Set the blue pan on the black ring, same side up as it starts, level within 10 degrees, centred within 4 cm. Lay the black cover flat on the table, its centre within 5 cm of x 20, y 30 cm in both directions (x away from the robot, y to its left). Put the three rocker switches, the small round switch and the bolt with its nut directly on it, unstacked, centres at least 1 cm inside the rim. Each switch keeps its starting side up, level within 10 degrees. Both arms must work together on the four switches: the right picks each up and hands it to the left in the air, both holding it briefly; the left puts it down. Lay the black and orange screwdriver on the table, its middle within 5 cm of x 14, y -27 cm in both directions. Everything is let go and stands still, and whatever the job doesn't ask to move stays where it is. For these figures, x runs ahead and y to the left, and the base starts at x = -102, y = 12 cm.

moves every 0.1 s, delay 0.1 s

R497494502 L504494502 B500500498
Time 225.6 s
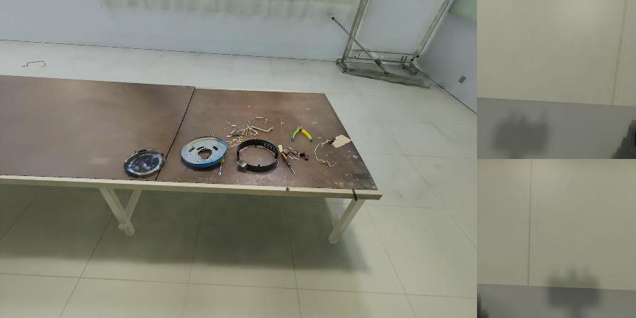C543 R610746277501597525600498504084e616639181 L385745257500596528600500500084e383633163 E500542

R496487502 L507489504500500499500
R491474505 L514478510500499498500
R486463508 L521469513499499497500
R482453510 L529460518500499496500e496502505
R480446512 L533454522500498495500e496504509
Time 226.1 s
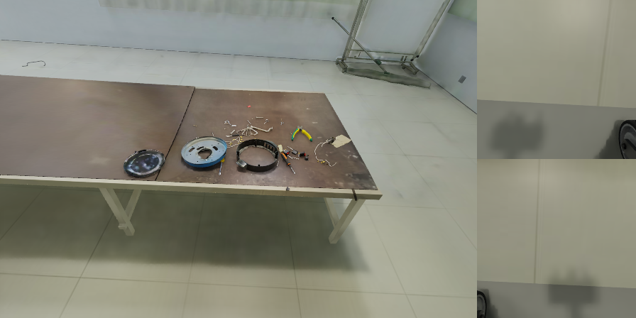C543 R605732280501597525600498504084e613639181 L393733263503596528600496502084e384634164 E500542

R478442514501501501500 L533453522499499495500
R478442515 L533452522500499495500
R479443514 L534450524501498495500
R479442515 L534451524500498495500e506513526
R478442515 L534451524500499495500e503515532
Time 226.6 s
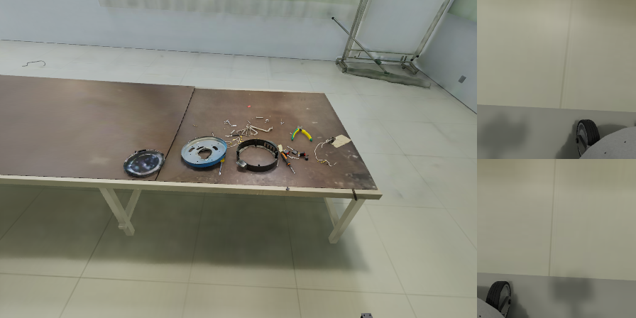C543 R593702286500597525600499504084e605642186 L411707275512595529599486505084e388638172 E500542

R478442515 L534451524500499496500
R478442515501501501500e487511540 L533450525501498495500
R478442516e487511548 L535450525501499495500e517515545
R482450514 L535450525500499495500e515514552
R483458515501500501500 L535450526501499495500
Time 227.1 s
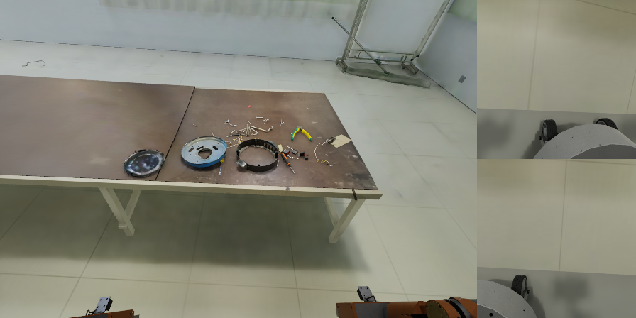C543 R577668293498597525600502502084e605645213 L432678289520593529597476507084e395646194 E500543

R495476508e611481603 L519471516501500497500
R502486506502499498500e574474576 L520471515500500497500e511504536
R500486508500500498500e529481551 L529458520500498496500e520502554
R498490507 L519471515
R499497502 L505493504
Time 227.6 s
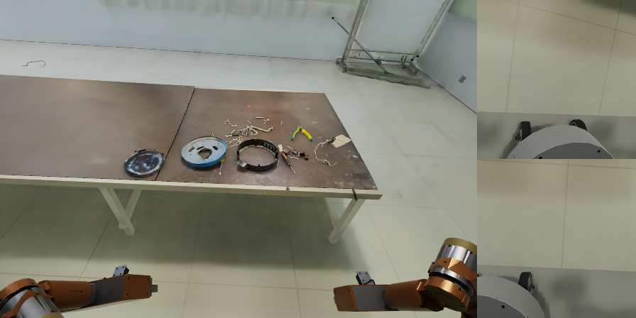C543 R577659296500597524600499503084e637640250 L445659299526591532595470509084e403648215 E500543

Le497500504
Le497500504
hold
hold
hold
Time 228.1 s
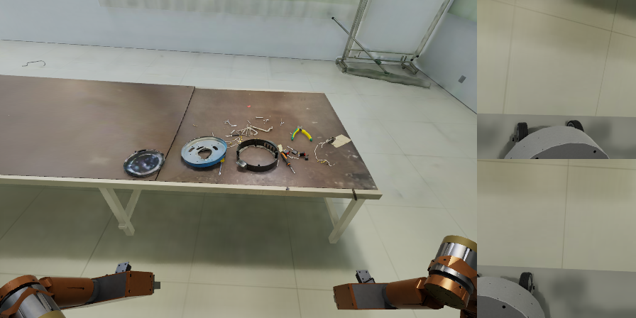C543 R577660296501597524600499503084e637640252 L444660299526591531595470509084e403648218 E500542

hold
B505500500
B510500500
B515501500
B518501500
B519501500
B519501500
B519501500
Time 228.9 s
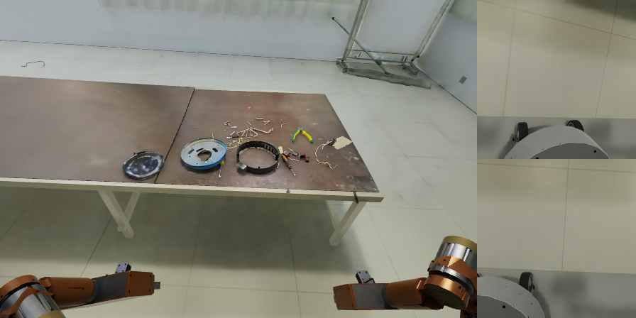C543 R579661295501597524600499501084e638642249 L446661300526591531595470507084e404650219 E500542

B519501500
B519501500
B519502500
B519502500
B520502500
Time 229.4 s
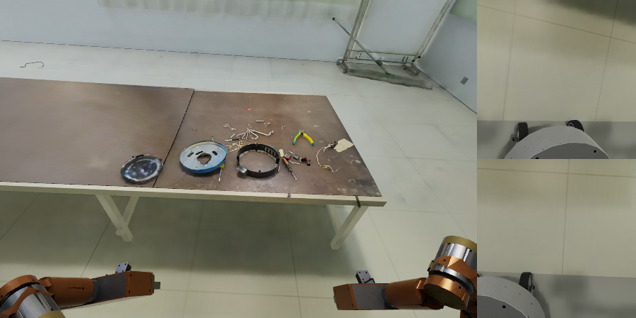C543 R578661296501597524600499501084e638641250 L446661300526591531595470508084e404650219 E500542

B520502500
B520502500
B520502500
B519502500
B519502500
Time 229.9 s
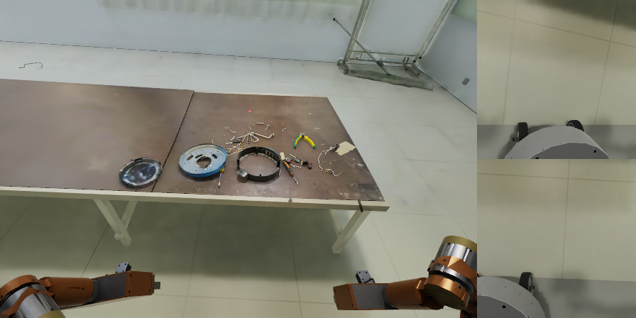C542 R578658297501597524600499501084e638638251 L445658302526591531595470507084e403646221 E500542

B519501500
B519501500
B519501500
B519502500
B519502500
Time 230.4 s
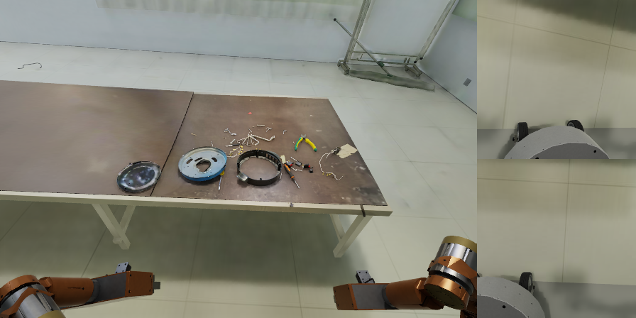C543 R581662296501597524600499502084e642643251 L449662300526591531595470509084e407651218 E500542

B519502500
B520502500
B520502500
B520502500
B519502500
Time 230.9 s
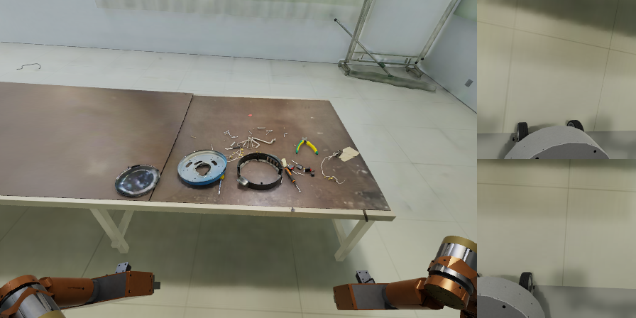C543 R580658294501597524600499500084e639638247 L447658300527591531595470507084e404647219 E500542

B519502500
B519502500
B519502500
B519501500
B519501500
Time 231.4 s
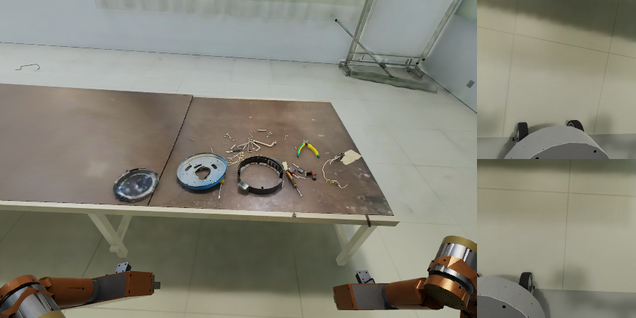C543 R578661293501597524600499502084e638641248 L445661297526591531595470509084e404650215 E500542

B519501500
B520502500
B520502500
B520502500
B519502500
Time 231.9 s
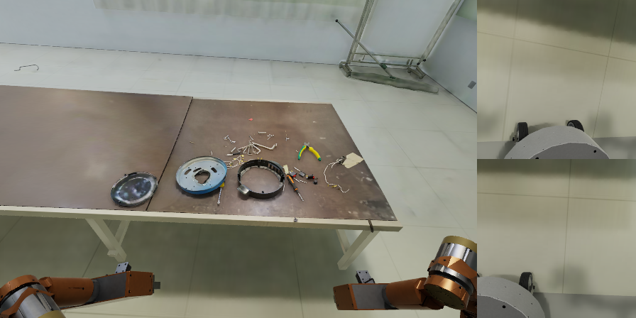C543 R575658296501597524600499501084e635638250 L443658302526591531595470507084e400647220 E500542

B519502500
B519502500
B519502500
B519502500
B519502500
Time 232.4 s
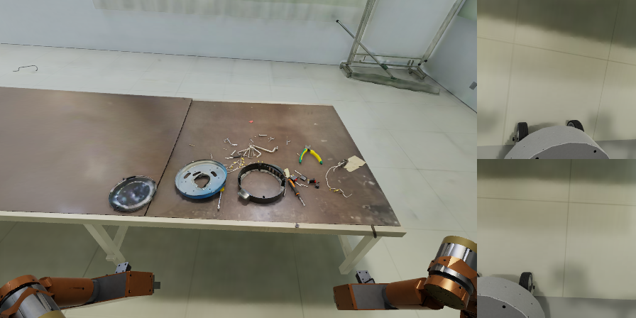C543 R578659295501597524600499502084e638639250 L446659299526591531595470508084e404648218 E500542

B519502500
B520502500
B520501500
B520501500
B520501500
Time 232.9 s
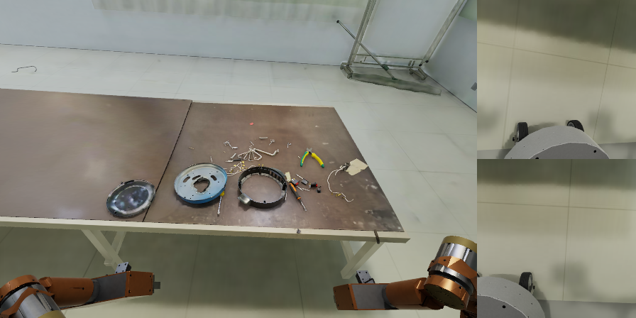C543 R577659302501597524600499502084e637639256 L444659306526591531595470508084e402648224 E500542

B519502500
B519502500
B519502500
B519502500
B519502500
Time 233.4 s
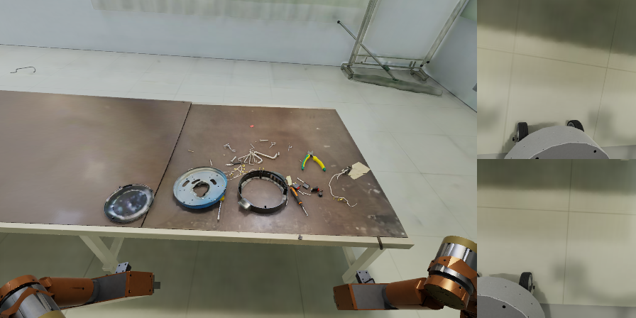C543 R577659295501597524600499501084e636639250 L444659300526591531595470508084e401648219 E500542

B519502500
B519502500
B519502500
B520502500
B520501500
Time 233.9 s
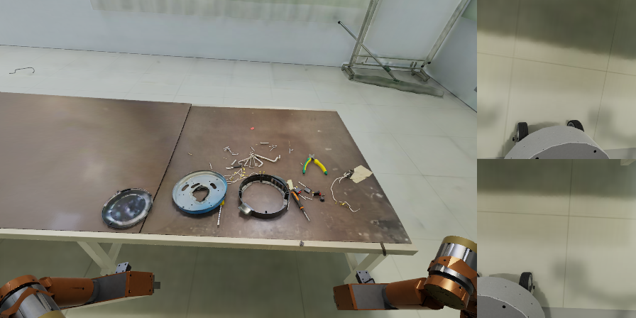C543 R580660297501597524600499501084e640640252 L447660301526591531595470508084e405649220 E500542

B520501500
B519501500
B519502500
B519502500
B519502500
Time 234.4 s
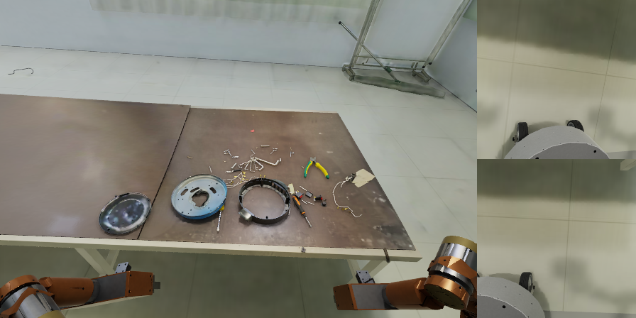C542 R575656296501597524600499501084e634636250 L442656301526591531595470507084e400645219 E500542

B519502500
B519502500
B519502500
B520502500
B520502500
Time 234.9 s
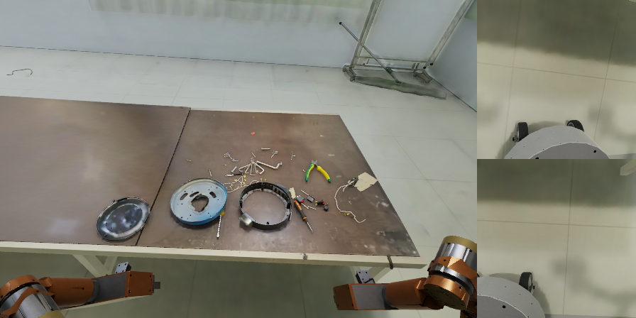C543 R577658297501597524600499501084e637638251 L444658302526591531595470508084e402647220 E500542

B520502500
B519502500
B519502500
B519501500
B519501500
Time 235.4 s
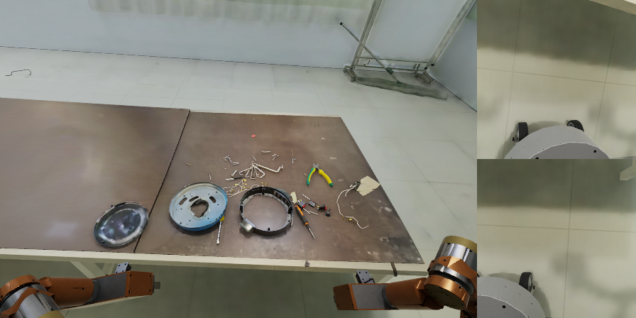C543 R579659296501597524600499501084e638639250 L446659300526591531595470508084e404648219 E500542

B519501500
B519502500
B519502500
B520502500
B520502500
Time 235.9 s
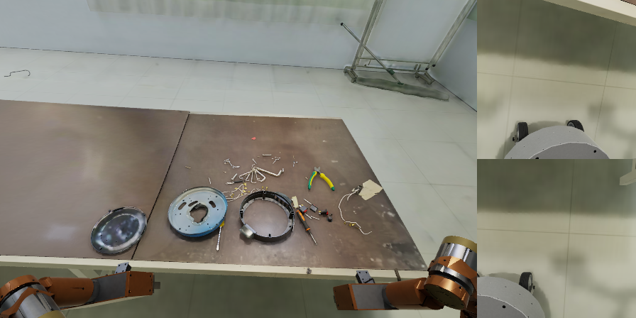C542 R576657294501597524600499502084e636638249 L443658298526591531595470509084e401646216 E500542

B520502500
B519502500
B519502500
B519502500
B519502500
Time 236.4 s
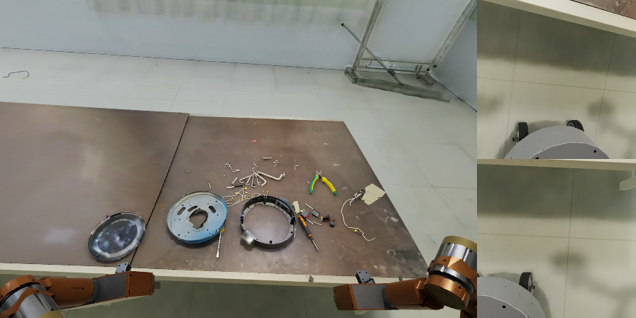C542 R581658296500597524600499503084e641639252 L448658299526591531595470509084e407647217 E500542

B519502500
B519501500
B519501500
B519501500
B520502500
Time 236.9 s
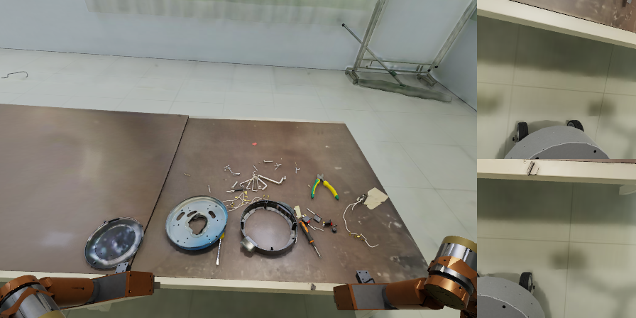C543 R577658295501597524600499501084e637638250 L444658300526591531595470508084e402647218 E500542

B520502500
B520502500
B519502500
B519502500
B519502500
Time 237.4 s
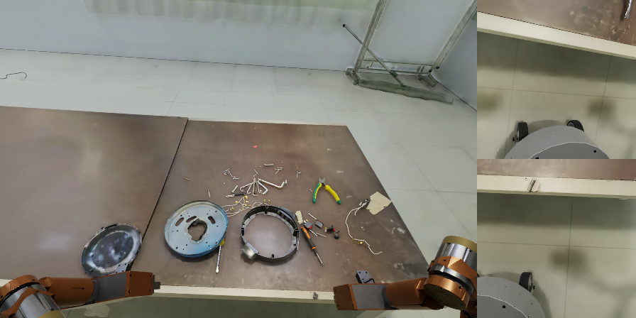C543 R578661296501597524600499502084e638641250 L445661299526591531595470509084e404650218 E500542

B519502500
B520502500
B519502500
B519502500
B519501500
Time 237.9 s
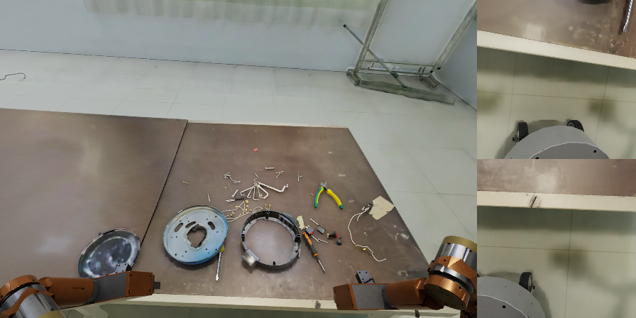C543 R578659297501597524600499501084e638640251 L445659301526591531595470508084e404648219 E500542

B519501500
B520501500
B520502500
B520502500
B519502500
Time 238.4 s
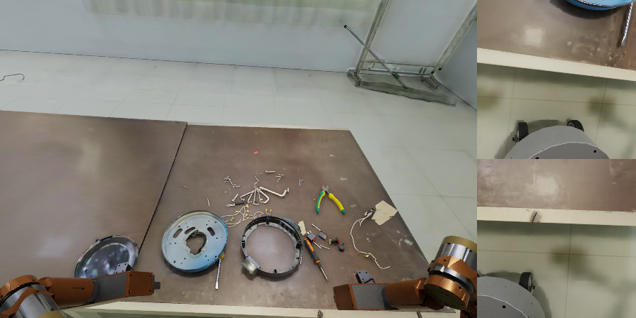C543 R577660296501597524600499502084e637640251 L444660300526591531595470508084e402649219 E500542

B519502500
B519502500
B519502500
B519502500
B519502500
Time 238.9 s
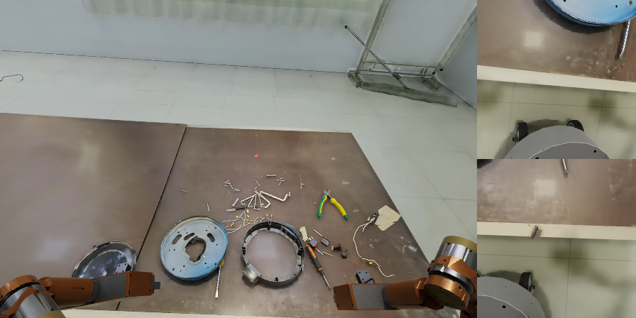C542 R579657298501597524600499502084e640638253 L446657301526591531595470509084e405646219 E500542

B519502500
B520501500
B520501500
B520501500
B520502500
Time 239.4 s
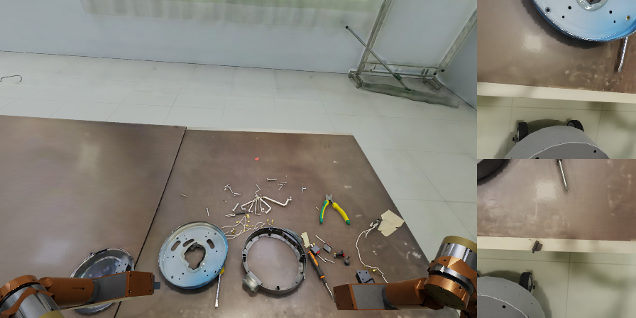C543 R580659295501597524600499502084e640639250 L447659299526591531595470509084e406648217 E500542

B519502500
B519502500
B519502500
B519502500
B519502500
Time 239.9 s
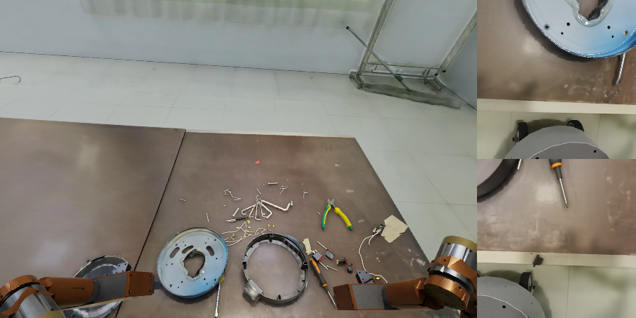C543 R577658296501597524600499500084e637639250 L445658302526591531595470507084e402647220 E500542

B519502500
B519502500
B519502500
B520502500
B520501500
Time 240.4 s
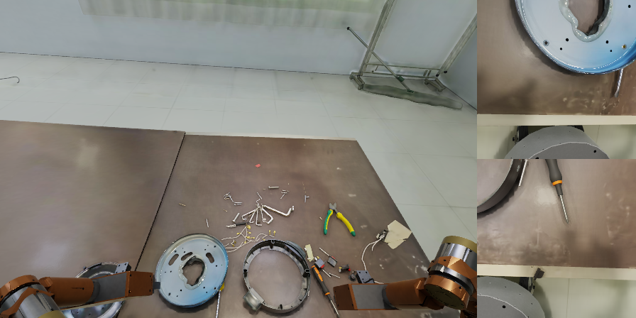C542 R576658296501597524600499501084e636638251 L443658301526591531595470508084e401647219 E500542

B520501500
B519501500
B519502499
B519502500
B519502500
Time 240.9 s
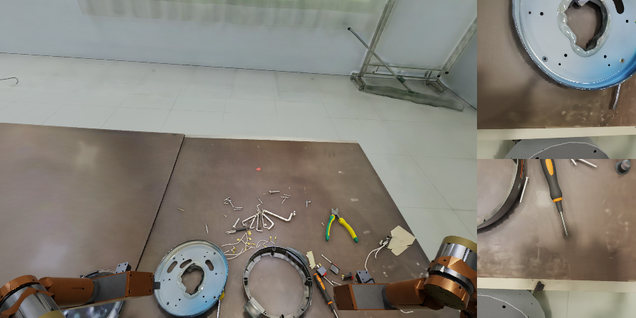C543 R579660297501597524600499502084e639640252 L446660301526591531595470508084e404649220 E500542

B519502500
B519502500
B519502500
B520502500
B520502500
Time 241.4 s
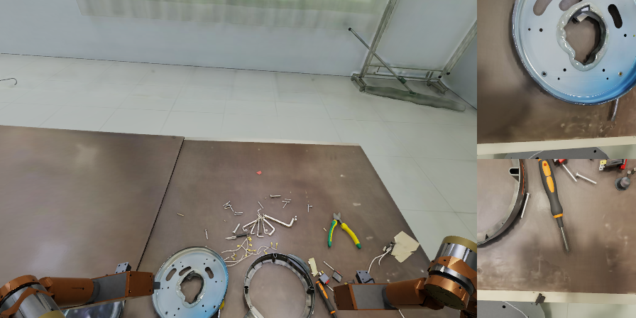C542 R580656298501597524600499501084e639637252 L447657302526591531595470508084e405645221 E500542

B520502500
B519502500
B519501500
B519501500
B519501500
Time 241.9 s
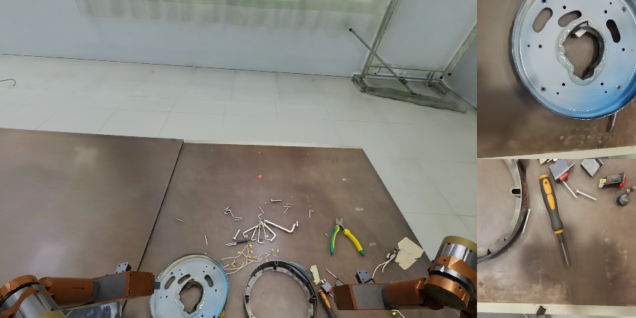C543 R578659297501597524600499502084e638640252 L445659300526591531595470509084e404648219 E500542

B519502500
B519502500
B519502500
B520502500
B520502500
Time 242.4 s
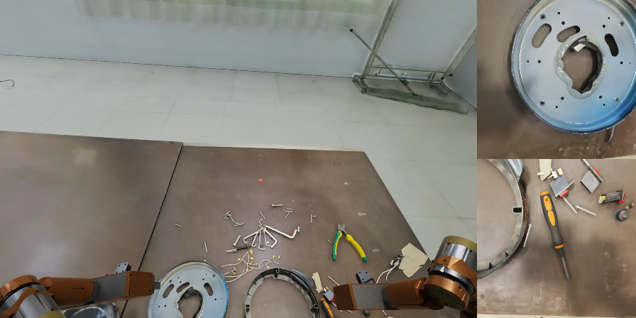C543 R578659295501597524600499501084e638640249 L445659300526591531595470508084e403648218 E500542

B520502500
B519502500
B519502500
B519502500
B519502500
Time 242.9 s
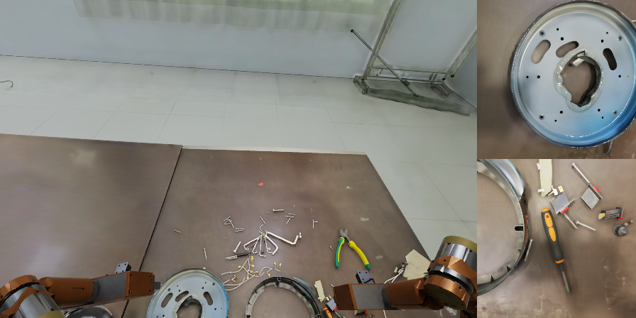C543 R581658297501597524600499502084e641639252 L448658301526591531595470509084e406647219 E500542

B519501500
B519501500
B519501500
B515501500
B510501500
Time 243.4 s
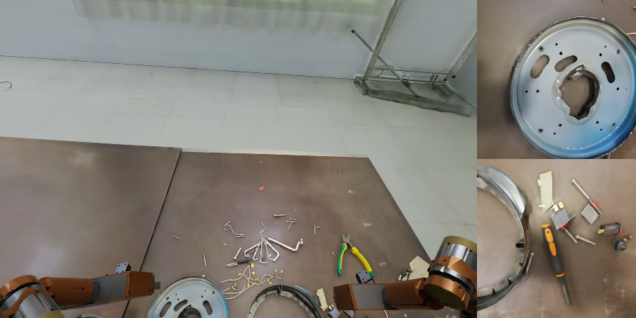C543 R582657295501597524600499502084e642638250 L449657299526591531595470508084e408646217 E500542

B505501500
hold
hold
hold
E500648
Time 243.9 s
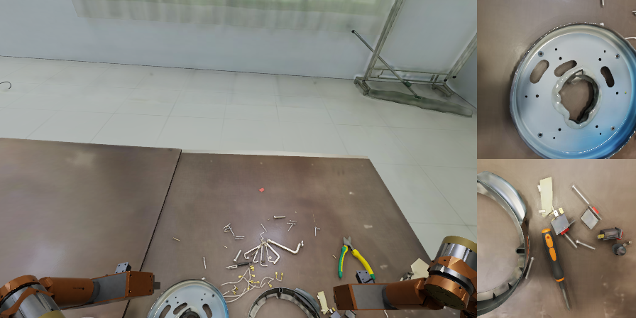C543 R575653294501597524600499501084e634634249 L442653299526591531595470508084e399642218 E500548

E500648
E500602
E500533
hold
hold
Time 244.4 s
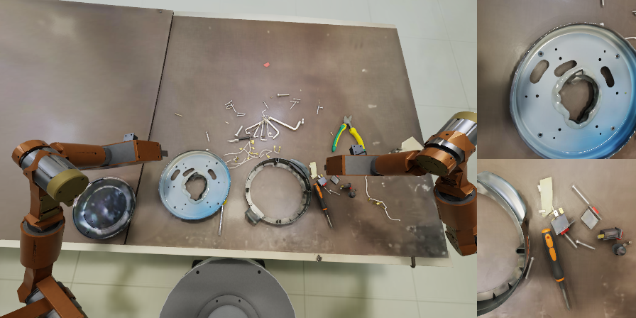C572 R579651294501597524600499500084e638631248 L446651301527591530595470507084e403640219 E500572

hold
R500506497499498500460 L498505496497499500460
R499511493497496500460 L497511491495498500460
R500522484493493499471 L495524482492496499460
R499532478491490499486e504504475 L493534474488494499475e485500480
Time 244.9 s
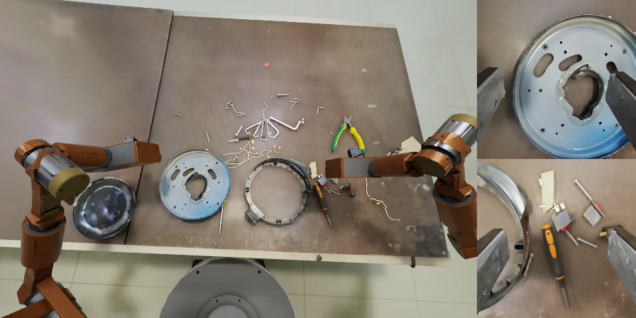C572 R578656291500598519600499506040e640631244 L444656297526593525595470512033e402640216 E500572

R500540474489489499494e505505470 L491542468485493499492e482499479
R499545471488488499500 L490547466484493499500
R500541477491490499500 L493543473487494500500
R500535484493493499500 L497537479490496500500
R500524491496497499500 L500526488495498500500e485499493
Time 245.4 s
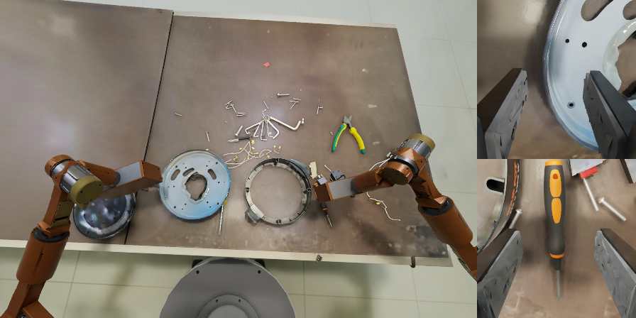C572 R578677279500600501597500525035e643632234 L441679282526597504592475530026e397639206 E500572

R500514497 L502515496498499500500e482500500
R500507499 L500508498
hold
hold
hold
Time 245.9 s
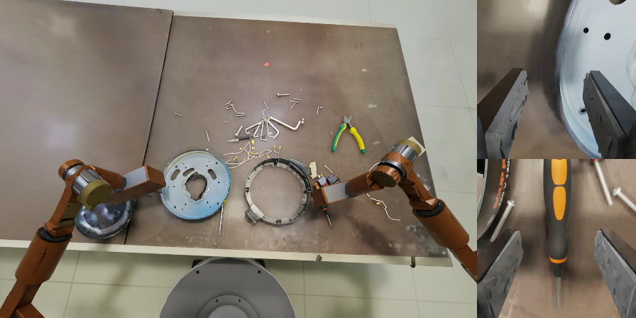C572 R578681278500600500597500526035e644632232 L441683280526597502592475531026e393639204 E500572

R500504501500499500500 L501502499
R500509501 L503506498
R500516501 L505511497
R500522501 L506514497e492499499
R500521500499499500500 L505514497e489500501
R500519500 L503514499
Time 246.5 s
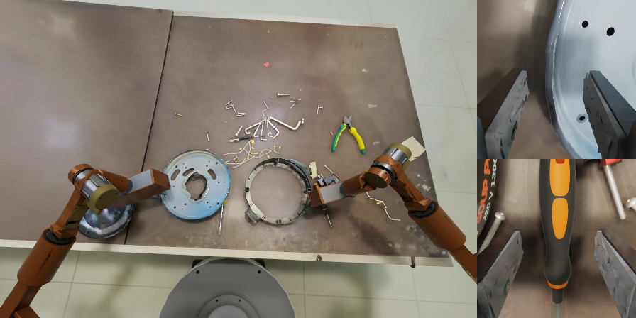C572 R578689279500600500596500527035e644632230 L444688279526597502592475531026e392639203 E500572

R500512500 L502509499
R500505500 L501504500
R500502500500500500474 L501502500500499500474
R500501500500500500474 L500501500500500500474e495500504
R500500500500500500492 L500500500500500500494e494500504
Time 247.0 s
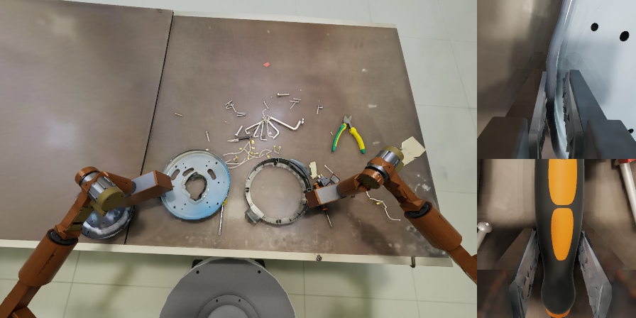C572 R578693279500600500596500527019e644632229 L445691279526597502591475532006e391638203 E500572

R500500500500500500492 L500500500500500501494
R500500500500500500491 L500500500500500501495
hold
hold
hold
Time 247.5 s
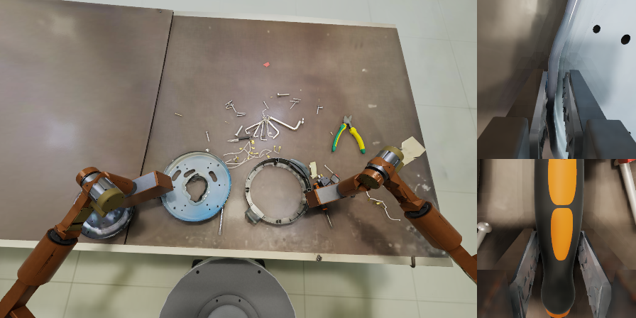C572 R578693279500600500596500527019e644632229 L445691279526597502591475532006e390638204 E500572

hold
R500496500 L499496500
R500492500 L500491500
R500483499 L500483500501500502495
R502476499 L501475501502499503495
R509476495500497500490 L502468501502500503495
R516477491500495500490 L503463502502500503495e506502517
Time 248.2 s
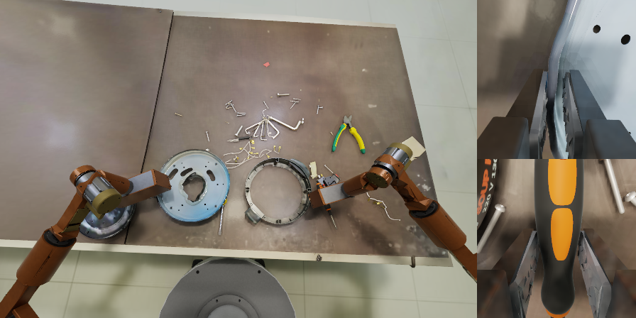C572 R579684278500600500596500529019e648631229 L444681278520598503593480532006e392639207 E500572

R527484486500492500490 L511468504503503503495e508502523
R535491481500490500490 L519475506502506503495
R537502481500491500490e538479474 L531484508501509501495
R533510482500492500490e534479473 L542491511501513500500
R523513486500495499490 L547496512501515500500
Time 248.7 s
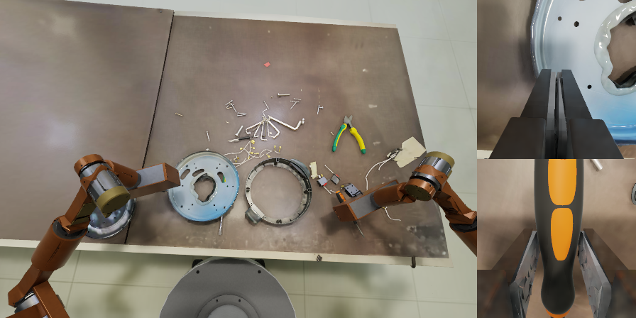C572 R595681269500600500590501544019e661623223 L457670282517598503597482518000e399639219 E500572

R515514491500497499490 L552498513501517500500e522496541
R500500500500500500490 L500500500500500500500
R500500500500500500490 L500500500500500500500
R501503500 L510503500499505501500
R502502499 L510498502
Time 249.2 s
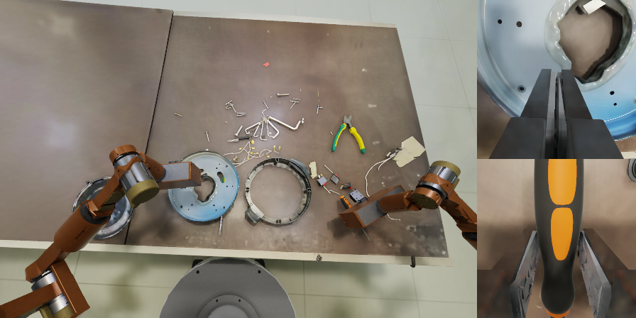C572 R598684267500600500589500546019e667620219 L468669284518598501598482505000e404639228 E500572

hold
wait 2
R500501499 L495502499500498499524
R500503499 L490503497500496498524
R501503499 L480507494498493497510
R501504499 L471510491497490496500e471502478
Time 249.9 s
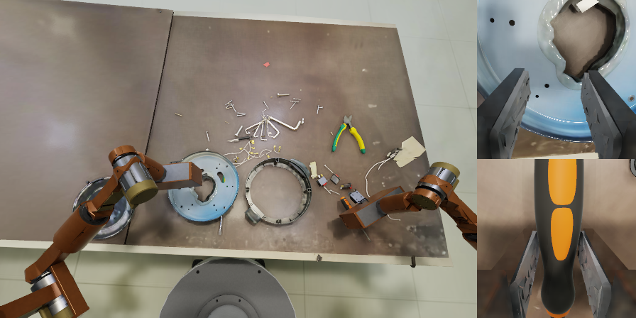C572 R598685267500600500589500546019e667619219 L464671283521598501597479511024e401639224 E500572

R500504499 L467516489497488495500e466501471
R501503499 L465521489497487495500
L473520490497490496500
L482518493498493497500
L492514496499496499500
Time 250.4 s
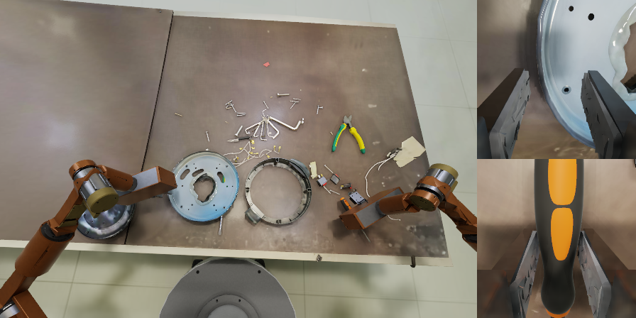C572 R599686266500600500589500546019e667619218 L450680279529596502591472531024e388639211 E500572

L499510498
Re496503497 L501504500
Re496503497
hold
hold
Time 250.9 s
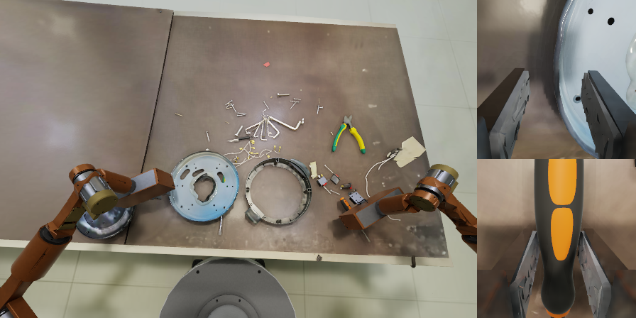C572 R599686266500600500588500547019e667620217 L449682278528596501591473532024e387639208 E500572

hold
R500504500 L501504499
R500508500 L503507498
R500510500 L505512498
R499512500 L506516499500500499500
R499509499 L505515499
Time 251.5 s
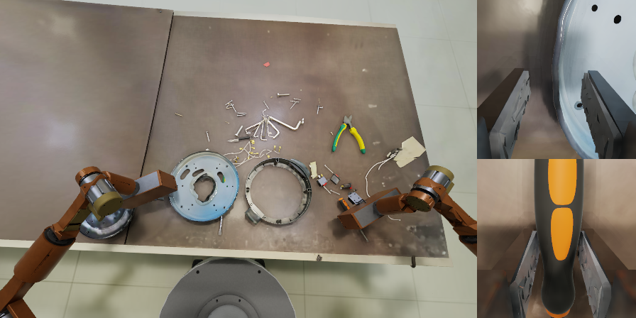C572 R599690267500600500589500546019e666620216 L450686278528596502591473532024e387639207 E500572

R500506499 L504514499
R500503500 L503509499
L502504499
R500500500500500500515 L501502500499500500476
R500500500500500500515 L500501500499500500476
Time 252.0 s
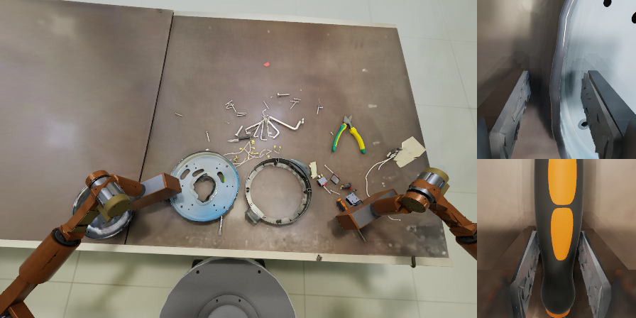C572 R599692266500600500589500546028e666620216 L452692277529596501590472532008e387638206 E500572

L500500500500500500493
L500500500500500500493
L500500500500500500493
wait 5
R500496500 L500496500
R500492500 L500492500501500501493
R500486500 L501484500501500503493
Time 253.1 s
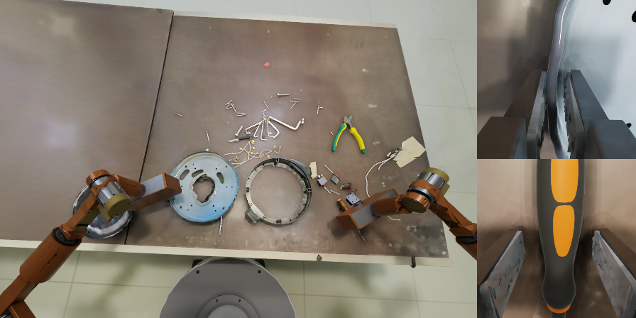C572 R599691266500600500588500547033e666620216 L451691277528596501591473532007e388639207 E500572

R500481501 L500478501501499503493
R500480501 L501471502502499504493
R500480500 L500467501503499505493
R500485500 L507469503503501504493
R500490500e496503499 L512474503502503504493
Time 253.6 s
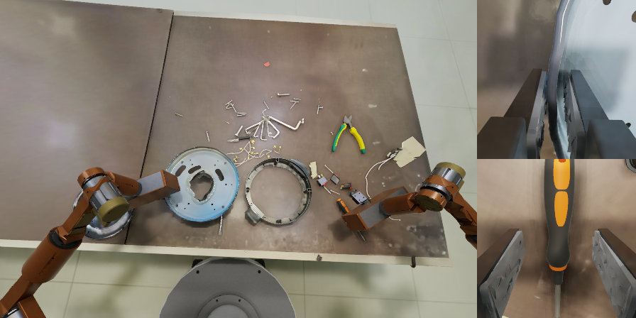C572 R599682266500600500588500547033e667620218 L451677277520598504592480532007e393639211 E500572

R500495500e496503498 L523481507501507503493
L532488509501510502493e518500533
L540494511501513500493e518498536
L545498513500515500493
L546499513500515500494
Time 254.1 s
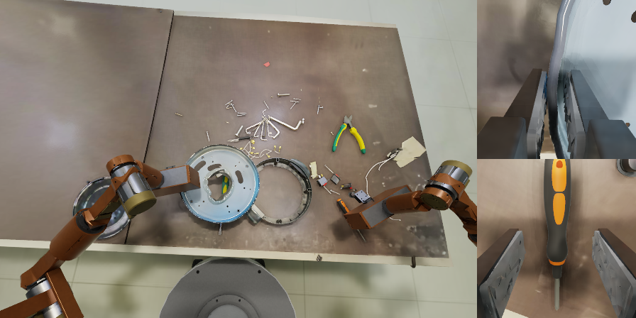C572 R599680267500600500589500546033e666620218 L469671282517599501598483512007e405638228 E500572

L547498513501515499494
L547498513501515499494e521490540
L548498513500515500494e522487544
L545499514500515501494
L546499513500515500494
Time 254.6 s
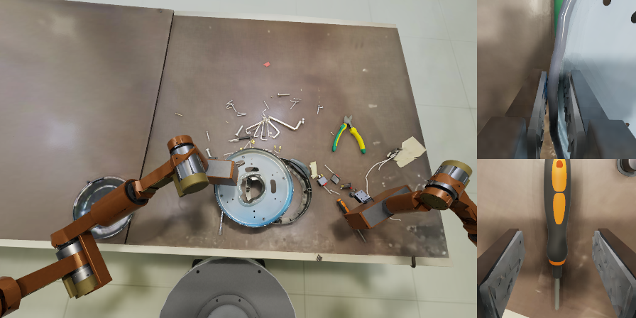C572 R599680266500600500589500546033e666620218 L494671288516599496597483483007e418633247 E500572

L543500512500514499494
L539503511500513500494e519481534
L529505509501509500494e511483531
L520506508501506500494
Re496503497 L510507504500503500494
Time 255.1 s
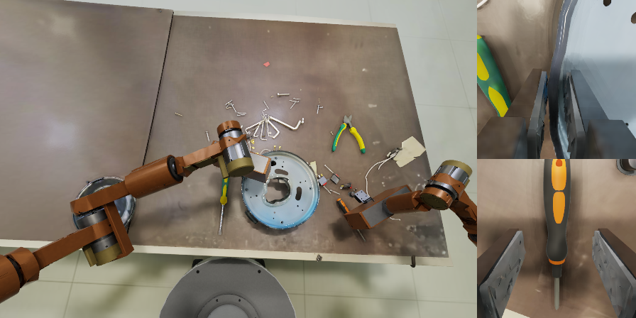C572 R599680266500600500589500546033e666620217 L512674293515599493591483463007e428625261 E500572

Re496503497 L503506501
L501504500e494497509
Le494497510
hold
hold
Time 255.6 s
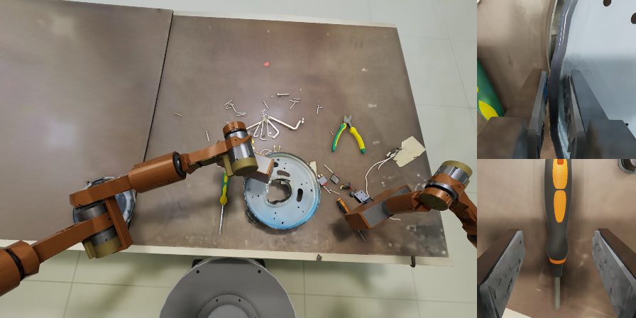C572 R599680266500600500589500546033e665621217 L514675293516598493591483462007e428624264 E500572

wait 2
L500501500
L500503501501499499494
L500506501501498498494
L501508500e490500507
L500508500500499499494e489498511
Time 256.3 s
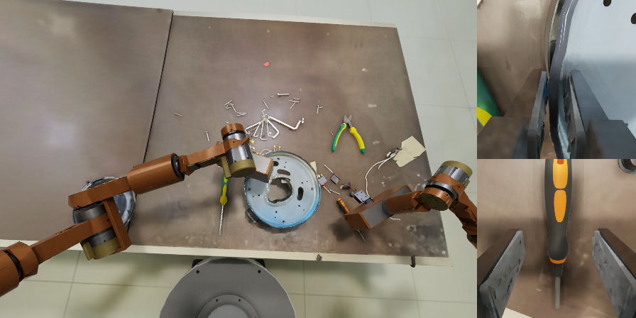C572 R599680266500600500589500546033e665621217 L514677293518598494591481464007e426624264 E500572

L499508502
L500506501
L500503500
L500501500500499500514e495499505
L500501500500500500514e495498505
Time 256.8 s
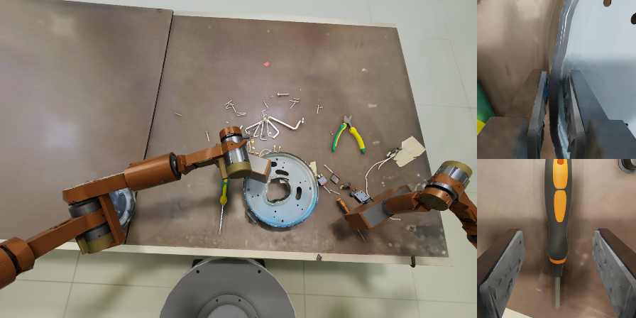C572 R599680266500600500589500546033e665621217 L514679293519598494592480465015e424624266 E500572

L499500501501500500505
hold
hold
hold
hold
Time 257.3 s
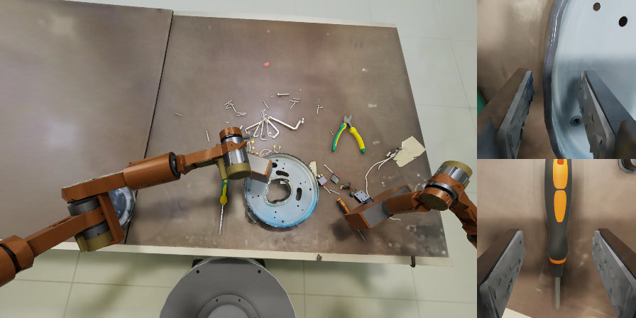C572 R599680266500600500589500546033e665621217 L514679294519598495591480465021e423623267 E500572

hold
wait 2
R496500505 L499496500
R493499509 L499491500
R487498519500501500506 L493483500500498500500
R482497527500501500506 L486477500500496500500e488499508
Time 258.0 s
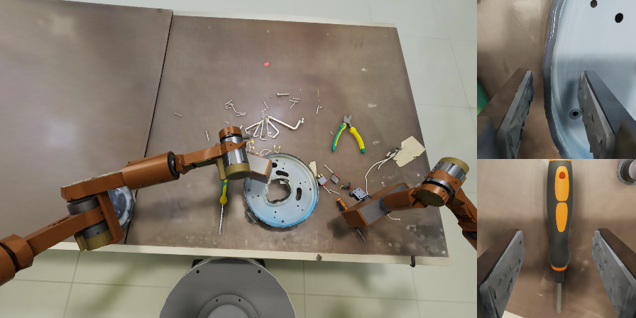C572 R596679270500600499589500546037e660624222 L513675293519598495592480466021e421624267 E500572

R475495537 L473479497500491501500e478504503
R471494544501501500500 L462482495500485501500
R471497542 L452492491500481501540
R474502538 L445500489500478502540
R481506528e471509517 L442503488499477503540
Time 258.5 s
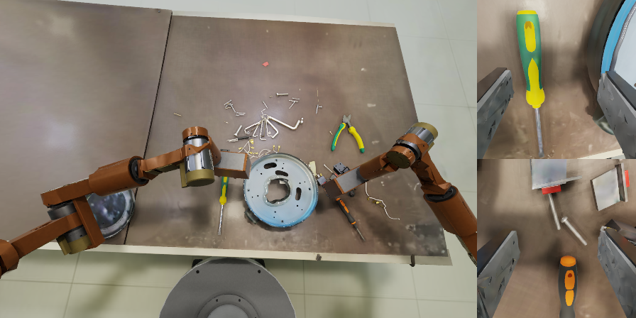C572 R584678289500600500589500545039e646630237 L495667291519598500598482490051e409628263 E500572

R486508521500501500500e476508508 L442506488499476503524
R492509509 L442506487500476502508e466516457
R496508504 L441506487499477502500e468514454
R499505501 L441506486498476502500
L442506486498476502500
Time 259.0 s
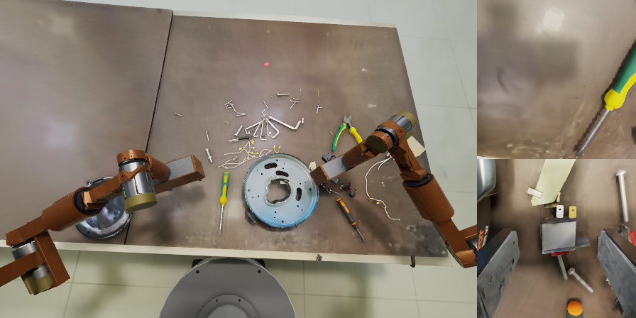C572 R579682296501600500590500544039e637633241 L461670284512599506591486540083e389636240 E500572

Re494503494 L440506487498476503500
Re493503493 L441506488498476502500e476502453
L440506490498475502500e479500451
L440506490498475502500
L441505493498476501500
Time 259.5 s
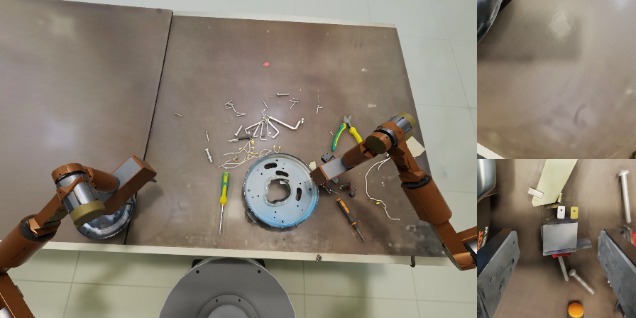C572 R579682296500600500590500544039e636634240 L429672279505600507563491577083e375637219 E500572

L441506497497476501500
L440505498497476501500e492496468
Re494503494 L440504498498476501500e496496470
Re493503494 L444505492498476501500
L444505488497477501500
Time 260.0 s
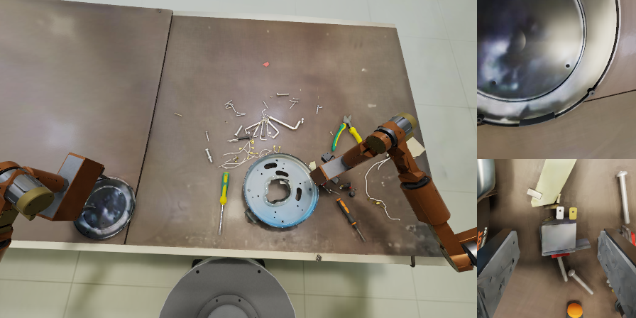C572 R578682296500600500590500544039e635634239 L400674278501600505527495596083e368634203 E500572

L445505481497478500500
L448505477498479500500e499491464
L460508478499483500500e504492468
L469510480499487500500
L482509487499492500500
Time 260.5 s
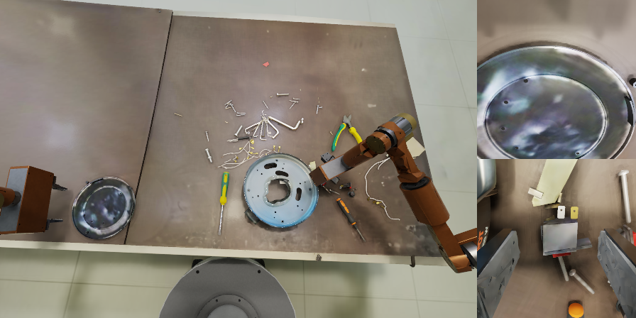C572 R578682296500600500590500544039e634635239 L373678267500600502488498599083e365630187 E500572

Re494503495 L492507493499496500500
Re494502495 L497504498
hold
hold
hold
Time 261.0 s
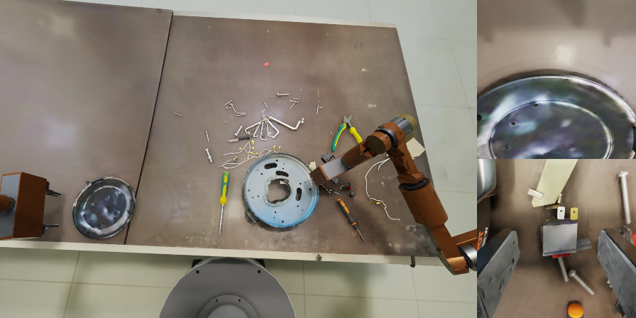C572 R578682296500600500590500544039e633635238 L370680266500600501484499599083e365629184 E500572

hold
L500504499
L501509499499501500500
L501517499
L501522499498501500500
L504521499
L506519500
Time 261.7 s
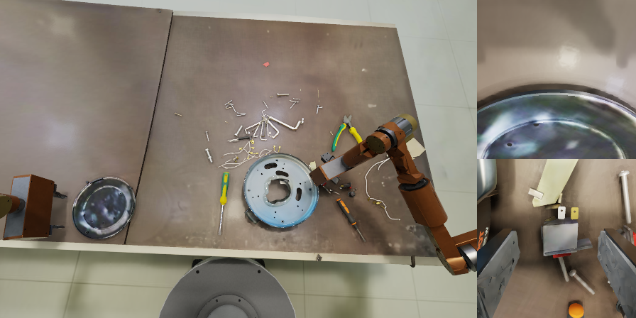C572 R578682296500600500590500544039e633635238 L371688265500600499485501599083e366629183 E500572

L511512501
L516506502
L524503503
L529501504
L534500505
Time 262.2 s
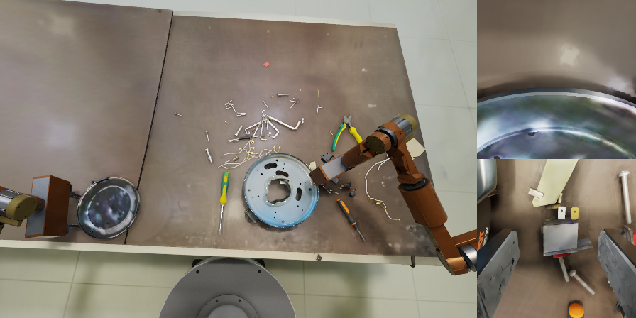C572 R578682296500600500590500544039e633635238 L381693266500600499485501599083e373631184 E500572

L537500505
L539500506e530508509
L540500506e530508510
L539500506
L539501506
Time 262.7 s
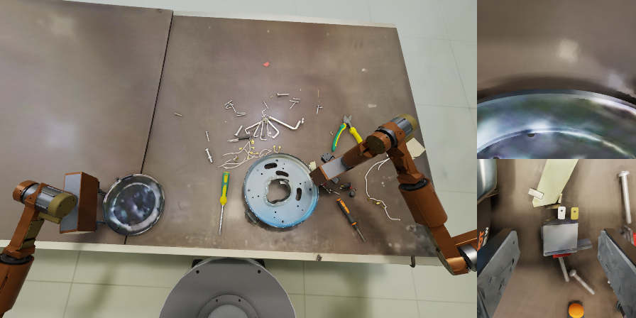C572 R578682296500600500590500544039e633635238 L401693269500600499485501599083e386635189 E500572

L539500506
L539500506
L538500506e512504515
L537500506e508504516
L533500505
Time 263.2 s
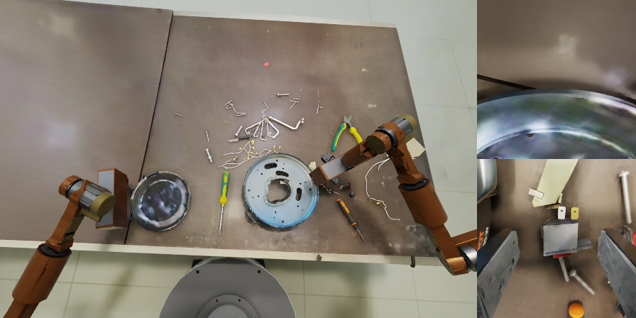C572 R578682296500600500590500544039e633635238 L422693272500600498485502599084e395637195 E500572

L530500505
L525500504e503503514
L519499503e495503515
L511499502
L506500502
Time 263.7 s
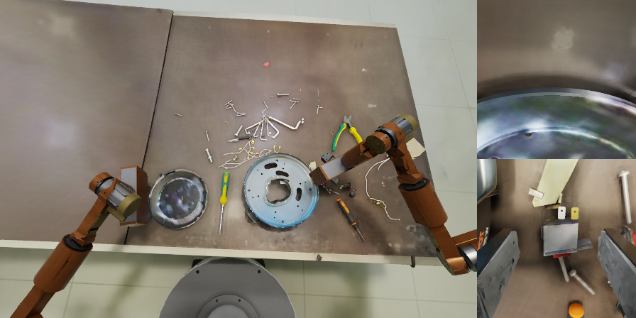C572 R578682296500600500590500544039e633635238 L434693274500600499485501599084e398638201 E500572

L504500501
Le493501505
Le492501505
hold
hold
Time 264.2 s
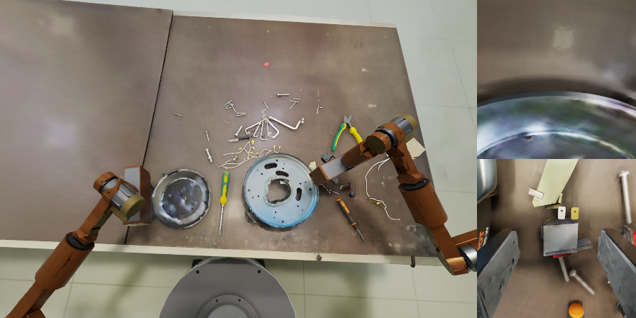C572 R578682296500600500590500544039e633635238 L435693274500600498485502599084e397638202 E500572

hold
L498495500
L497490499
L499482502500503500500
L500476504500505500500e492503518
L510476513500512500500e493504532
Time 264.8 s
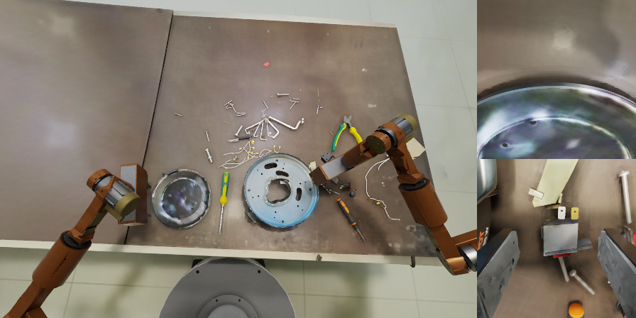C572 R578682296500600500590500544039e633635238 L435686274500600498489502599084e398639208 E500572

L519480520500519500500
L531487531501526500460
L541494537501531500460
L544496540501533499460
L544497540501534499476
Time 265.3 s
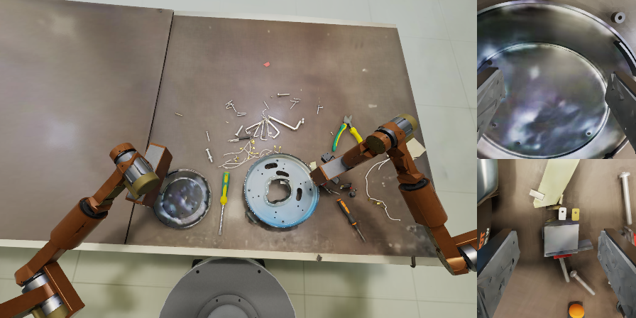C572 R578682296500600500590500544039e633635238 L450680288499600498533502594041e400639229 E500572

L545496543502534499492
L545497541501534500500
L543499539501532500500
L541501537501530499500
L531505529501522499500
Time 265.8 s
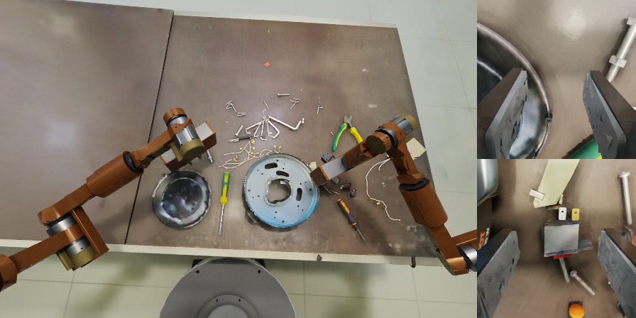C572 R578682296500600500590500544039e633635237 L473680309500600500583500555026e409631257 E500572

L521509521500516500500
L512510511500509500500
L504510504
L501506501e497498505
Le496498505
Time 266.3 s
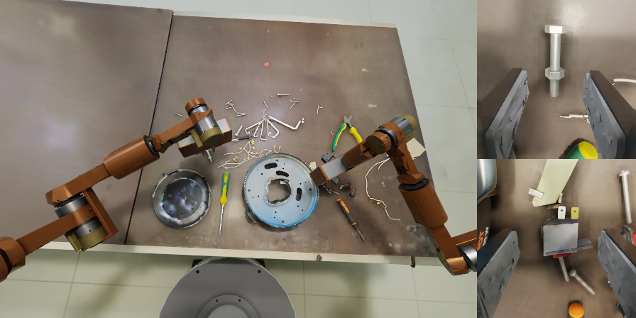C572 R578682296500600500590500544039e633635237 L481685316500600500593500537026e415626266 E500572

hold
hold
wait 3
R500503501 L499503502
R501508501 L498507503
R501512501 L498511504
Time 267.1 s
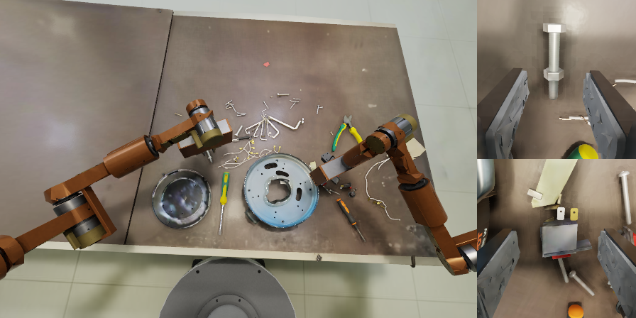C572 R579684296500600500590500544039e633635237 L481687317500600500593500537026e414626267 E500572

R501514500 L498514504
R500512500 L498513503
R500510500 L499510502
R500505500e497502493 L500505501
Re497501495
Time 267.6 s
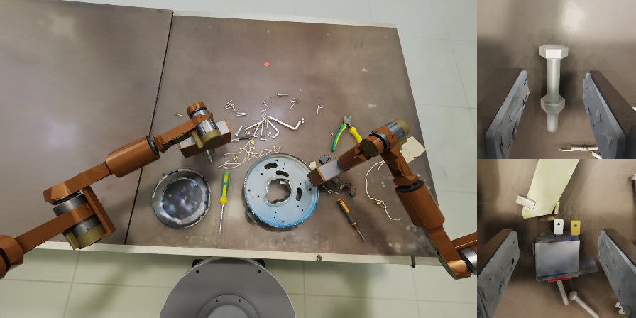C572 R579689297501600500590500544039e633635235 L480692318500600500593500537026e413626267 E500572

hold
hold
hold
R500503500501500501500 L499503499500499501500
R500507500 L499506499
R501508499 L500507499
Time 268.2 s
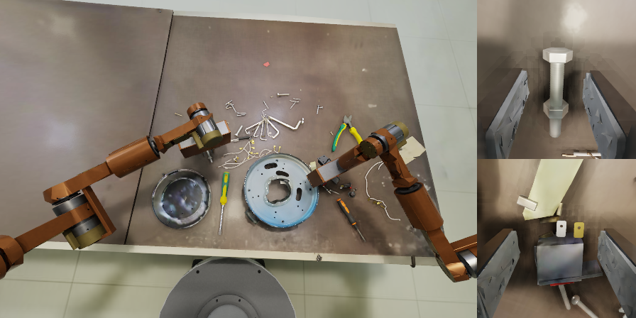C572 R579691296500600501590500544039e633636234 L480693318499600500593500538026e413626267 E500572

R501507500 L500507499
R500504500500499500476 L500504499500499500475
R500501500500499500476 L501501499500499500475
R500500500500500500491 L501500500500500500493
R500500500500500500492 L500500500500500500493
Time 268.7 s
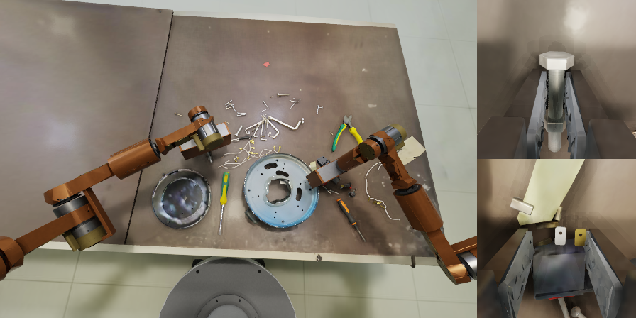C572 R579692297499600501590500545024e633636233 L480695318499600500592500538007e414626266 E500572

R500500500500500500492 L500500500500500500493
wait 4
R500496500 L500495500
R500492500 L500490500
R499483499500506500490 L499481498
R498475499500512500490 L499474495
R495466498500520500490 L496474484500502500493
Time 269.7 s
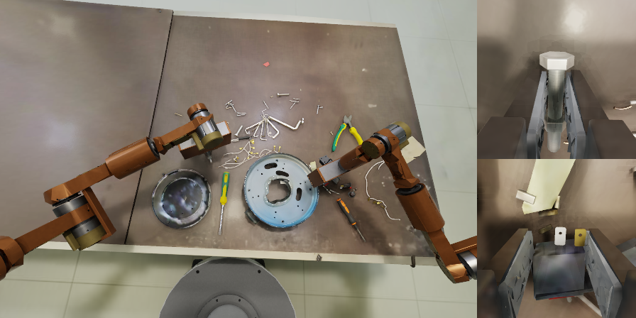C572 R579687296500600500592500539024e631636233 L480689316499600500593501538007e413627266 E500572

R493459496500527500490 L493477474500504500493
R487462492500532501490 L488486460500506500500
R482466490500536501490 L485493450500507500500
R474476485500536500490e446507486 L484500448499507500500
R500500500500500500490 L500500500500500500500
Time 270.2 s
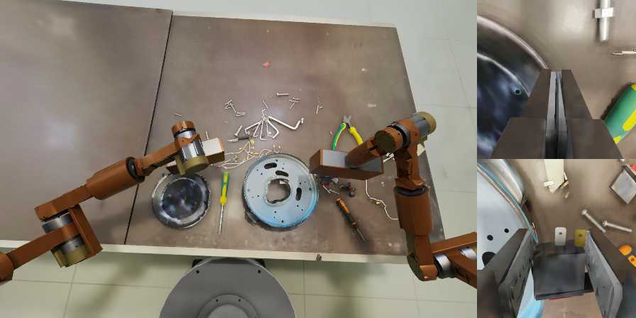C572 R572667292501600501597500474024e616639233 L474680295500600500596500528000e406631258 E500572

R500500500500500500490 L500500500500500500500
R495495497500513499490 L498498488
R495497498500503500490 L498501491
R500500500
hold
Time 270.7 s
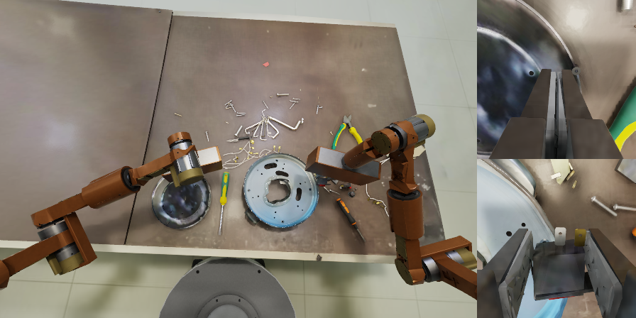C572 R571667291501600501597499474024e608640231 L474680294500600500596500528000e405632255 E500572

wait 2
R495499497500505500490 L502499505500499500500
R490498493500510500490 L503499510500498500500
R479496486500520500490 L506498520500496500524
R470495480500529500490 L509497527500494500524
R462494475501535501490 L510500531500493500510
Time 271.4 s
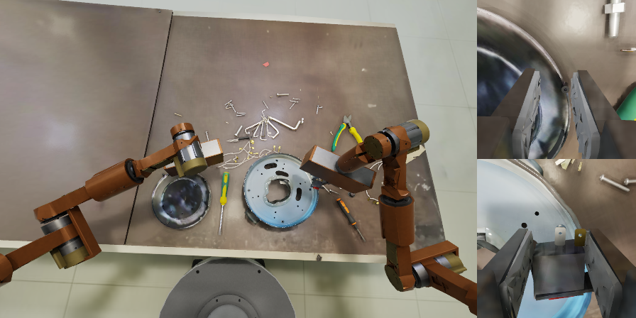C572 R563666286501600501584499446024e597639225 L476680302499600500594501533024e408631259 E500572

R457493471501539501490 L511504532500493499500
R456493470500540500490 L509507526500494499500
R455493470500541500490 L507508519500496500500
R459493473500536501490 L504508510
R464493476499531501490e475489480 L501508503
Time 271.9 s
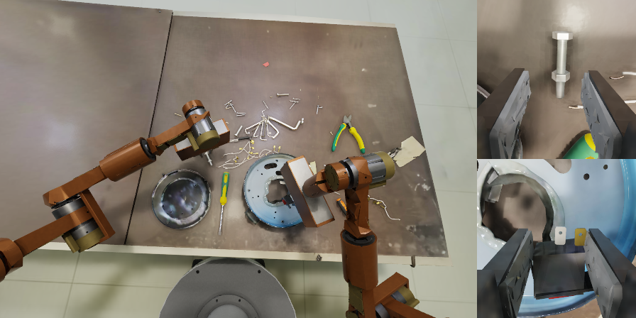C572 R540662271501600501525501403024e573635207 L480684315500600500591500542024e413627265 E500572

R476496483500522500490e494497495 L500504500
R485497490501513500490
R493499496500506500490 Le496498504
R498500499e503502504 Le496498504
Re504503504
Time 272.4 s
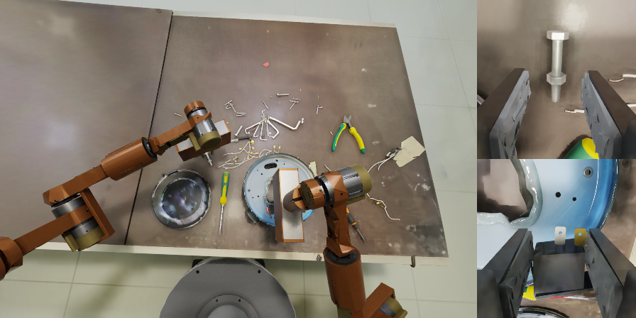C572 R533661266502600501501501400024e566632202 L480685314500600500591500542024e413627266 E500572

hold
hold
hold
L500504500
L500509500
L500513501
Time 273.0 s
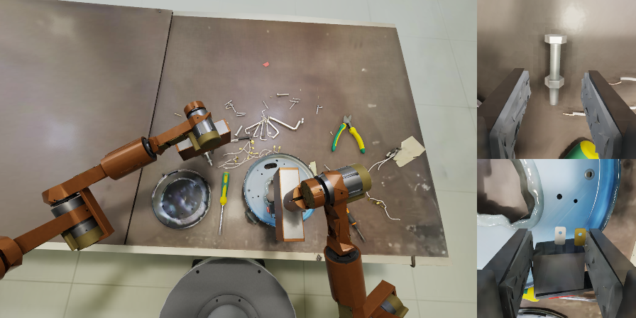C572 R533661266502600501501501400024e567632203 L480686315500600500591500542024e412627266 E500572

L500516500
L500514500
L500511500
L500505500
hold
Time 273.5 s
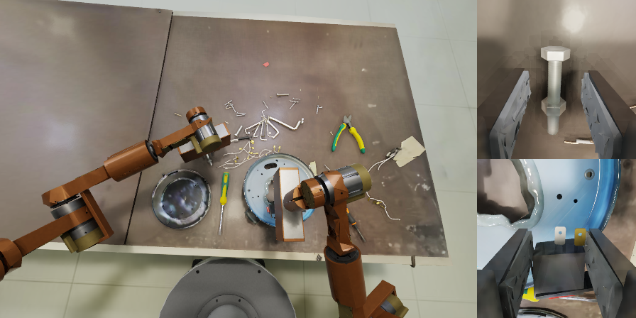C572 R533661266502600501501501400024e567632203 L480692315500600500591500542024e412627265 E500572

hold
hold
L500503499
L500505499
L500507499
L501507499
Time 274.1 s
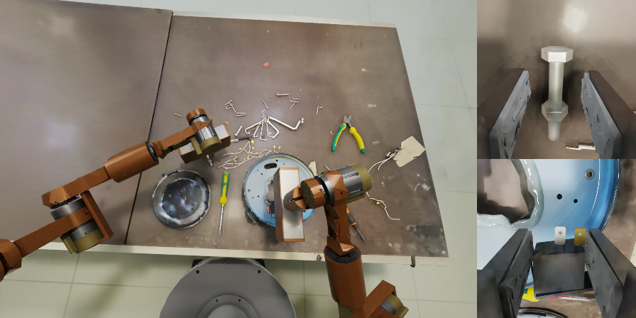C572 R533661266502600501501501400024e567632203 L480694315500600500591500542024e412627265 E500572

L500503499501500500476
L500500500501500500476
L500500500500500500494
L500500500500500500494
L500500500500500500494
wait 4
L500496500
L500491500
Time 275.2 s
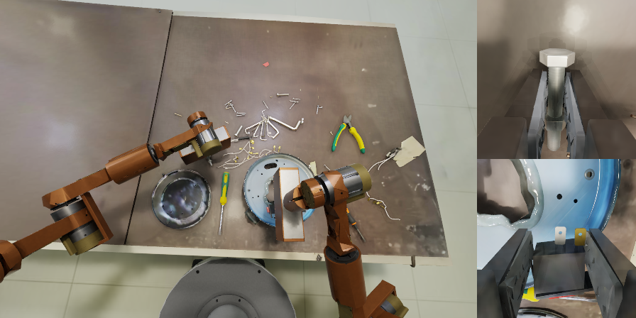C572 R533661266502600501501501400024e567632203 L480695314500600501591500542007e412628264 E500572

L500482498
L499475496
L496475487500503500494
L493477478500505500494
L489484465500507500494
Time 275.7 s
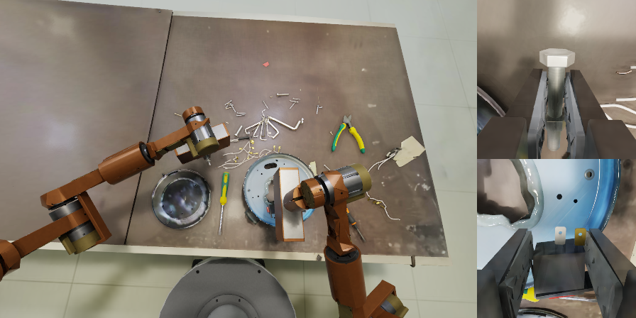C572 R533661266502600501501501400024e567632203 L479683309500600501592500539007e409629262 E500572

L485491455500509500494
L484499453499509500494
L484504454499508500494
L489507465500507500494
L492511475500505500494
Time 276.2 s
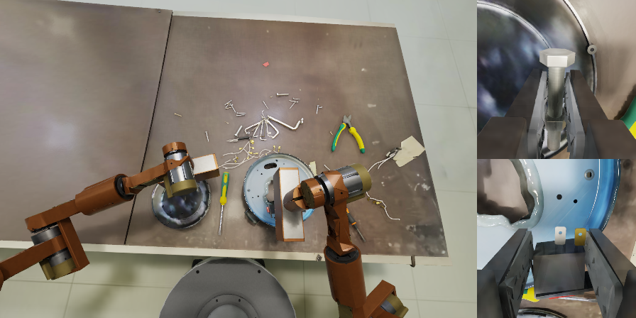C572 R533661266502600501501501400024e567632203 L472682286500600500597500523007e400634251 E500572

L495511487
L498510495
L499505499
L499502500
hold
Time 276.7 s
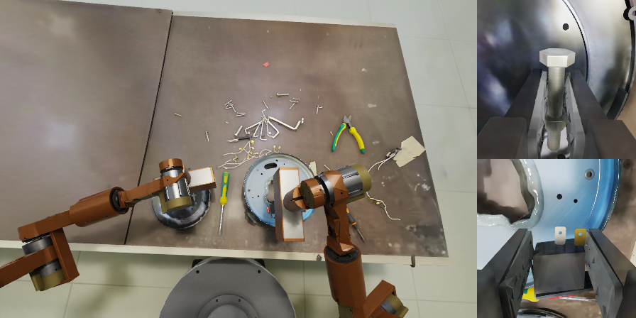C572 R533661266502600501501501400024e567632203 L470685283500600500598500522007e397635247 E500572

hold
L500503499
L500505500
L501508500
L501511500
L500512499500501500494
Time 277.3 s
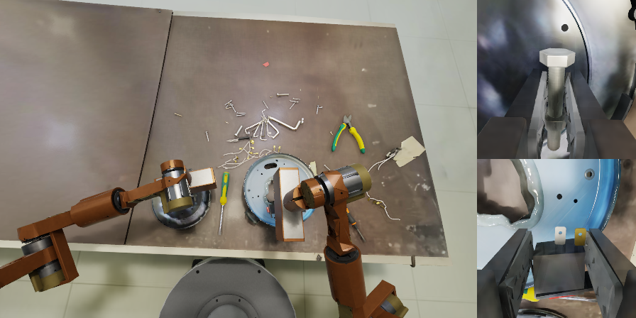C572 R533661266502600501501501400024e567632203 L471689283501600500598499522007e397636247 E500572

L500511499
L500507500
L500504500
L500502500500500500516
L500500500500500500516
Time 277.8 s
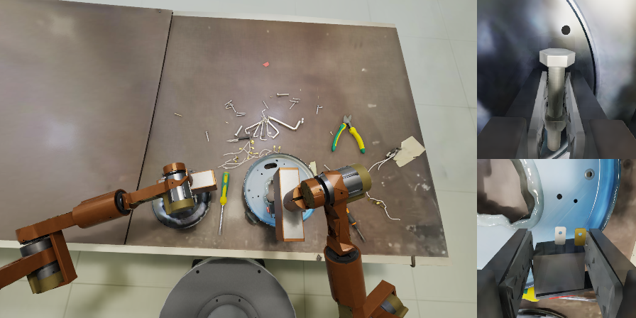C572 R533661266502600501501501400024e567632203 L471692282501600500598499521017e396636246 E500572

L500500500500500500505
hold
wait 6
L500495500
L500489500
L504481499502504501500
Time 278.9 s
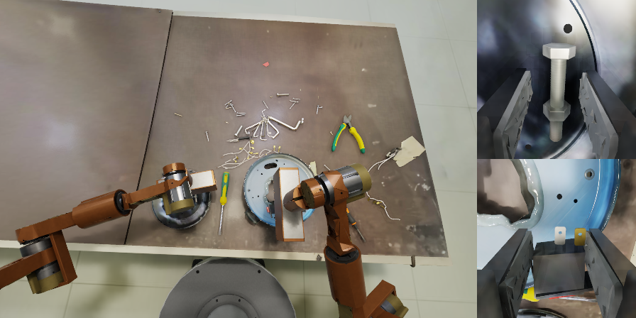C572 R533661266502600501501501400024e567632203 L470691282500600500598500521022e396636247 E500572

L507476497505507501500
L515474494511515500500
L522474492516521500500
L528477488521527498528
L532480487524531496528
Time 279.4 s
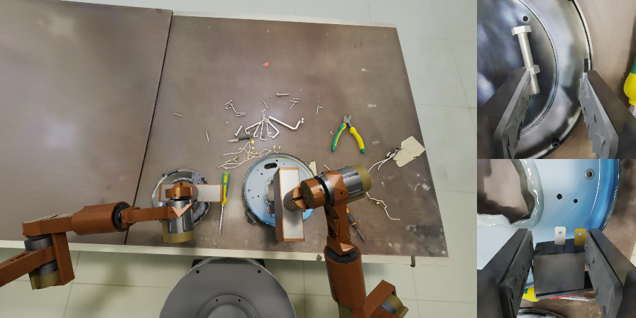C572 R533661266502600501501501400024e567632203 L478678279503598520600498494032e398635249 E500572

L533481485524532493510e487500499
L532481484522531492500e481500499
L532481485521530488500
L533481484520532486500
L532480486518532484500
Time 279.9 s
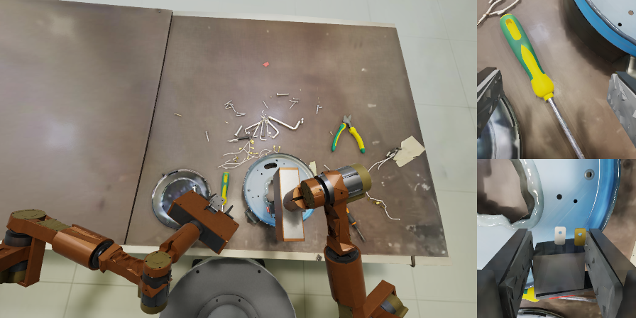C572 R533661266502600501501501400024e567632203 L499666270545575548574498432050e386632253 E500572

L531481485515531482500e457488513
L530484487513529481500e462488510
L531486487510528481500
L529491490507522485500
L526495495505515489500
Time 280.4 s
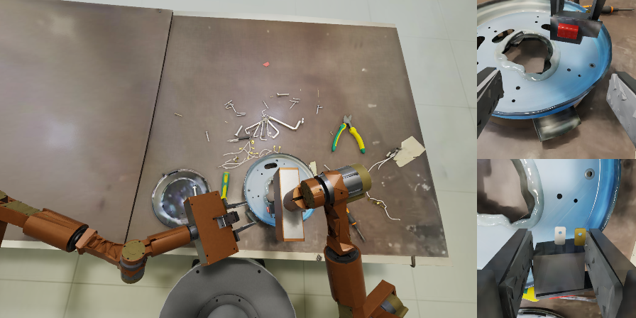C572 R533661266502600501501501400024e567632203 L516658263586543526529499404050e371627262 E500572

L519499498503509494500
L513502500501503499500
L507501501e505503496
Le500503494
hold
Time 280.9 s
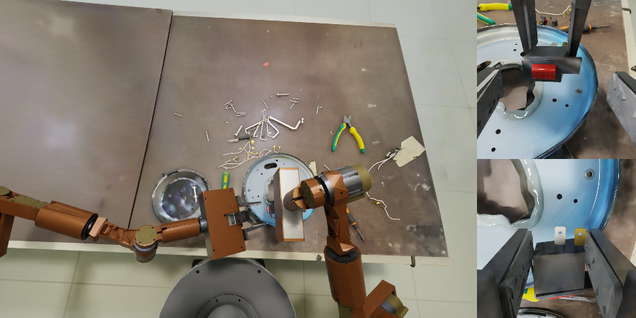C572 R533661266502600501501501400024e567632203 L522658262590538520521500402050e373626263 E500572

hold
hold
L502501501
L504501502
L507502503
L509502503
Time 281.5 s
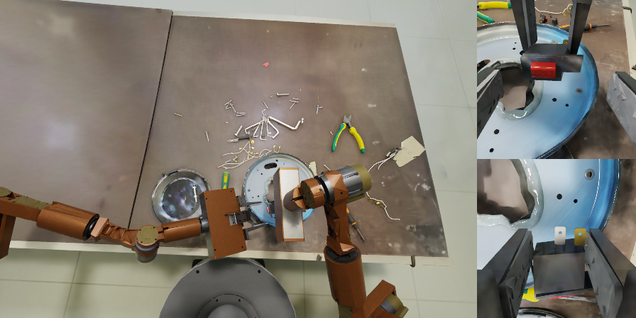C572 R533661266502600501501501400024e567632203 L524659263590538520521500402050e374627263 E500572

L507502503
L506501502
L503501501
hold
hold
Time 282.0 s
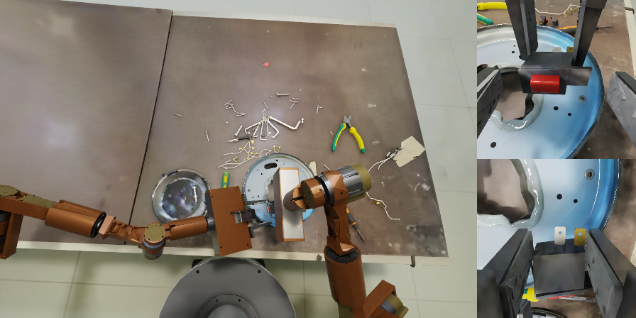C572 R533661266502600501501501400024e567632203 L526659264590538520521500402050e377627263 E500572

hold
L503500501
L505501501
L506502501
L506502501
L503501501500500500474
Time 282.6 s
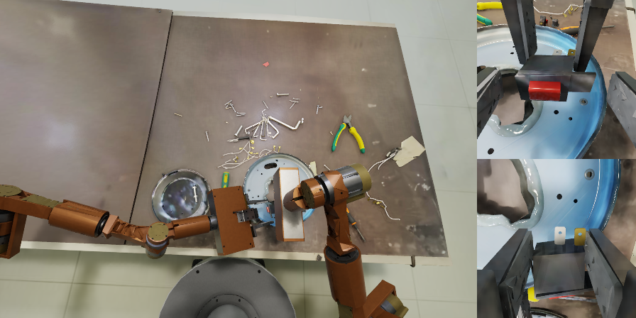C572 R533661266502600501501501400024e567632203 L528660265590538520521500402050e379627263 E500572

L501500500500500499474
L500500500500500500489
L500500500499500500489
L500500500500500500489
hold
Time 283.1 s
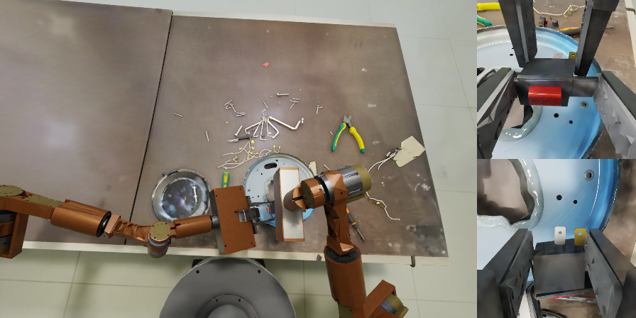C572 R534661266502600501501501400024e567632203 L529660265590538519521500402036e379627263 E500572

hold
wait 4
R500500500500500500514
R501500500500500500507
hold
hold
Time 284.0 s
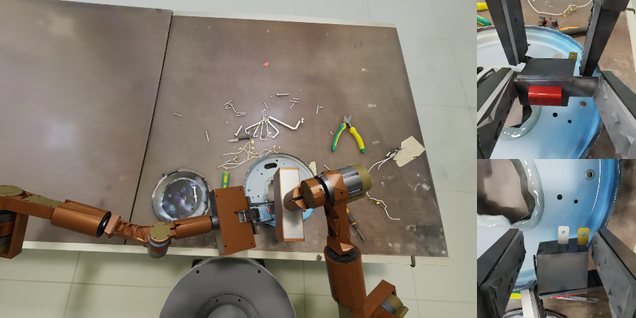C572 R534661266502600501501501400031e567632203 L529660264590538519521500402036e379627263 E500572

hold
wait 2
R501498500
R501497500
R507495503e517509519 L495499499
R512492505500498501500e524513527 L490499499
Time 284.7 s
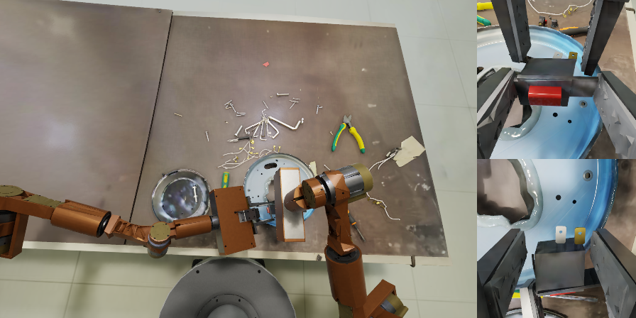C572 R534660266501600500501500400031e570633206 L528660264590538519521500402036e377627263 E500572

R523494511500493502500 L479502502
R532497516500491502500 L469505504
R540504522500488502508 L459509508499500500490
R546509525500485503508e548510525 L452512512
R549512526499485504500e551508523 L449515516498500500490
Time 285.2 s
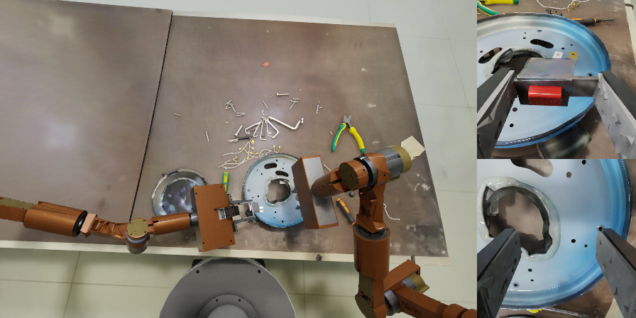C572 R549659274497600500518500402038e584638217 L514662267591537519521499402036e364625258 E500572

R550513527499484504500 L447516518e453492464
R549514527499484503500 L445518518e457493456
R547516527498484503500 L446518517498500500490
R548518527498484503500 L446518517
R548519526498484503500 L447517519498499500490
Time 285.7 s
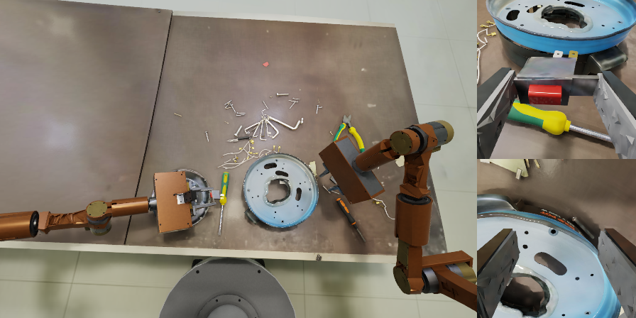C572 R577668290490599494551500414039e612639227 L483670278591537518520497402036e341620239 E500572

R544523523498485503500 L450519515
R539525521498486503500 L453520514499500499490
R528524514498490502500 L465520510
R520522510499493501500 L476520507
R510516505499496500500 L488515505
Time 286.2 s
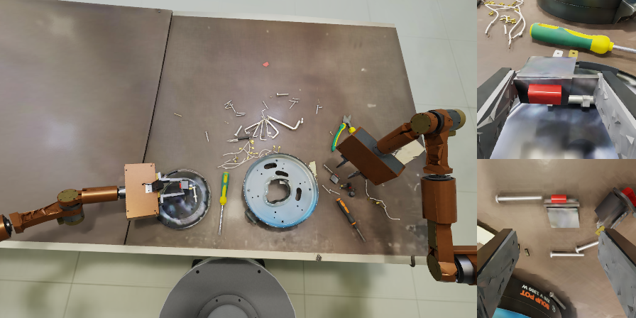C572 R595680299488599488569500428039e628637232 L461681284592537517520495402036e334618226 E500572

R503512500 L496511501499500500490
R500506500 L499505500
hold
hold
hold
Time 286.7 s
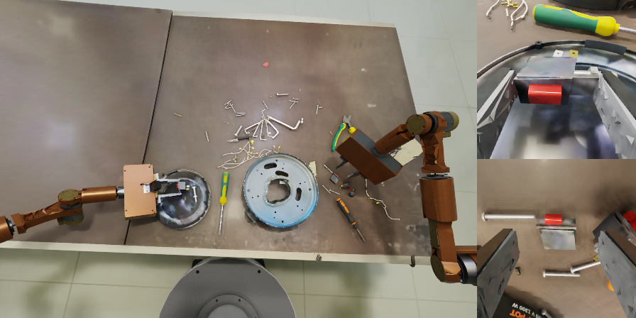C572 R596683299488598488570499428039e629636232 L460684285591537517521494402036e335619224 E500572

R499503500 L500502500
R499507499500499501500 L499505500
R498511499 L500508500
R498514499 L500510500
R498512499501499500500 L500510500499500501490
R499509499 L500510501
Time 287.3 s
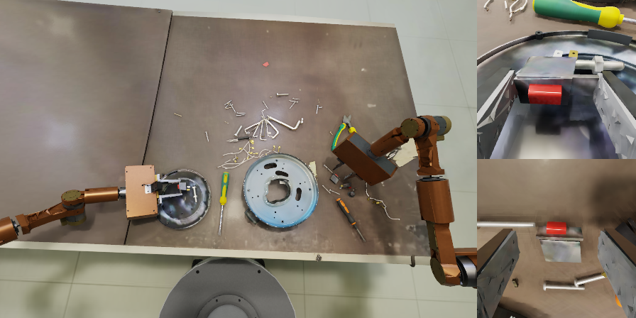C572 R595689299487598488571501429039e629637230 L460688285591538517520494402036e337620224 E500572

R500505499 L500506501
L500503500
hold
hold
hold
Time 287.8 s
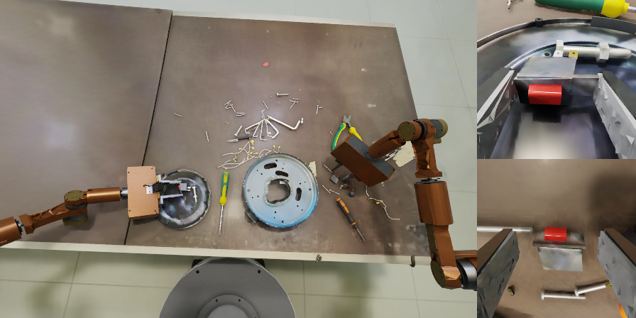C572 R595690299487598488571501429039e629637229 L460690285591538517520494402036e338621224 E500572

hold
R500503500 L500500500500500500514
R499505500 L500500500500500500511
R499506499
R499506499499500499500
R500504499499500499480
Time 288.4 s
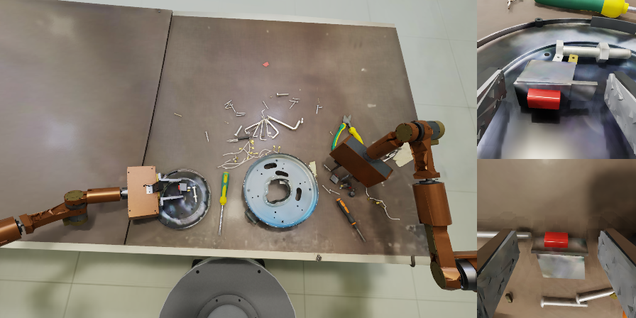C572 R595693298488598488571500430039e628637229 L460690285591538516520494402048e338621224 E500572

R500501500500500500480
R500500500500500500492
R500500500500500500492
R500500500500500500492
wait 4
R500495500 L497498500
R500490500 L495495499
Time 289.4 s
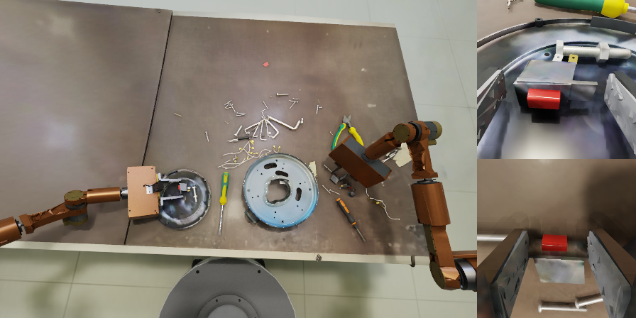C572 R595693298488598487571500430028e628637229 L460690285591538517520494402048e337620224 E500572

R496482499500501500490 L496487498
R493474497500503500490 L496480498
R484467492500506500490 L505476495
R475463488500509500490 L515474492501500501500
R466464483500512501490 L529475489
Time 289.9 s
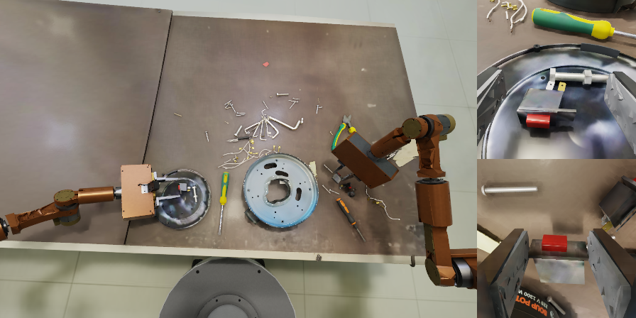C572 R588678295487598488565499424028e622638229 L462679283591538517521494402048e334617228 E500572

R459467480500514501490 L540477486502500501500
R454475477500514500490 L546480485502500501487
R450481475500514500490 L551480482501501500487
R449487474500515501490 L550481484502500500500
R447492473500515501490 L551480484
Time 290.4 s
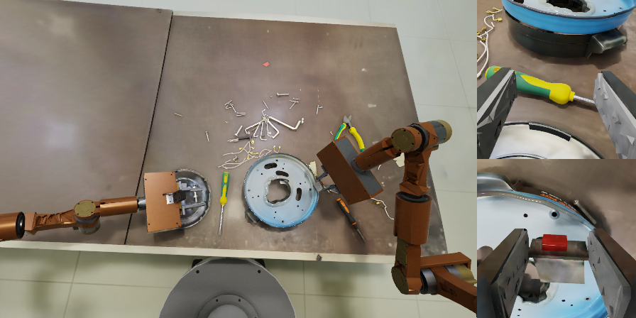C572 R564665282484598492540499408028e602640223 L486669274590540518521497402036e341618244 E500572

R447495472500514500490 L550480484501500501500
R445495471500515501490e454493465 L551480484502500501500
R451495474500513501490e463492470 L551482486
R457495478500511501490 L549485488501500501500
R472497485500508500490 L542490490
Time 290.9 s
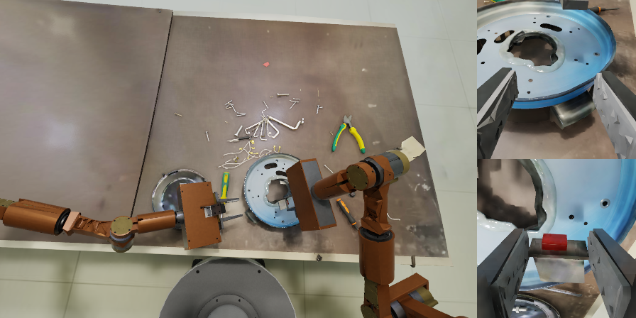C572 R540663270482598497517500401028e584638210 L510661266589541519522499402036e360622262 E500572

R483498490500504500490 L535495494e534511499
R492499495e509503507 L523499498e521509494
R498500499e516506514 L513502500
L506501501
hold
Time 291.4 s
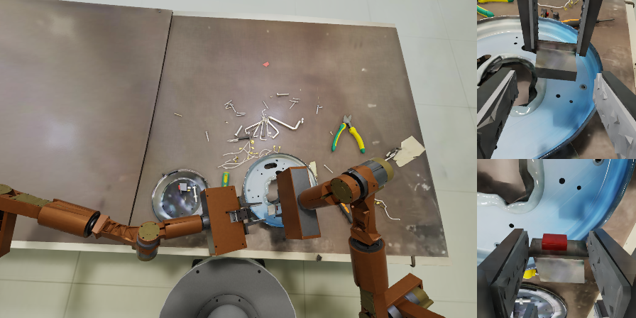C572 R533662266482598498511500401028e582637208 L523660264589541519521500402036e374626264 E500572

hold
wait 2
L502501500
L504502500
L507503501
L509503502
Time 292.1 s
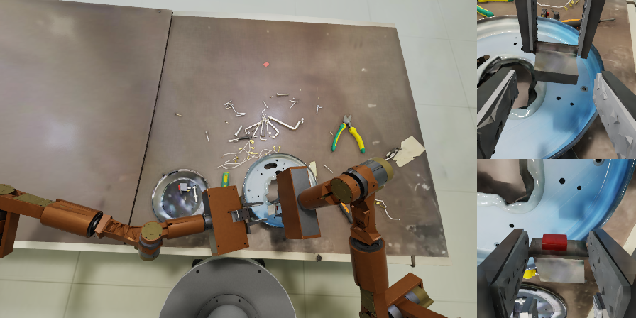C572 R533662266482598498511500401028e583637208 L525661264589541519521499402036e376627264 E500572

L509503502
L509504501
L506503501
L503501501
L501500500501500500477
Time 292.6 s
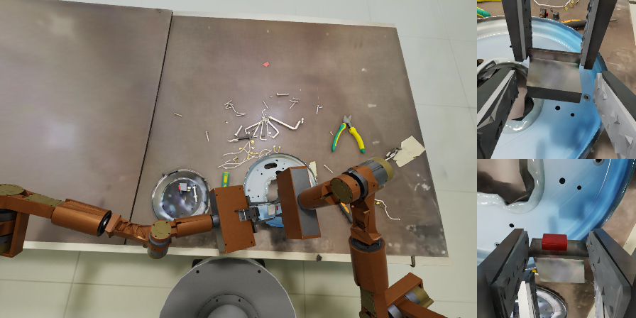C572 R533662266482598498511500401028e583637208 L528662265589541519521499402036e380627264 E500572

L500500500501500500477
L500500500500500500489
L501500500500500500489
L500500501500500500489
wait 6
R500500500500500500514
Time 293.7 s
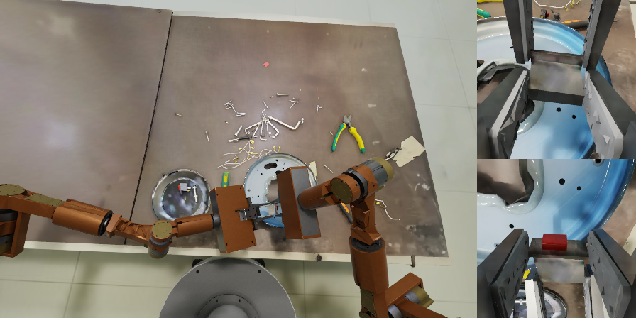C572 R534662266482598498511500401028e583638208 L529662265589541519521500402024e380627264 E500572

R500500500500500500510
hold
hold
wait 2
R501498500
R502497500 L500500500
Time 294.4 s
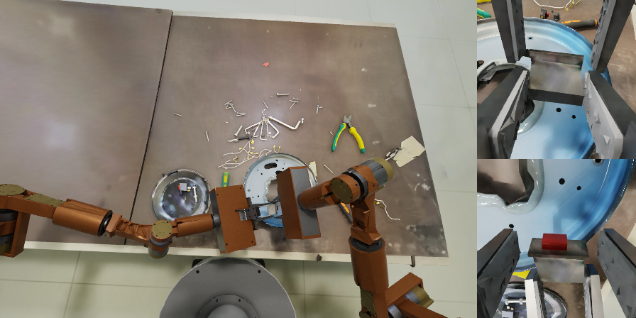C572 R534662266482598498511500401038e584638209 L529662265589541519521500402024e379627264 E500572

R508494502 L494499499
R514492504500500499500e514505518 L487499498
R526494509500500495500e521506524 L474503499
R536497513501500492500 L463506500
R544503517502500490488 L453511502
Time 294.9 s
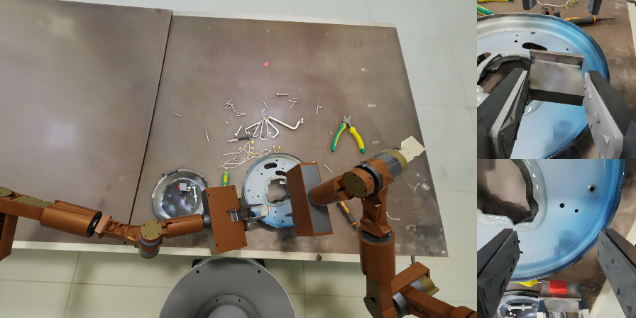C572 R542659268487599498511499401038e589639215 L521662265589541519521500402024e372626261 E500572

R550509520502500487488 L446515505
R553512520502500486500 L442517506499500501490
R554513521502499486500 L441518506
R552516520501499486500 L441517507e452488452
R551519520502500486500 L441518505
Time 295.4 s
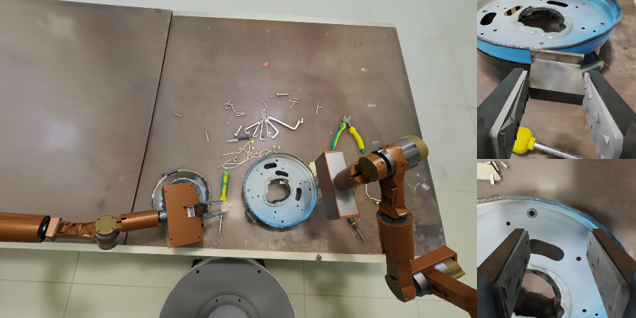C572 R572666280513599501512499401027e605640224 L489670269590540519521499402024e344620244 E500572

R547524518502500486500e526499499 L444520503499500501490
R543528516501499487500e522498495 L447520505
R534528512501500491500 L458522503
R526526508501500494500 L470522501e495497475
R516518504500500496500 L484517501e499500488
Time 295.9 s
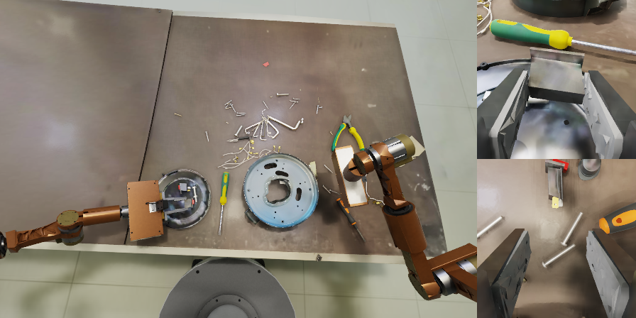C572 R592680288532595504513500401027e617640224 L465680271589541519520500402024e332617221 E500572

R508512501 L494512501
R503506501 L498506500
hold
hold
hold
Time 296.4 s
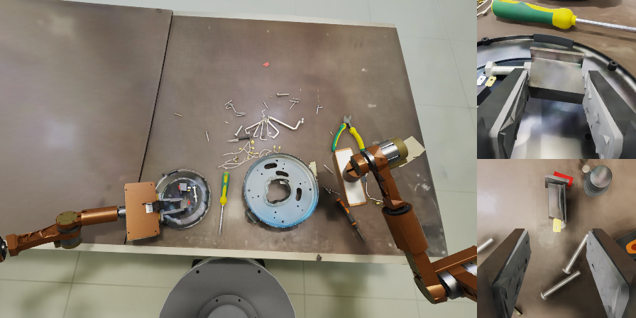C572 R594683288534594504513499401027e620639223 L463684271589542519521499402024e333617218 E500572

R501503500 L500502500499501500490
R502507501 L500505500
R503510501 L500508500
R504512501501499500500 L499510500
R504510501 L500509500499500501490
R504508501 L500509500
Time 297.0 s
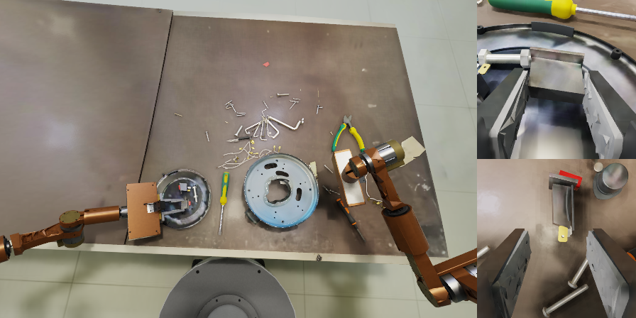C572 R596688289534594505513500401027e621639221 L463688271589542517520498402024e334618218 E500572

R502505500 L500506500
L500503500
hold
hold
hold
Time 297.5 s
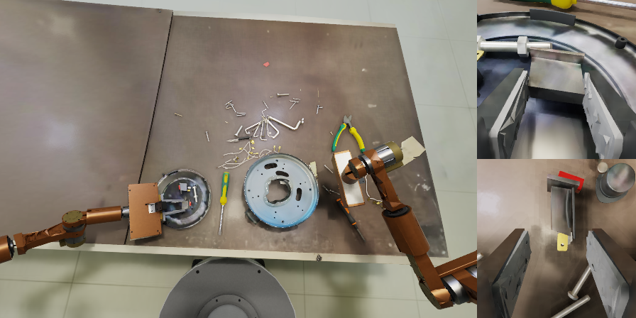C572 R596689289534594505513501401027e622639220 L463689271589543517520498402024e335619218 E500572

hold
R501502500 L500500500500500500514
R502505500 L500500500500500500511
R502506500
R502505500
R501503500499501500473
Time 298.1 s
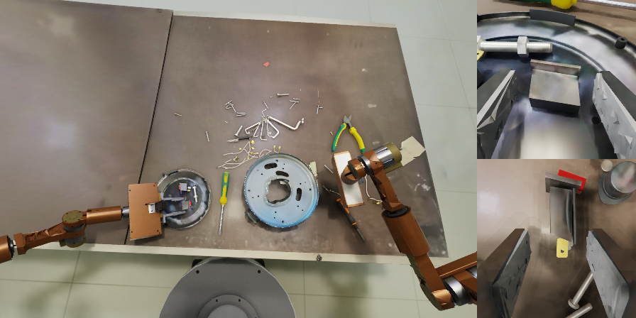C572 R597691289534594505513501401027e622639220 L463689271589543517520498402036e335619218 E500572

R501501499499501500473
R501500500500500499493
R500500500500500500493
R500500500500500500493
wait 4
R500495500 L498497500
R500491500 L496494499
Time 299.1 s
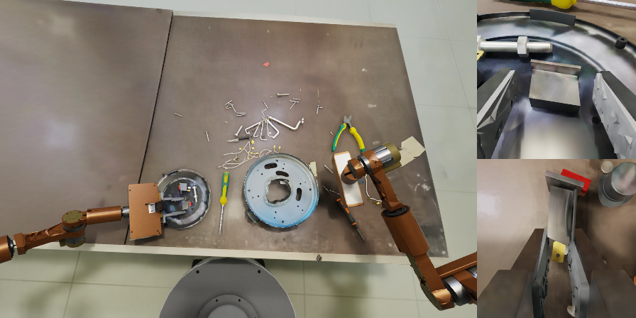C572 R597691289534594504513500401008e622639220 L463689271589543517520498402036e335618218 E500572

R498483500500496500493 L496486499
R496477499500493500493 L497478498
R491475498501484500493 L509473496
R486474497501476500493 L521469495
R481477495500468500493 L536471496501500500493
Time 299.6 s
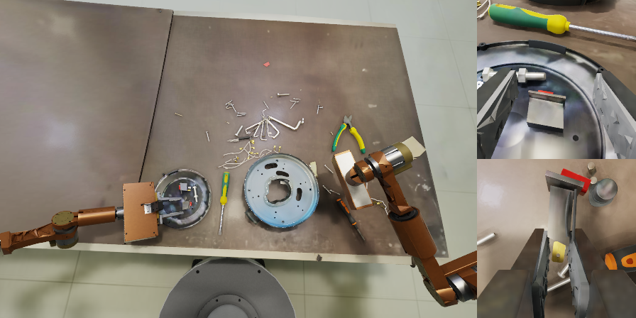C572 R594681288533594511531500405008e625638222 L465679269589543517520497402036e331615224 E500572

R477480495500461500493 L547475495501500500493
R472481498500460500493e514497507 L552475495
R469481502500460500493e508498512 L554476492501500501500
R464483507500460500493 L555476495
R461484511501460500493 L555475494e549515535
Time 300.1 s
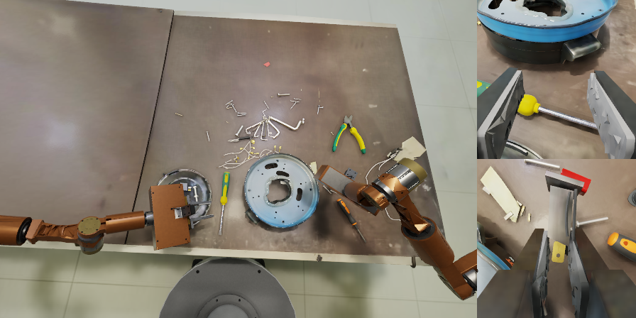C572 R579670287518594529587499450008e633637227 L490666266588544518521498402030e343618250 E500572

R460488511501460501493 L555477494e552517524
R461492508500460500493e499498518 L554480495
R464494503500460500493e499498511 L547487496
R464495496500460501493 L540492498
R469496492500460500493 L526497500
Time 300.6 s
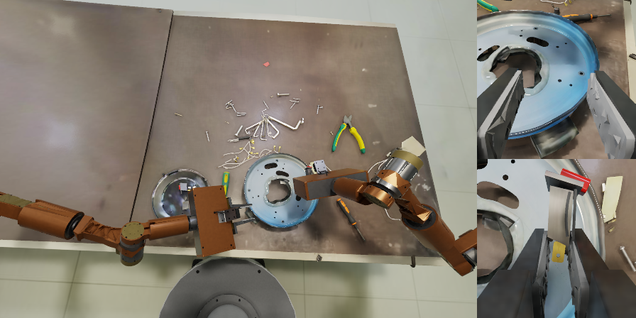C572 R556665289489594532594500534008e635634240 L519657263588544518521498402030e369625263 E500572

R471497490500460500493e502497510 L515501501
R475496487501460500493e499500503 L507502501
R476496482500460501493 Le502503495
R480497478499460500493 Le500502495
R484497475500460500493e494500506
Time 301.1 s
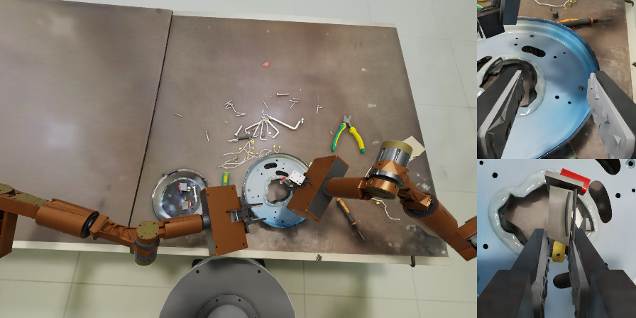C572 R544663282470594517549500587008e637632247 L523657264588544518521499402030e375626264 E500572

R484496474500460500493e487504500
R485496472499461500493
R485496478500465500493
R486497483500469500493e476505506
R490498489500479500493e475509492
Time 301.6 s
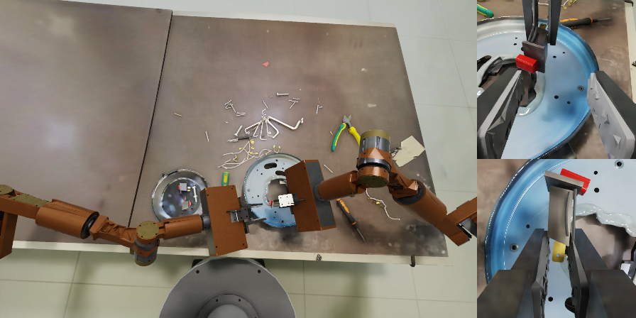C572 R535661268468594491472499596008e632632254 L523657264588544518521499402030e375626264 E500572

R492498492499488501493
R496499497500494500493
Re495502496
Re497503494
hold
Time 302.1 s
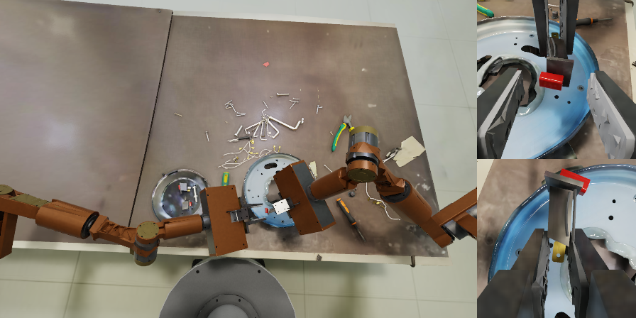C572 R533661266469594487462500592008e626634253 L523657264588544518521499402030e375626263 E500572

hold
hold
L502500500501499500500
L503501500502499499500
L506503500501499498500
L508505501501498498500
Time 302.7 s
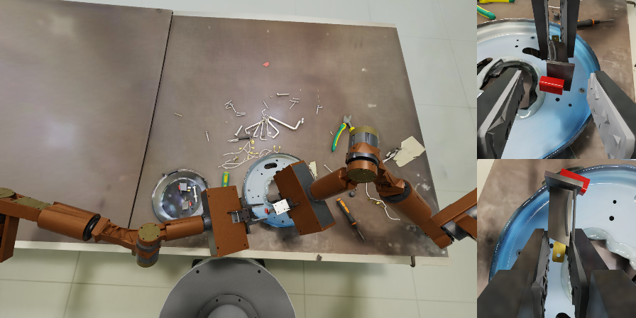C572 R533661266469594487462500592008e625634253 L524658264588542520522500402030e376628261 E500572

L509504500501498498500
L509504500501499498500
L506503501
L503501501
L502500500500500500477
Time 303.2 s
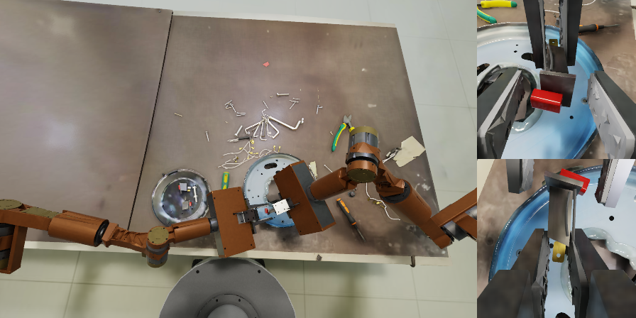C572 R533661266469594487462500592008e625634253 L528660264589539522524501403030e378630256 E500572

L501500500500500500477
L500500501500500500493
L500500500500500500493
L500500500500500500493
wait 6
R500500500500500500514
R500500500500500500510
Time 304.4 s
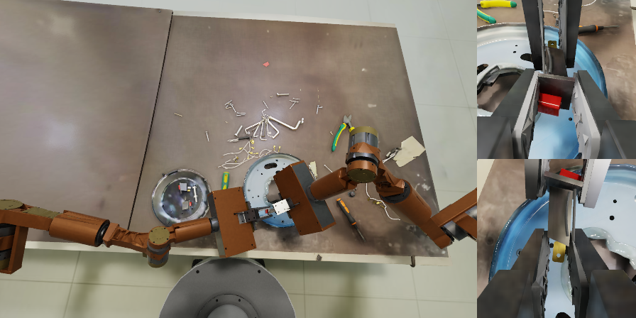C572 R533661266469594487462500592012e625634253 L528660264589539522524500403014e379630256 E500572

hold
hold
hold
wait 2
R502498500
R503497501
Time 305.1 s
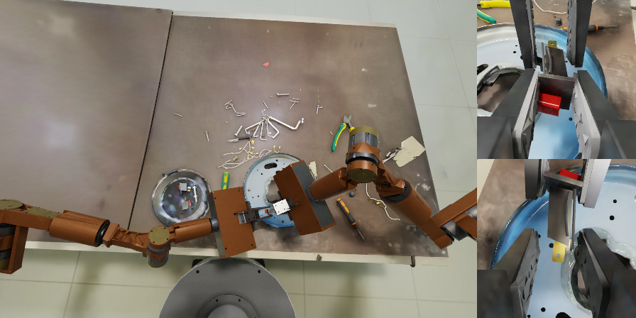C572 R533661266469594487462500592018e626634252 L528660264589539522524501403014e378630256 E500572

R509495503e497505485 L495500499
R516492504500498501500e499505481 L491500499
R528495506499495501500 L481501500
R538499509499493501500 L472502501
R547506513499490501510e538491490 L461507505
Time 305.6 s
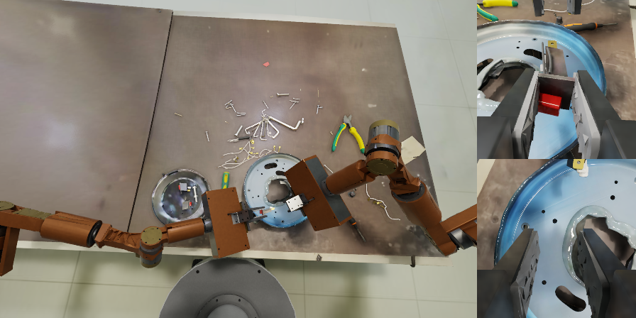C572 R545658269468594484455500589018e633633248 L521660264589539522524501403014e370629254 E500572

R553512514499487501510e540489486 L454510508500500501490
R554515514499487501500 L449513511500501502490
R555516514499487501500 L446514513
R555517514498487501500 L446515514500500502490e454484476
R556518515498487501500 L447515513
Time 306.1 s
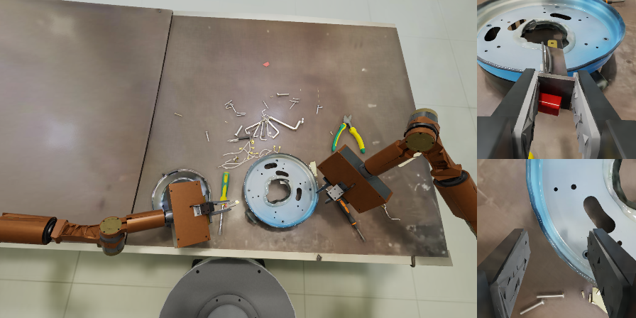C572 R573666277471592474433500574028e654624244 L494665270589541521523501403013e347621247 E500572

R555519515499487501500e527483494 L446515512499500501490
R554520514499487500500e522486495 L446515512499501502493
R550522512498487500500 L446515512499501502493
R546524510498488500500 L446515512499500501493
R534523506499491501500 L450516512
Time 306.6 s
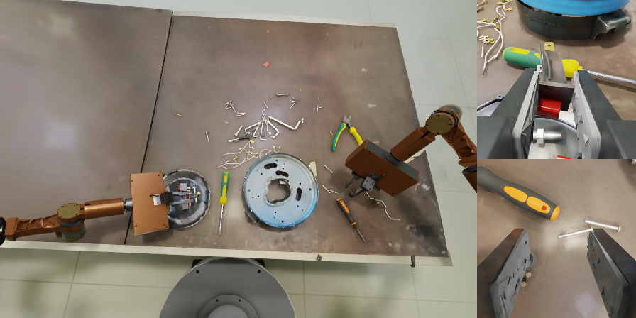C572 R601677284477591465416500554028e667616242 L466673277588542520522500402014e330613233 E500572

R523521503499494500500 L454519509499500501490
R511516499499497500500 L467519507e492493488
R503511498 L476518506
R500505499e494506495 L487514503
Re494505496 L496511500
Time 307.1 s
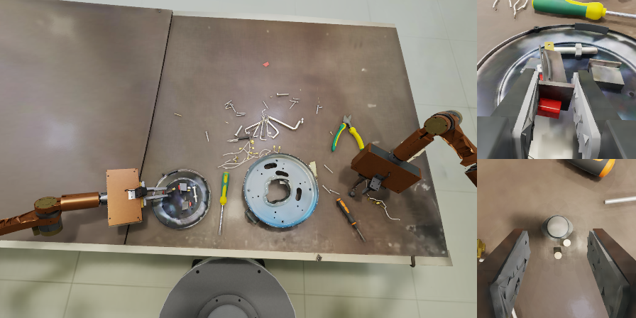C572 R607685285479590463413500550028e669615242 L450682281588544519521500402014e324609224 E500572

L499505500
hold
hold
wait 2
R500503499 L500503501500501501490
R500506498500498500500 L500505501499501502490
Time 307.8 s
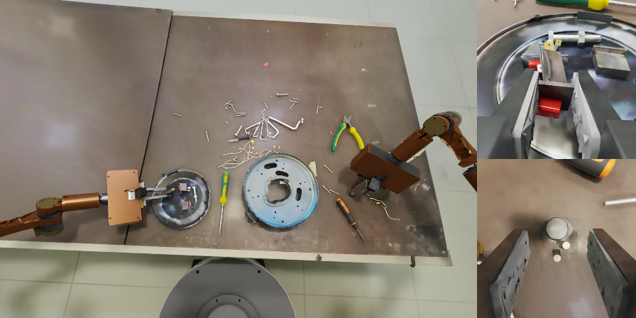C572 R607685284479590463413500550028e668616241 L449684280588544519521500402014e325610224 E500572

R499508498 L500507501498500502490
R498508498500498499500 L500508501
R498507498 L500509501498501501490
R499507499 L500509501
R500504499 L501505501
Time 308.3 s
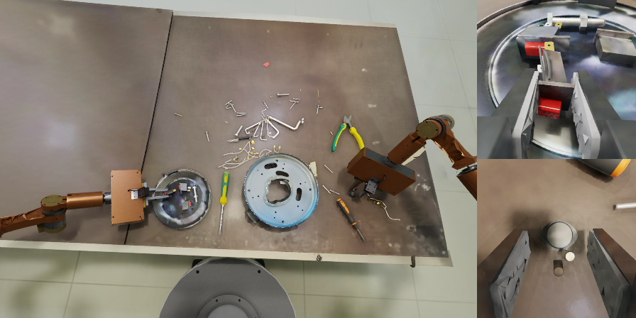C572 R606689283481590462412501547028e667617241 L449688280587547516520497402014e326611227 E500572

L500503500
hold
Re497503497
Re497503497
hold
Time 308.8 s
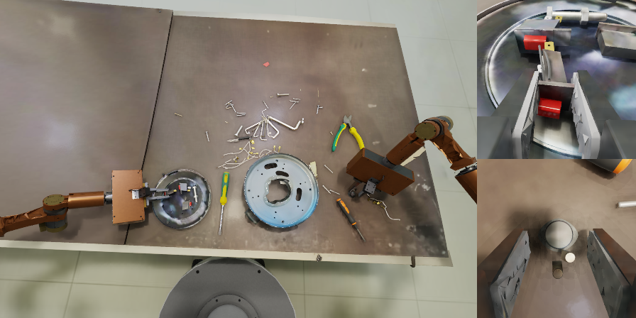C572 R606690283481591462412501547028e666618240 L449689281587547516520497402014e326611227 E500572

hold
hold
R499502499501499500500 L500500501500500500514
R499505498 L500500501500500500511
R499506498
R498505498
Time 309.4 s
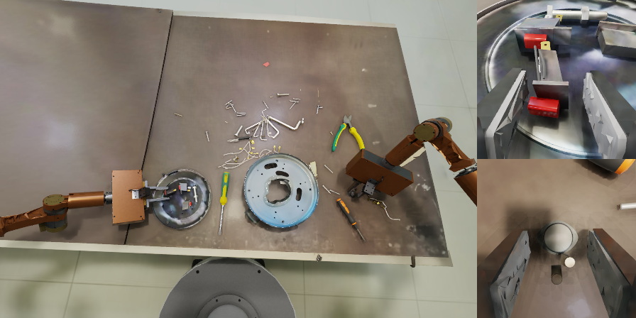C572 R606691283481591463411500546028e666618240 L449689281587547516520497402025e326611227 E500572

R499503498500500501480
R500501499500500501480
R500500500500500500494
R500500501500500500494
R500500501500500500494
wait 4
R500495500 L498497499
R500491500 L495494499
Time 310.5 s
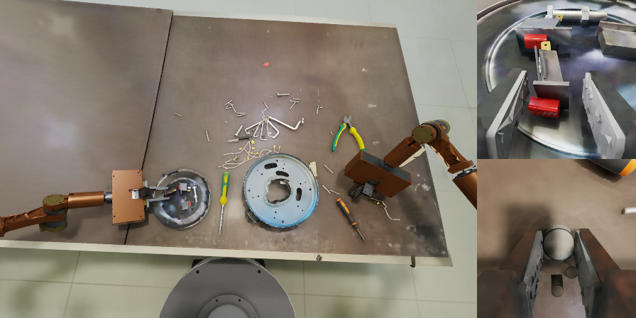C572 R606692282480591463411500546014e666618239 L449689281587547516520497402025e326610228 E500572

R497484499500501500490 L496485498
R494478499500502500490 L498478497
R483474497500506500490 L511475495
R474470494500509500490 L524474493
R463471491500512500490 L540477491501500499513
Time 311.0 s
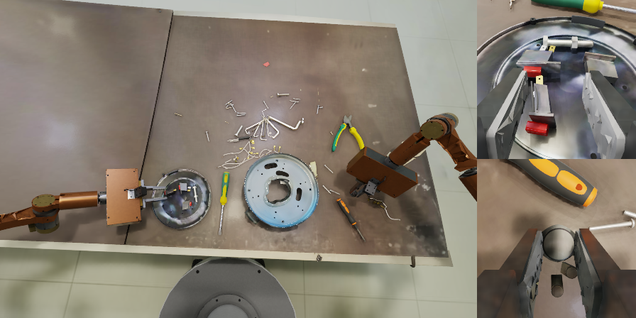C572 R599679281478591464416500554014e664619239 L453678278587547516520496402025e324607233 E500572

R455473490500515500490 L551482489501500499513
R451476489500516501490 L556484488501500499500
R449478489500516501490e466522493 L558485486
R447482488500516500490e461523493 L558485488501500498500
R446486488500516500490 L558484488e543523523
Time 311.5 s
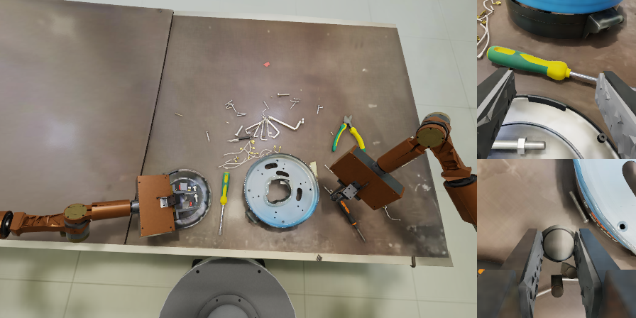C572 R573667275468591473437501577014e650628236 L482670272587545518521498402038e338615248 E500572

R444490488501516501490 L559484486501500499500
R445492488501516501490 L559484487501500499500
R444493488500516500490 L559485487
R444494488500516500490 L558487488501500498500
R451494489500514501490 L549492492e547516501
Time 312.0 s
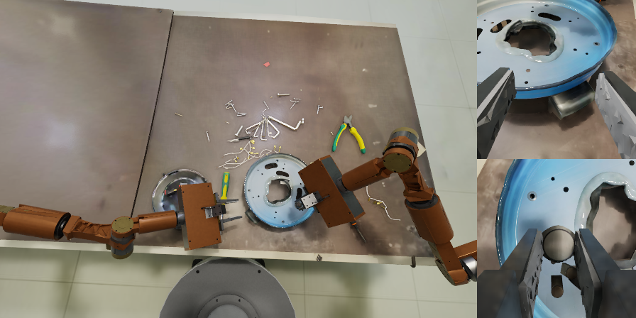C572 R544663268462591485464500593014e629637231 L513663266588543519521499402038e362625257 E500572

R458494490500512501490 L543496495
R471496494500508500490 L528500498
R481497496500505500490 L516502500
R492498498 L507501500
R498499499
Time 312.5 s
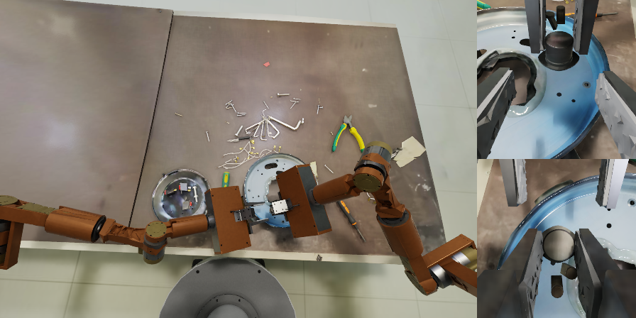C572 R530662265460591490477500597014e615640228 L525663265588543519521499402038e377629258 E500572

hold
hold
L502501500
L504501500
L505502500
L505502500
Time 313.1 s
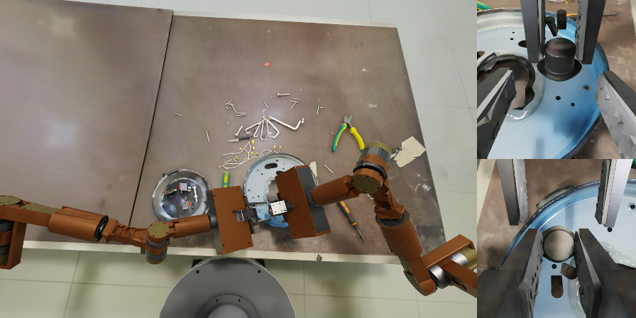C572 R530661265460591490477500597014e614640227 L527664265588543519521500402038e378630258 E500572

L504501500
L504501500
L502501500
hold
hold
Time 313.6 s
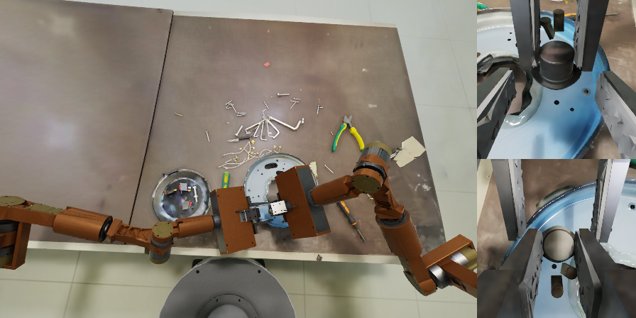C572 R530661265460591490477500597014e614640227 L529664264588543519521499402038e380630258 E500572

hold
L502501501
L504502501
L505502501
L505502501
L503501501500500499474
L501500500500500499474
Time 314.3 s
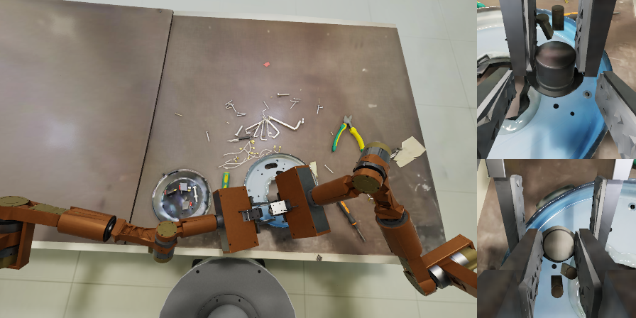C572 R530661265460591490477500597014e614640227 L531665265588543519521499402024e382630258 E500572

L500500499500500500490
L500500500500500500490
L500500500500500500490
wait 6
R500500500500500500514
R500500500500500500510
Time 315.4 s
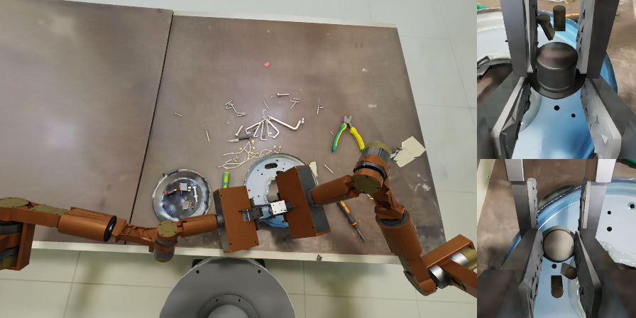C572 R530661265460591490477500597023e614640227 L531665265589542519521499402024e382630257 E500572

hold
hold
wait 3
R501499501
R503497501
R510494502 L494499499
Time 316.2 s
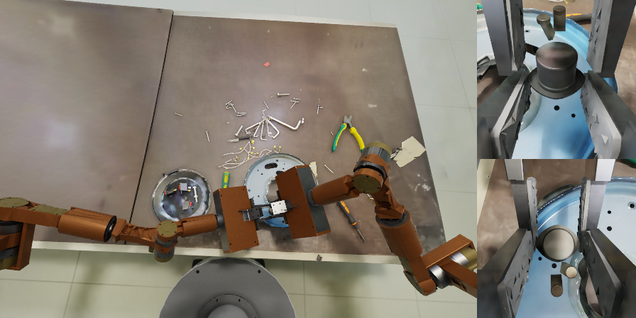C572 R530661265460591490477500597024e616640228 L531665265589542519521499402024e380630257 E500572

R516491503 L489499498
R529490506 L476500499
R539490509 L465500500
R548494509 L454503502
R554497510 L447507504
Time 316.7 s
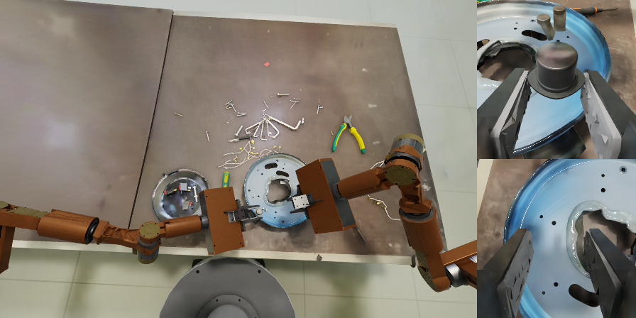C572 R547656269459591491477500597024e627637228 L516665264589542519521499402024e367628253 E500572

R558499512 L443510505
R557499512 L442512506
R551499509 L441513506
R544499507 L441514505
R530499506 L441514504499500501490
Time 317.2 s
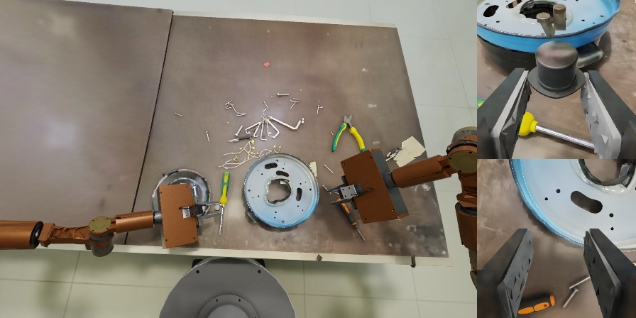C572 R575655274460591490477500597024e648631224 L486670268589542519521499402024e341620240 E500572

R519500503 L441514507
R508500501 L444515505
L448517503
L460519502e486489478
L471520503e493494487
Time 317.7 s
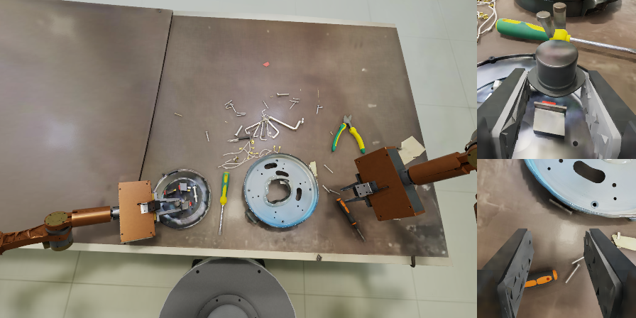C572 R580655275460591490477500597024e653628222 L460677270589543519521499402024e327612223 E500572

L485515501
L494512500
L499506500
hold
hold
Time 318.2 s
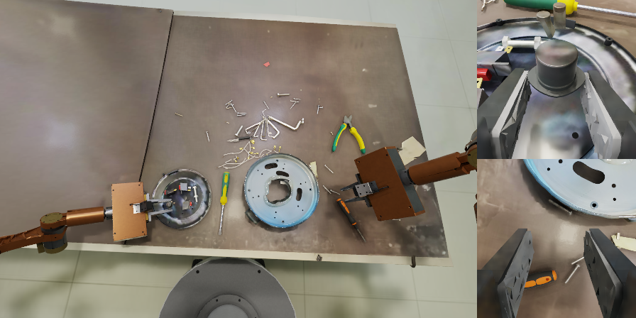C572 R580655275460591491477500597024e653628222 L454683270588543518521498402024e326611219 E500572

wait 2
L500502500499501500490
L500505500
L500507501
L500509500
L500509500
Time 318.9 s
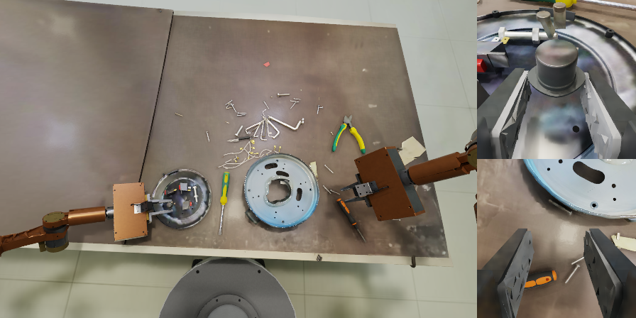C572 R580655275460591491477500597024e653628222 L454686270589543517520498402024e327612219 E500572

L500509500
L500506500
L501503500
L500501500500500500514
L500500500500500500512
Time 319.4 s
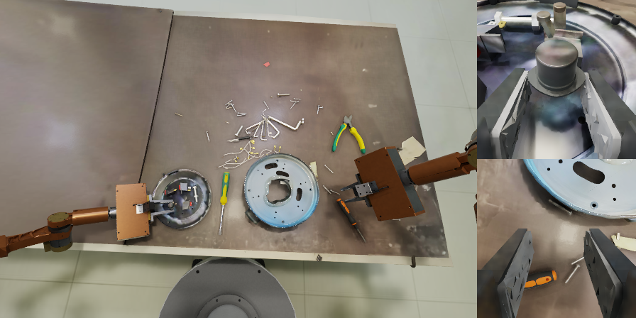C572 R580655275460591491477500597024e653628222 L454689270589543517520498402032e329614218 E500572

hold
hold
hold
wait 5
L498497500
L495494500
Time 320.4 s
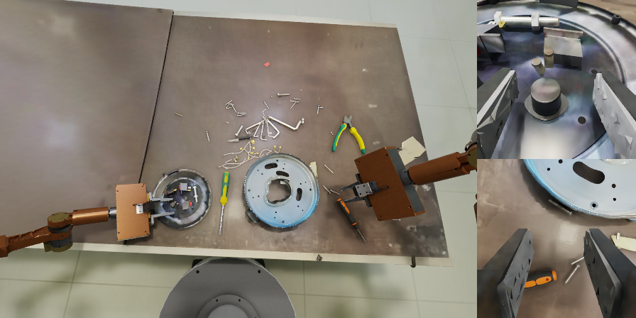C572 R580655275460591491477500597024e653628222 L454689270589543517520498402036e327612218 E500572

L491485498
L488477498
L479471497
L471467495
L460468494
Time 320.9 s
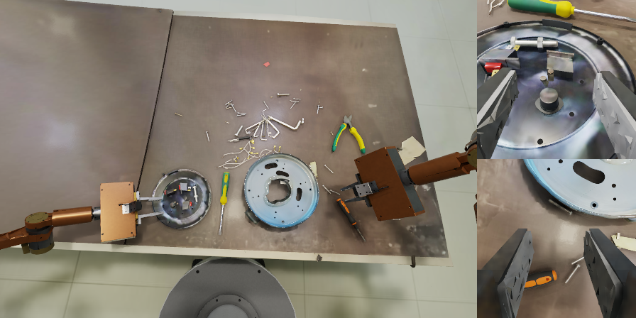C572 R580655275460591491477500597024e653628222 L445676269589543517520498402036e318602216 E500572

L452470492
L455474493
L460479492
L471487494
L482492496
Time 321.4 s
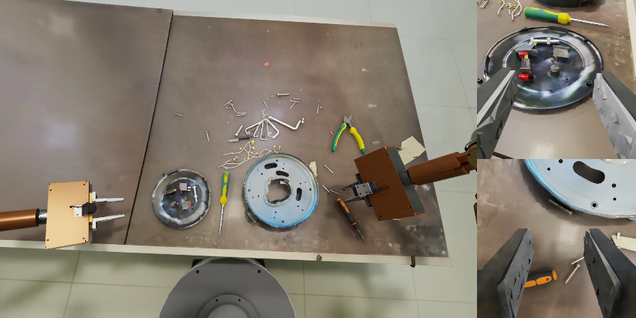C572 R580655275460591490477500597024e653628222 L423663266588543518520498402036e306584210 E500572

L492496498
L498499499
hold
hold
hold
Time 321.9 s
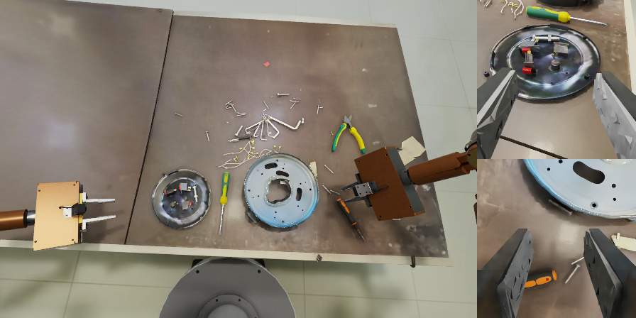C572 R580655275460591491477500597024e653628222 L422662266588543517520498402036e304580209 E500572

hold
hold
hold
hold
hold
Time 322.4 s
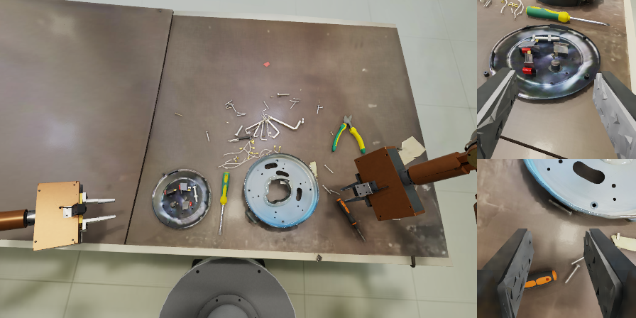C572 R580655275460591491477500597024e653628222 L422662266588543517520498402036e304580209 E500572

hold
hold
hold
hold
hold
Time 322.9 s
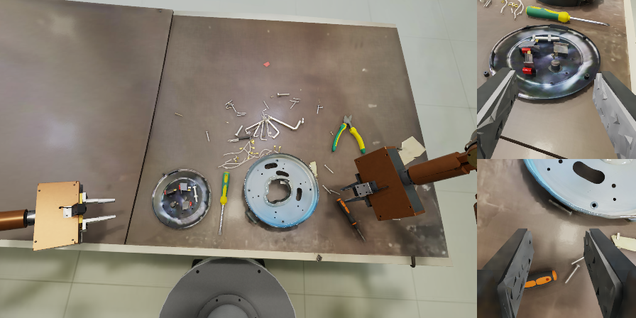C572 R580655275460591490477500597024e653628222 L422662266588543517520498402036e304580209 E500572

done
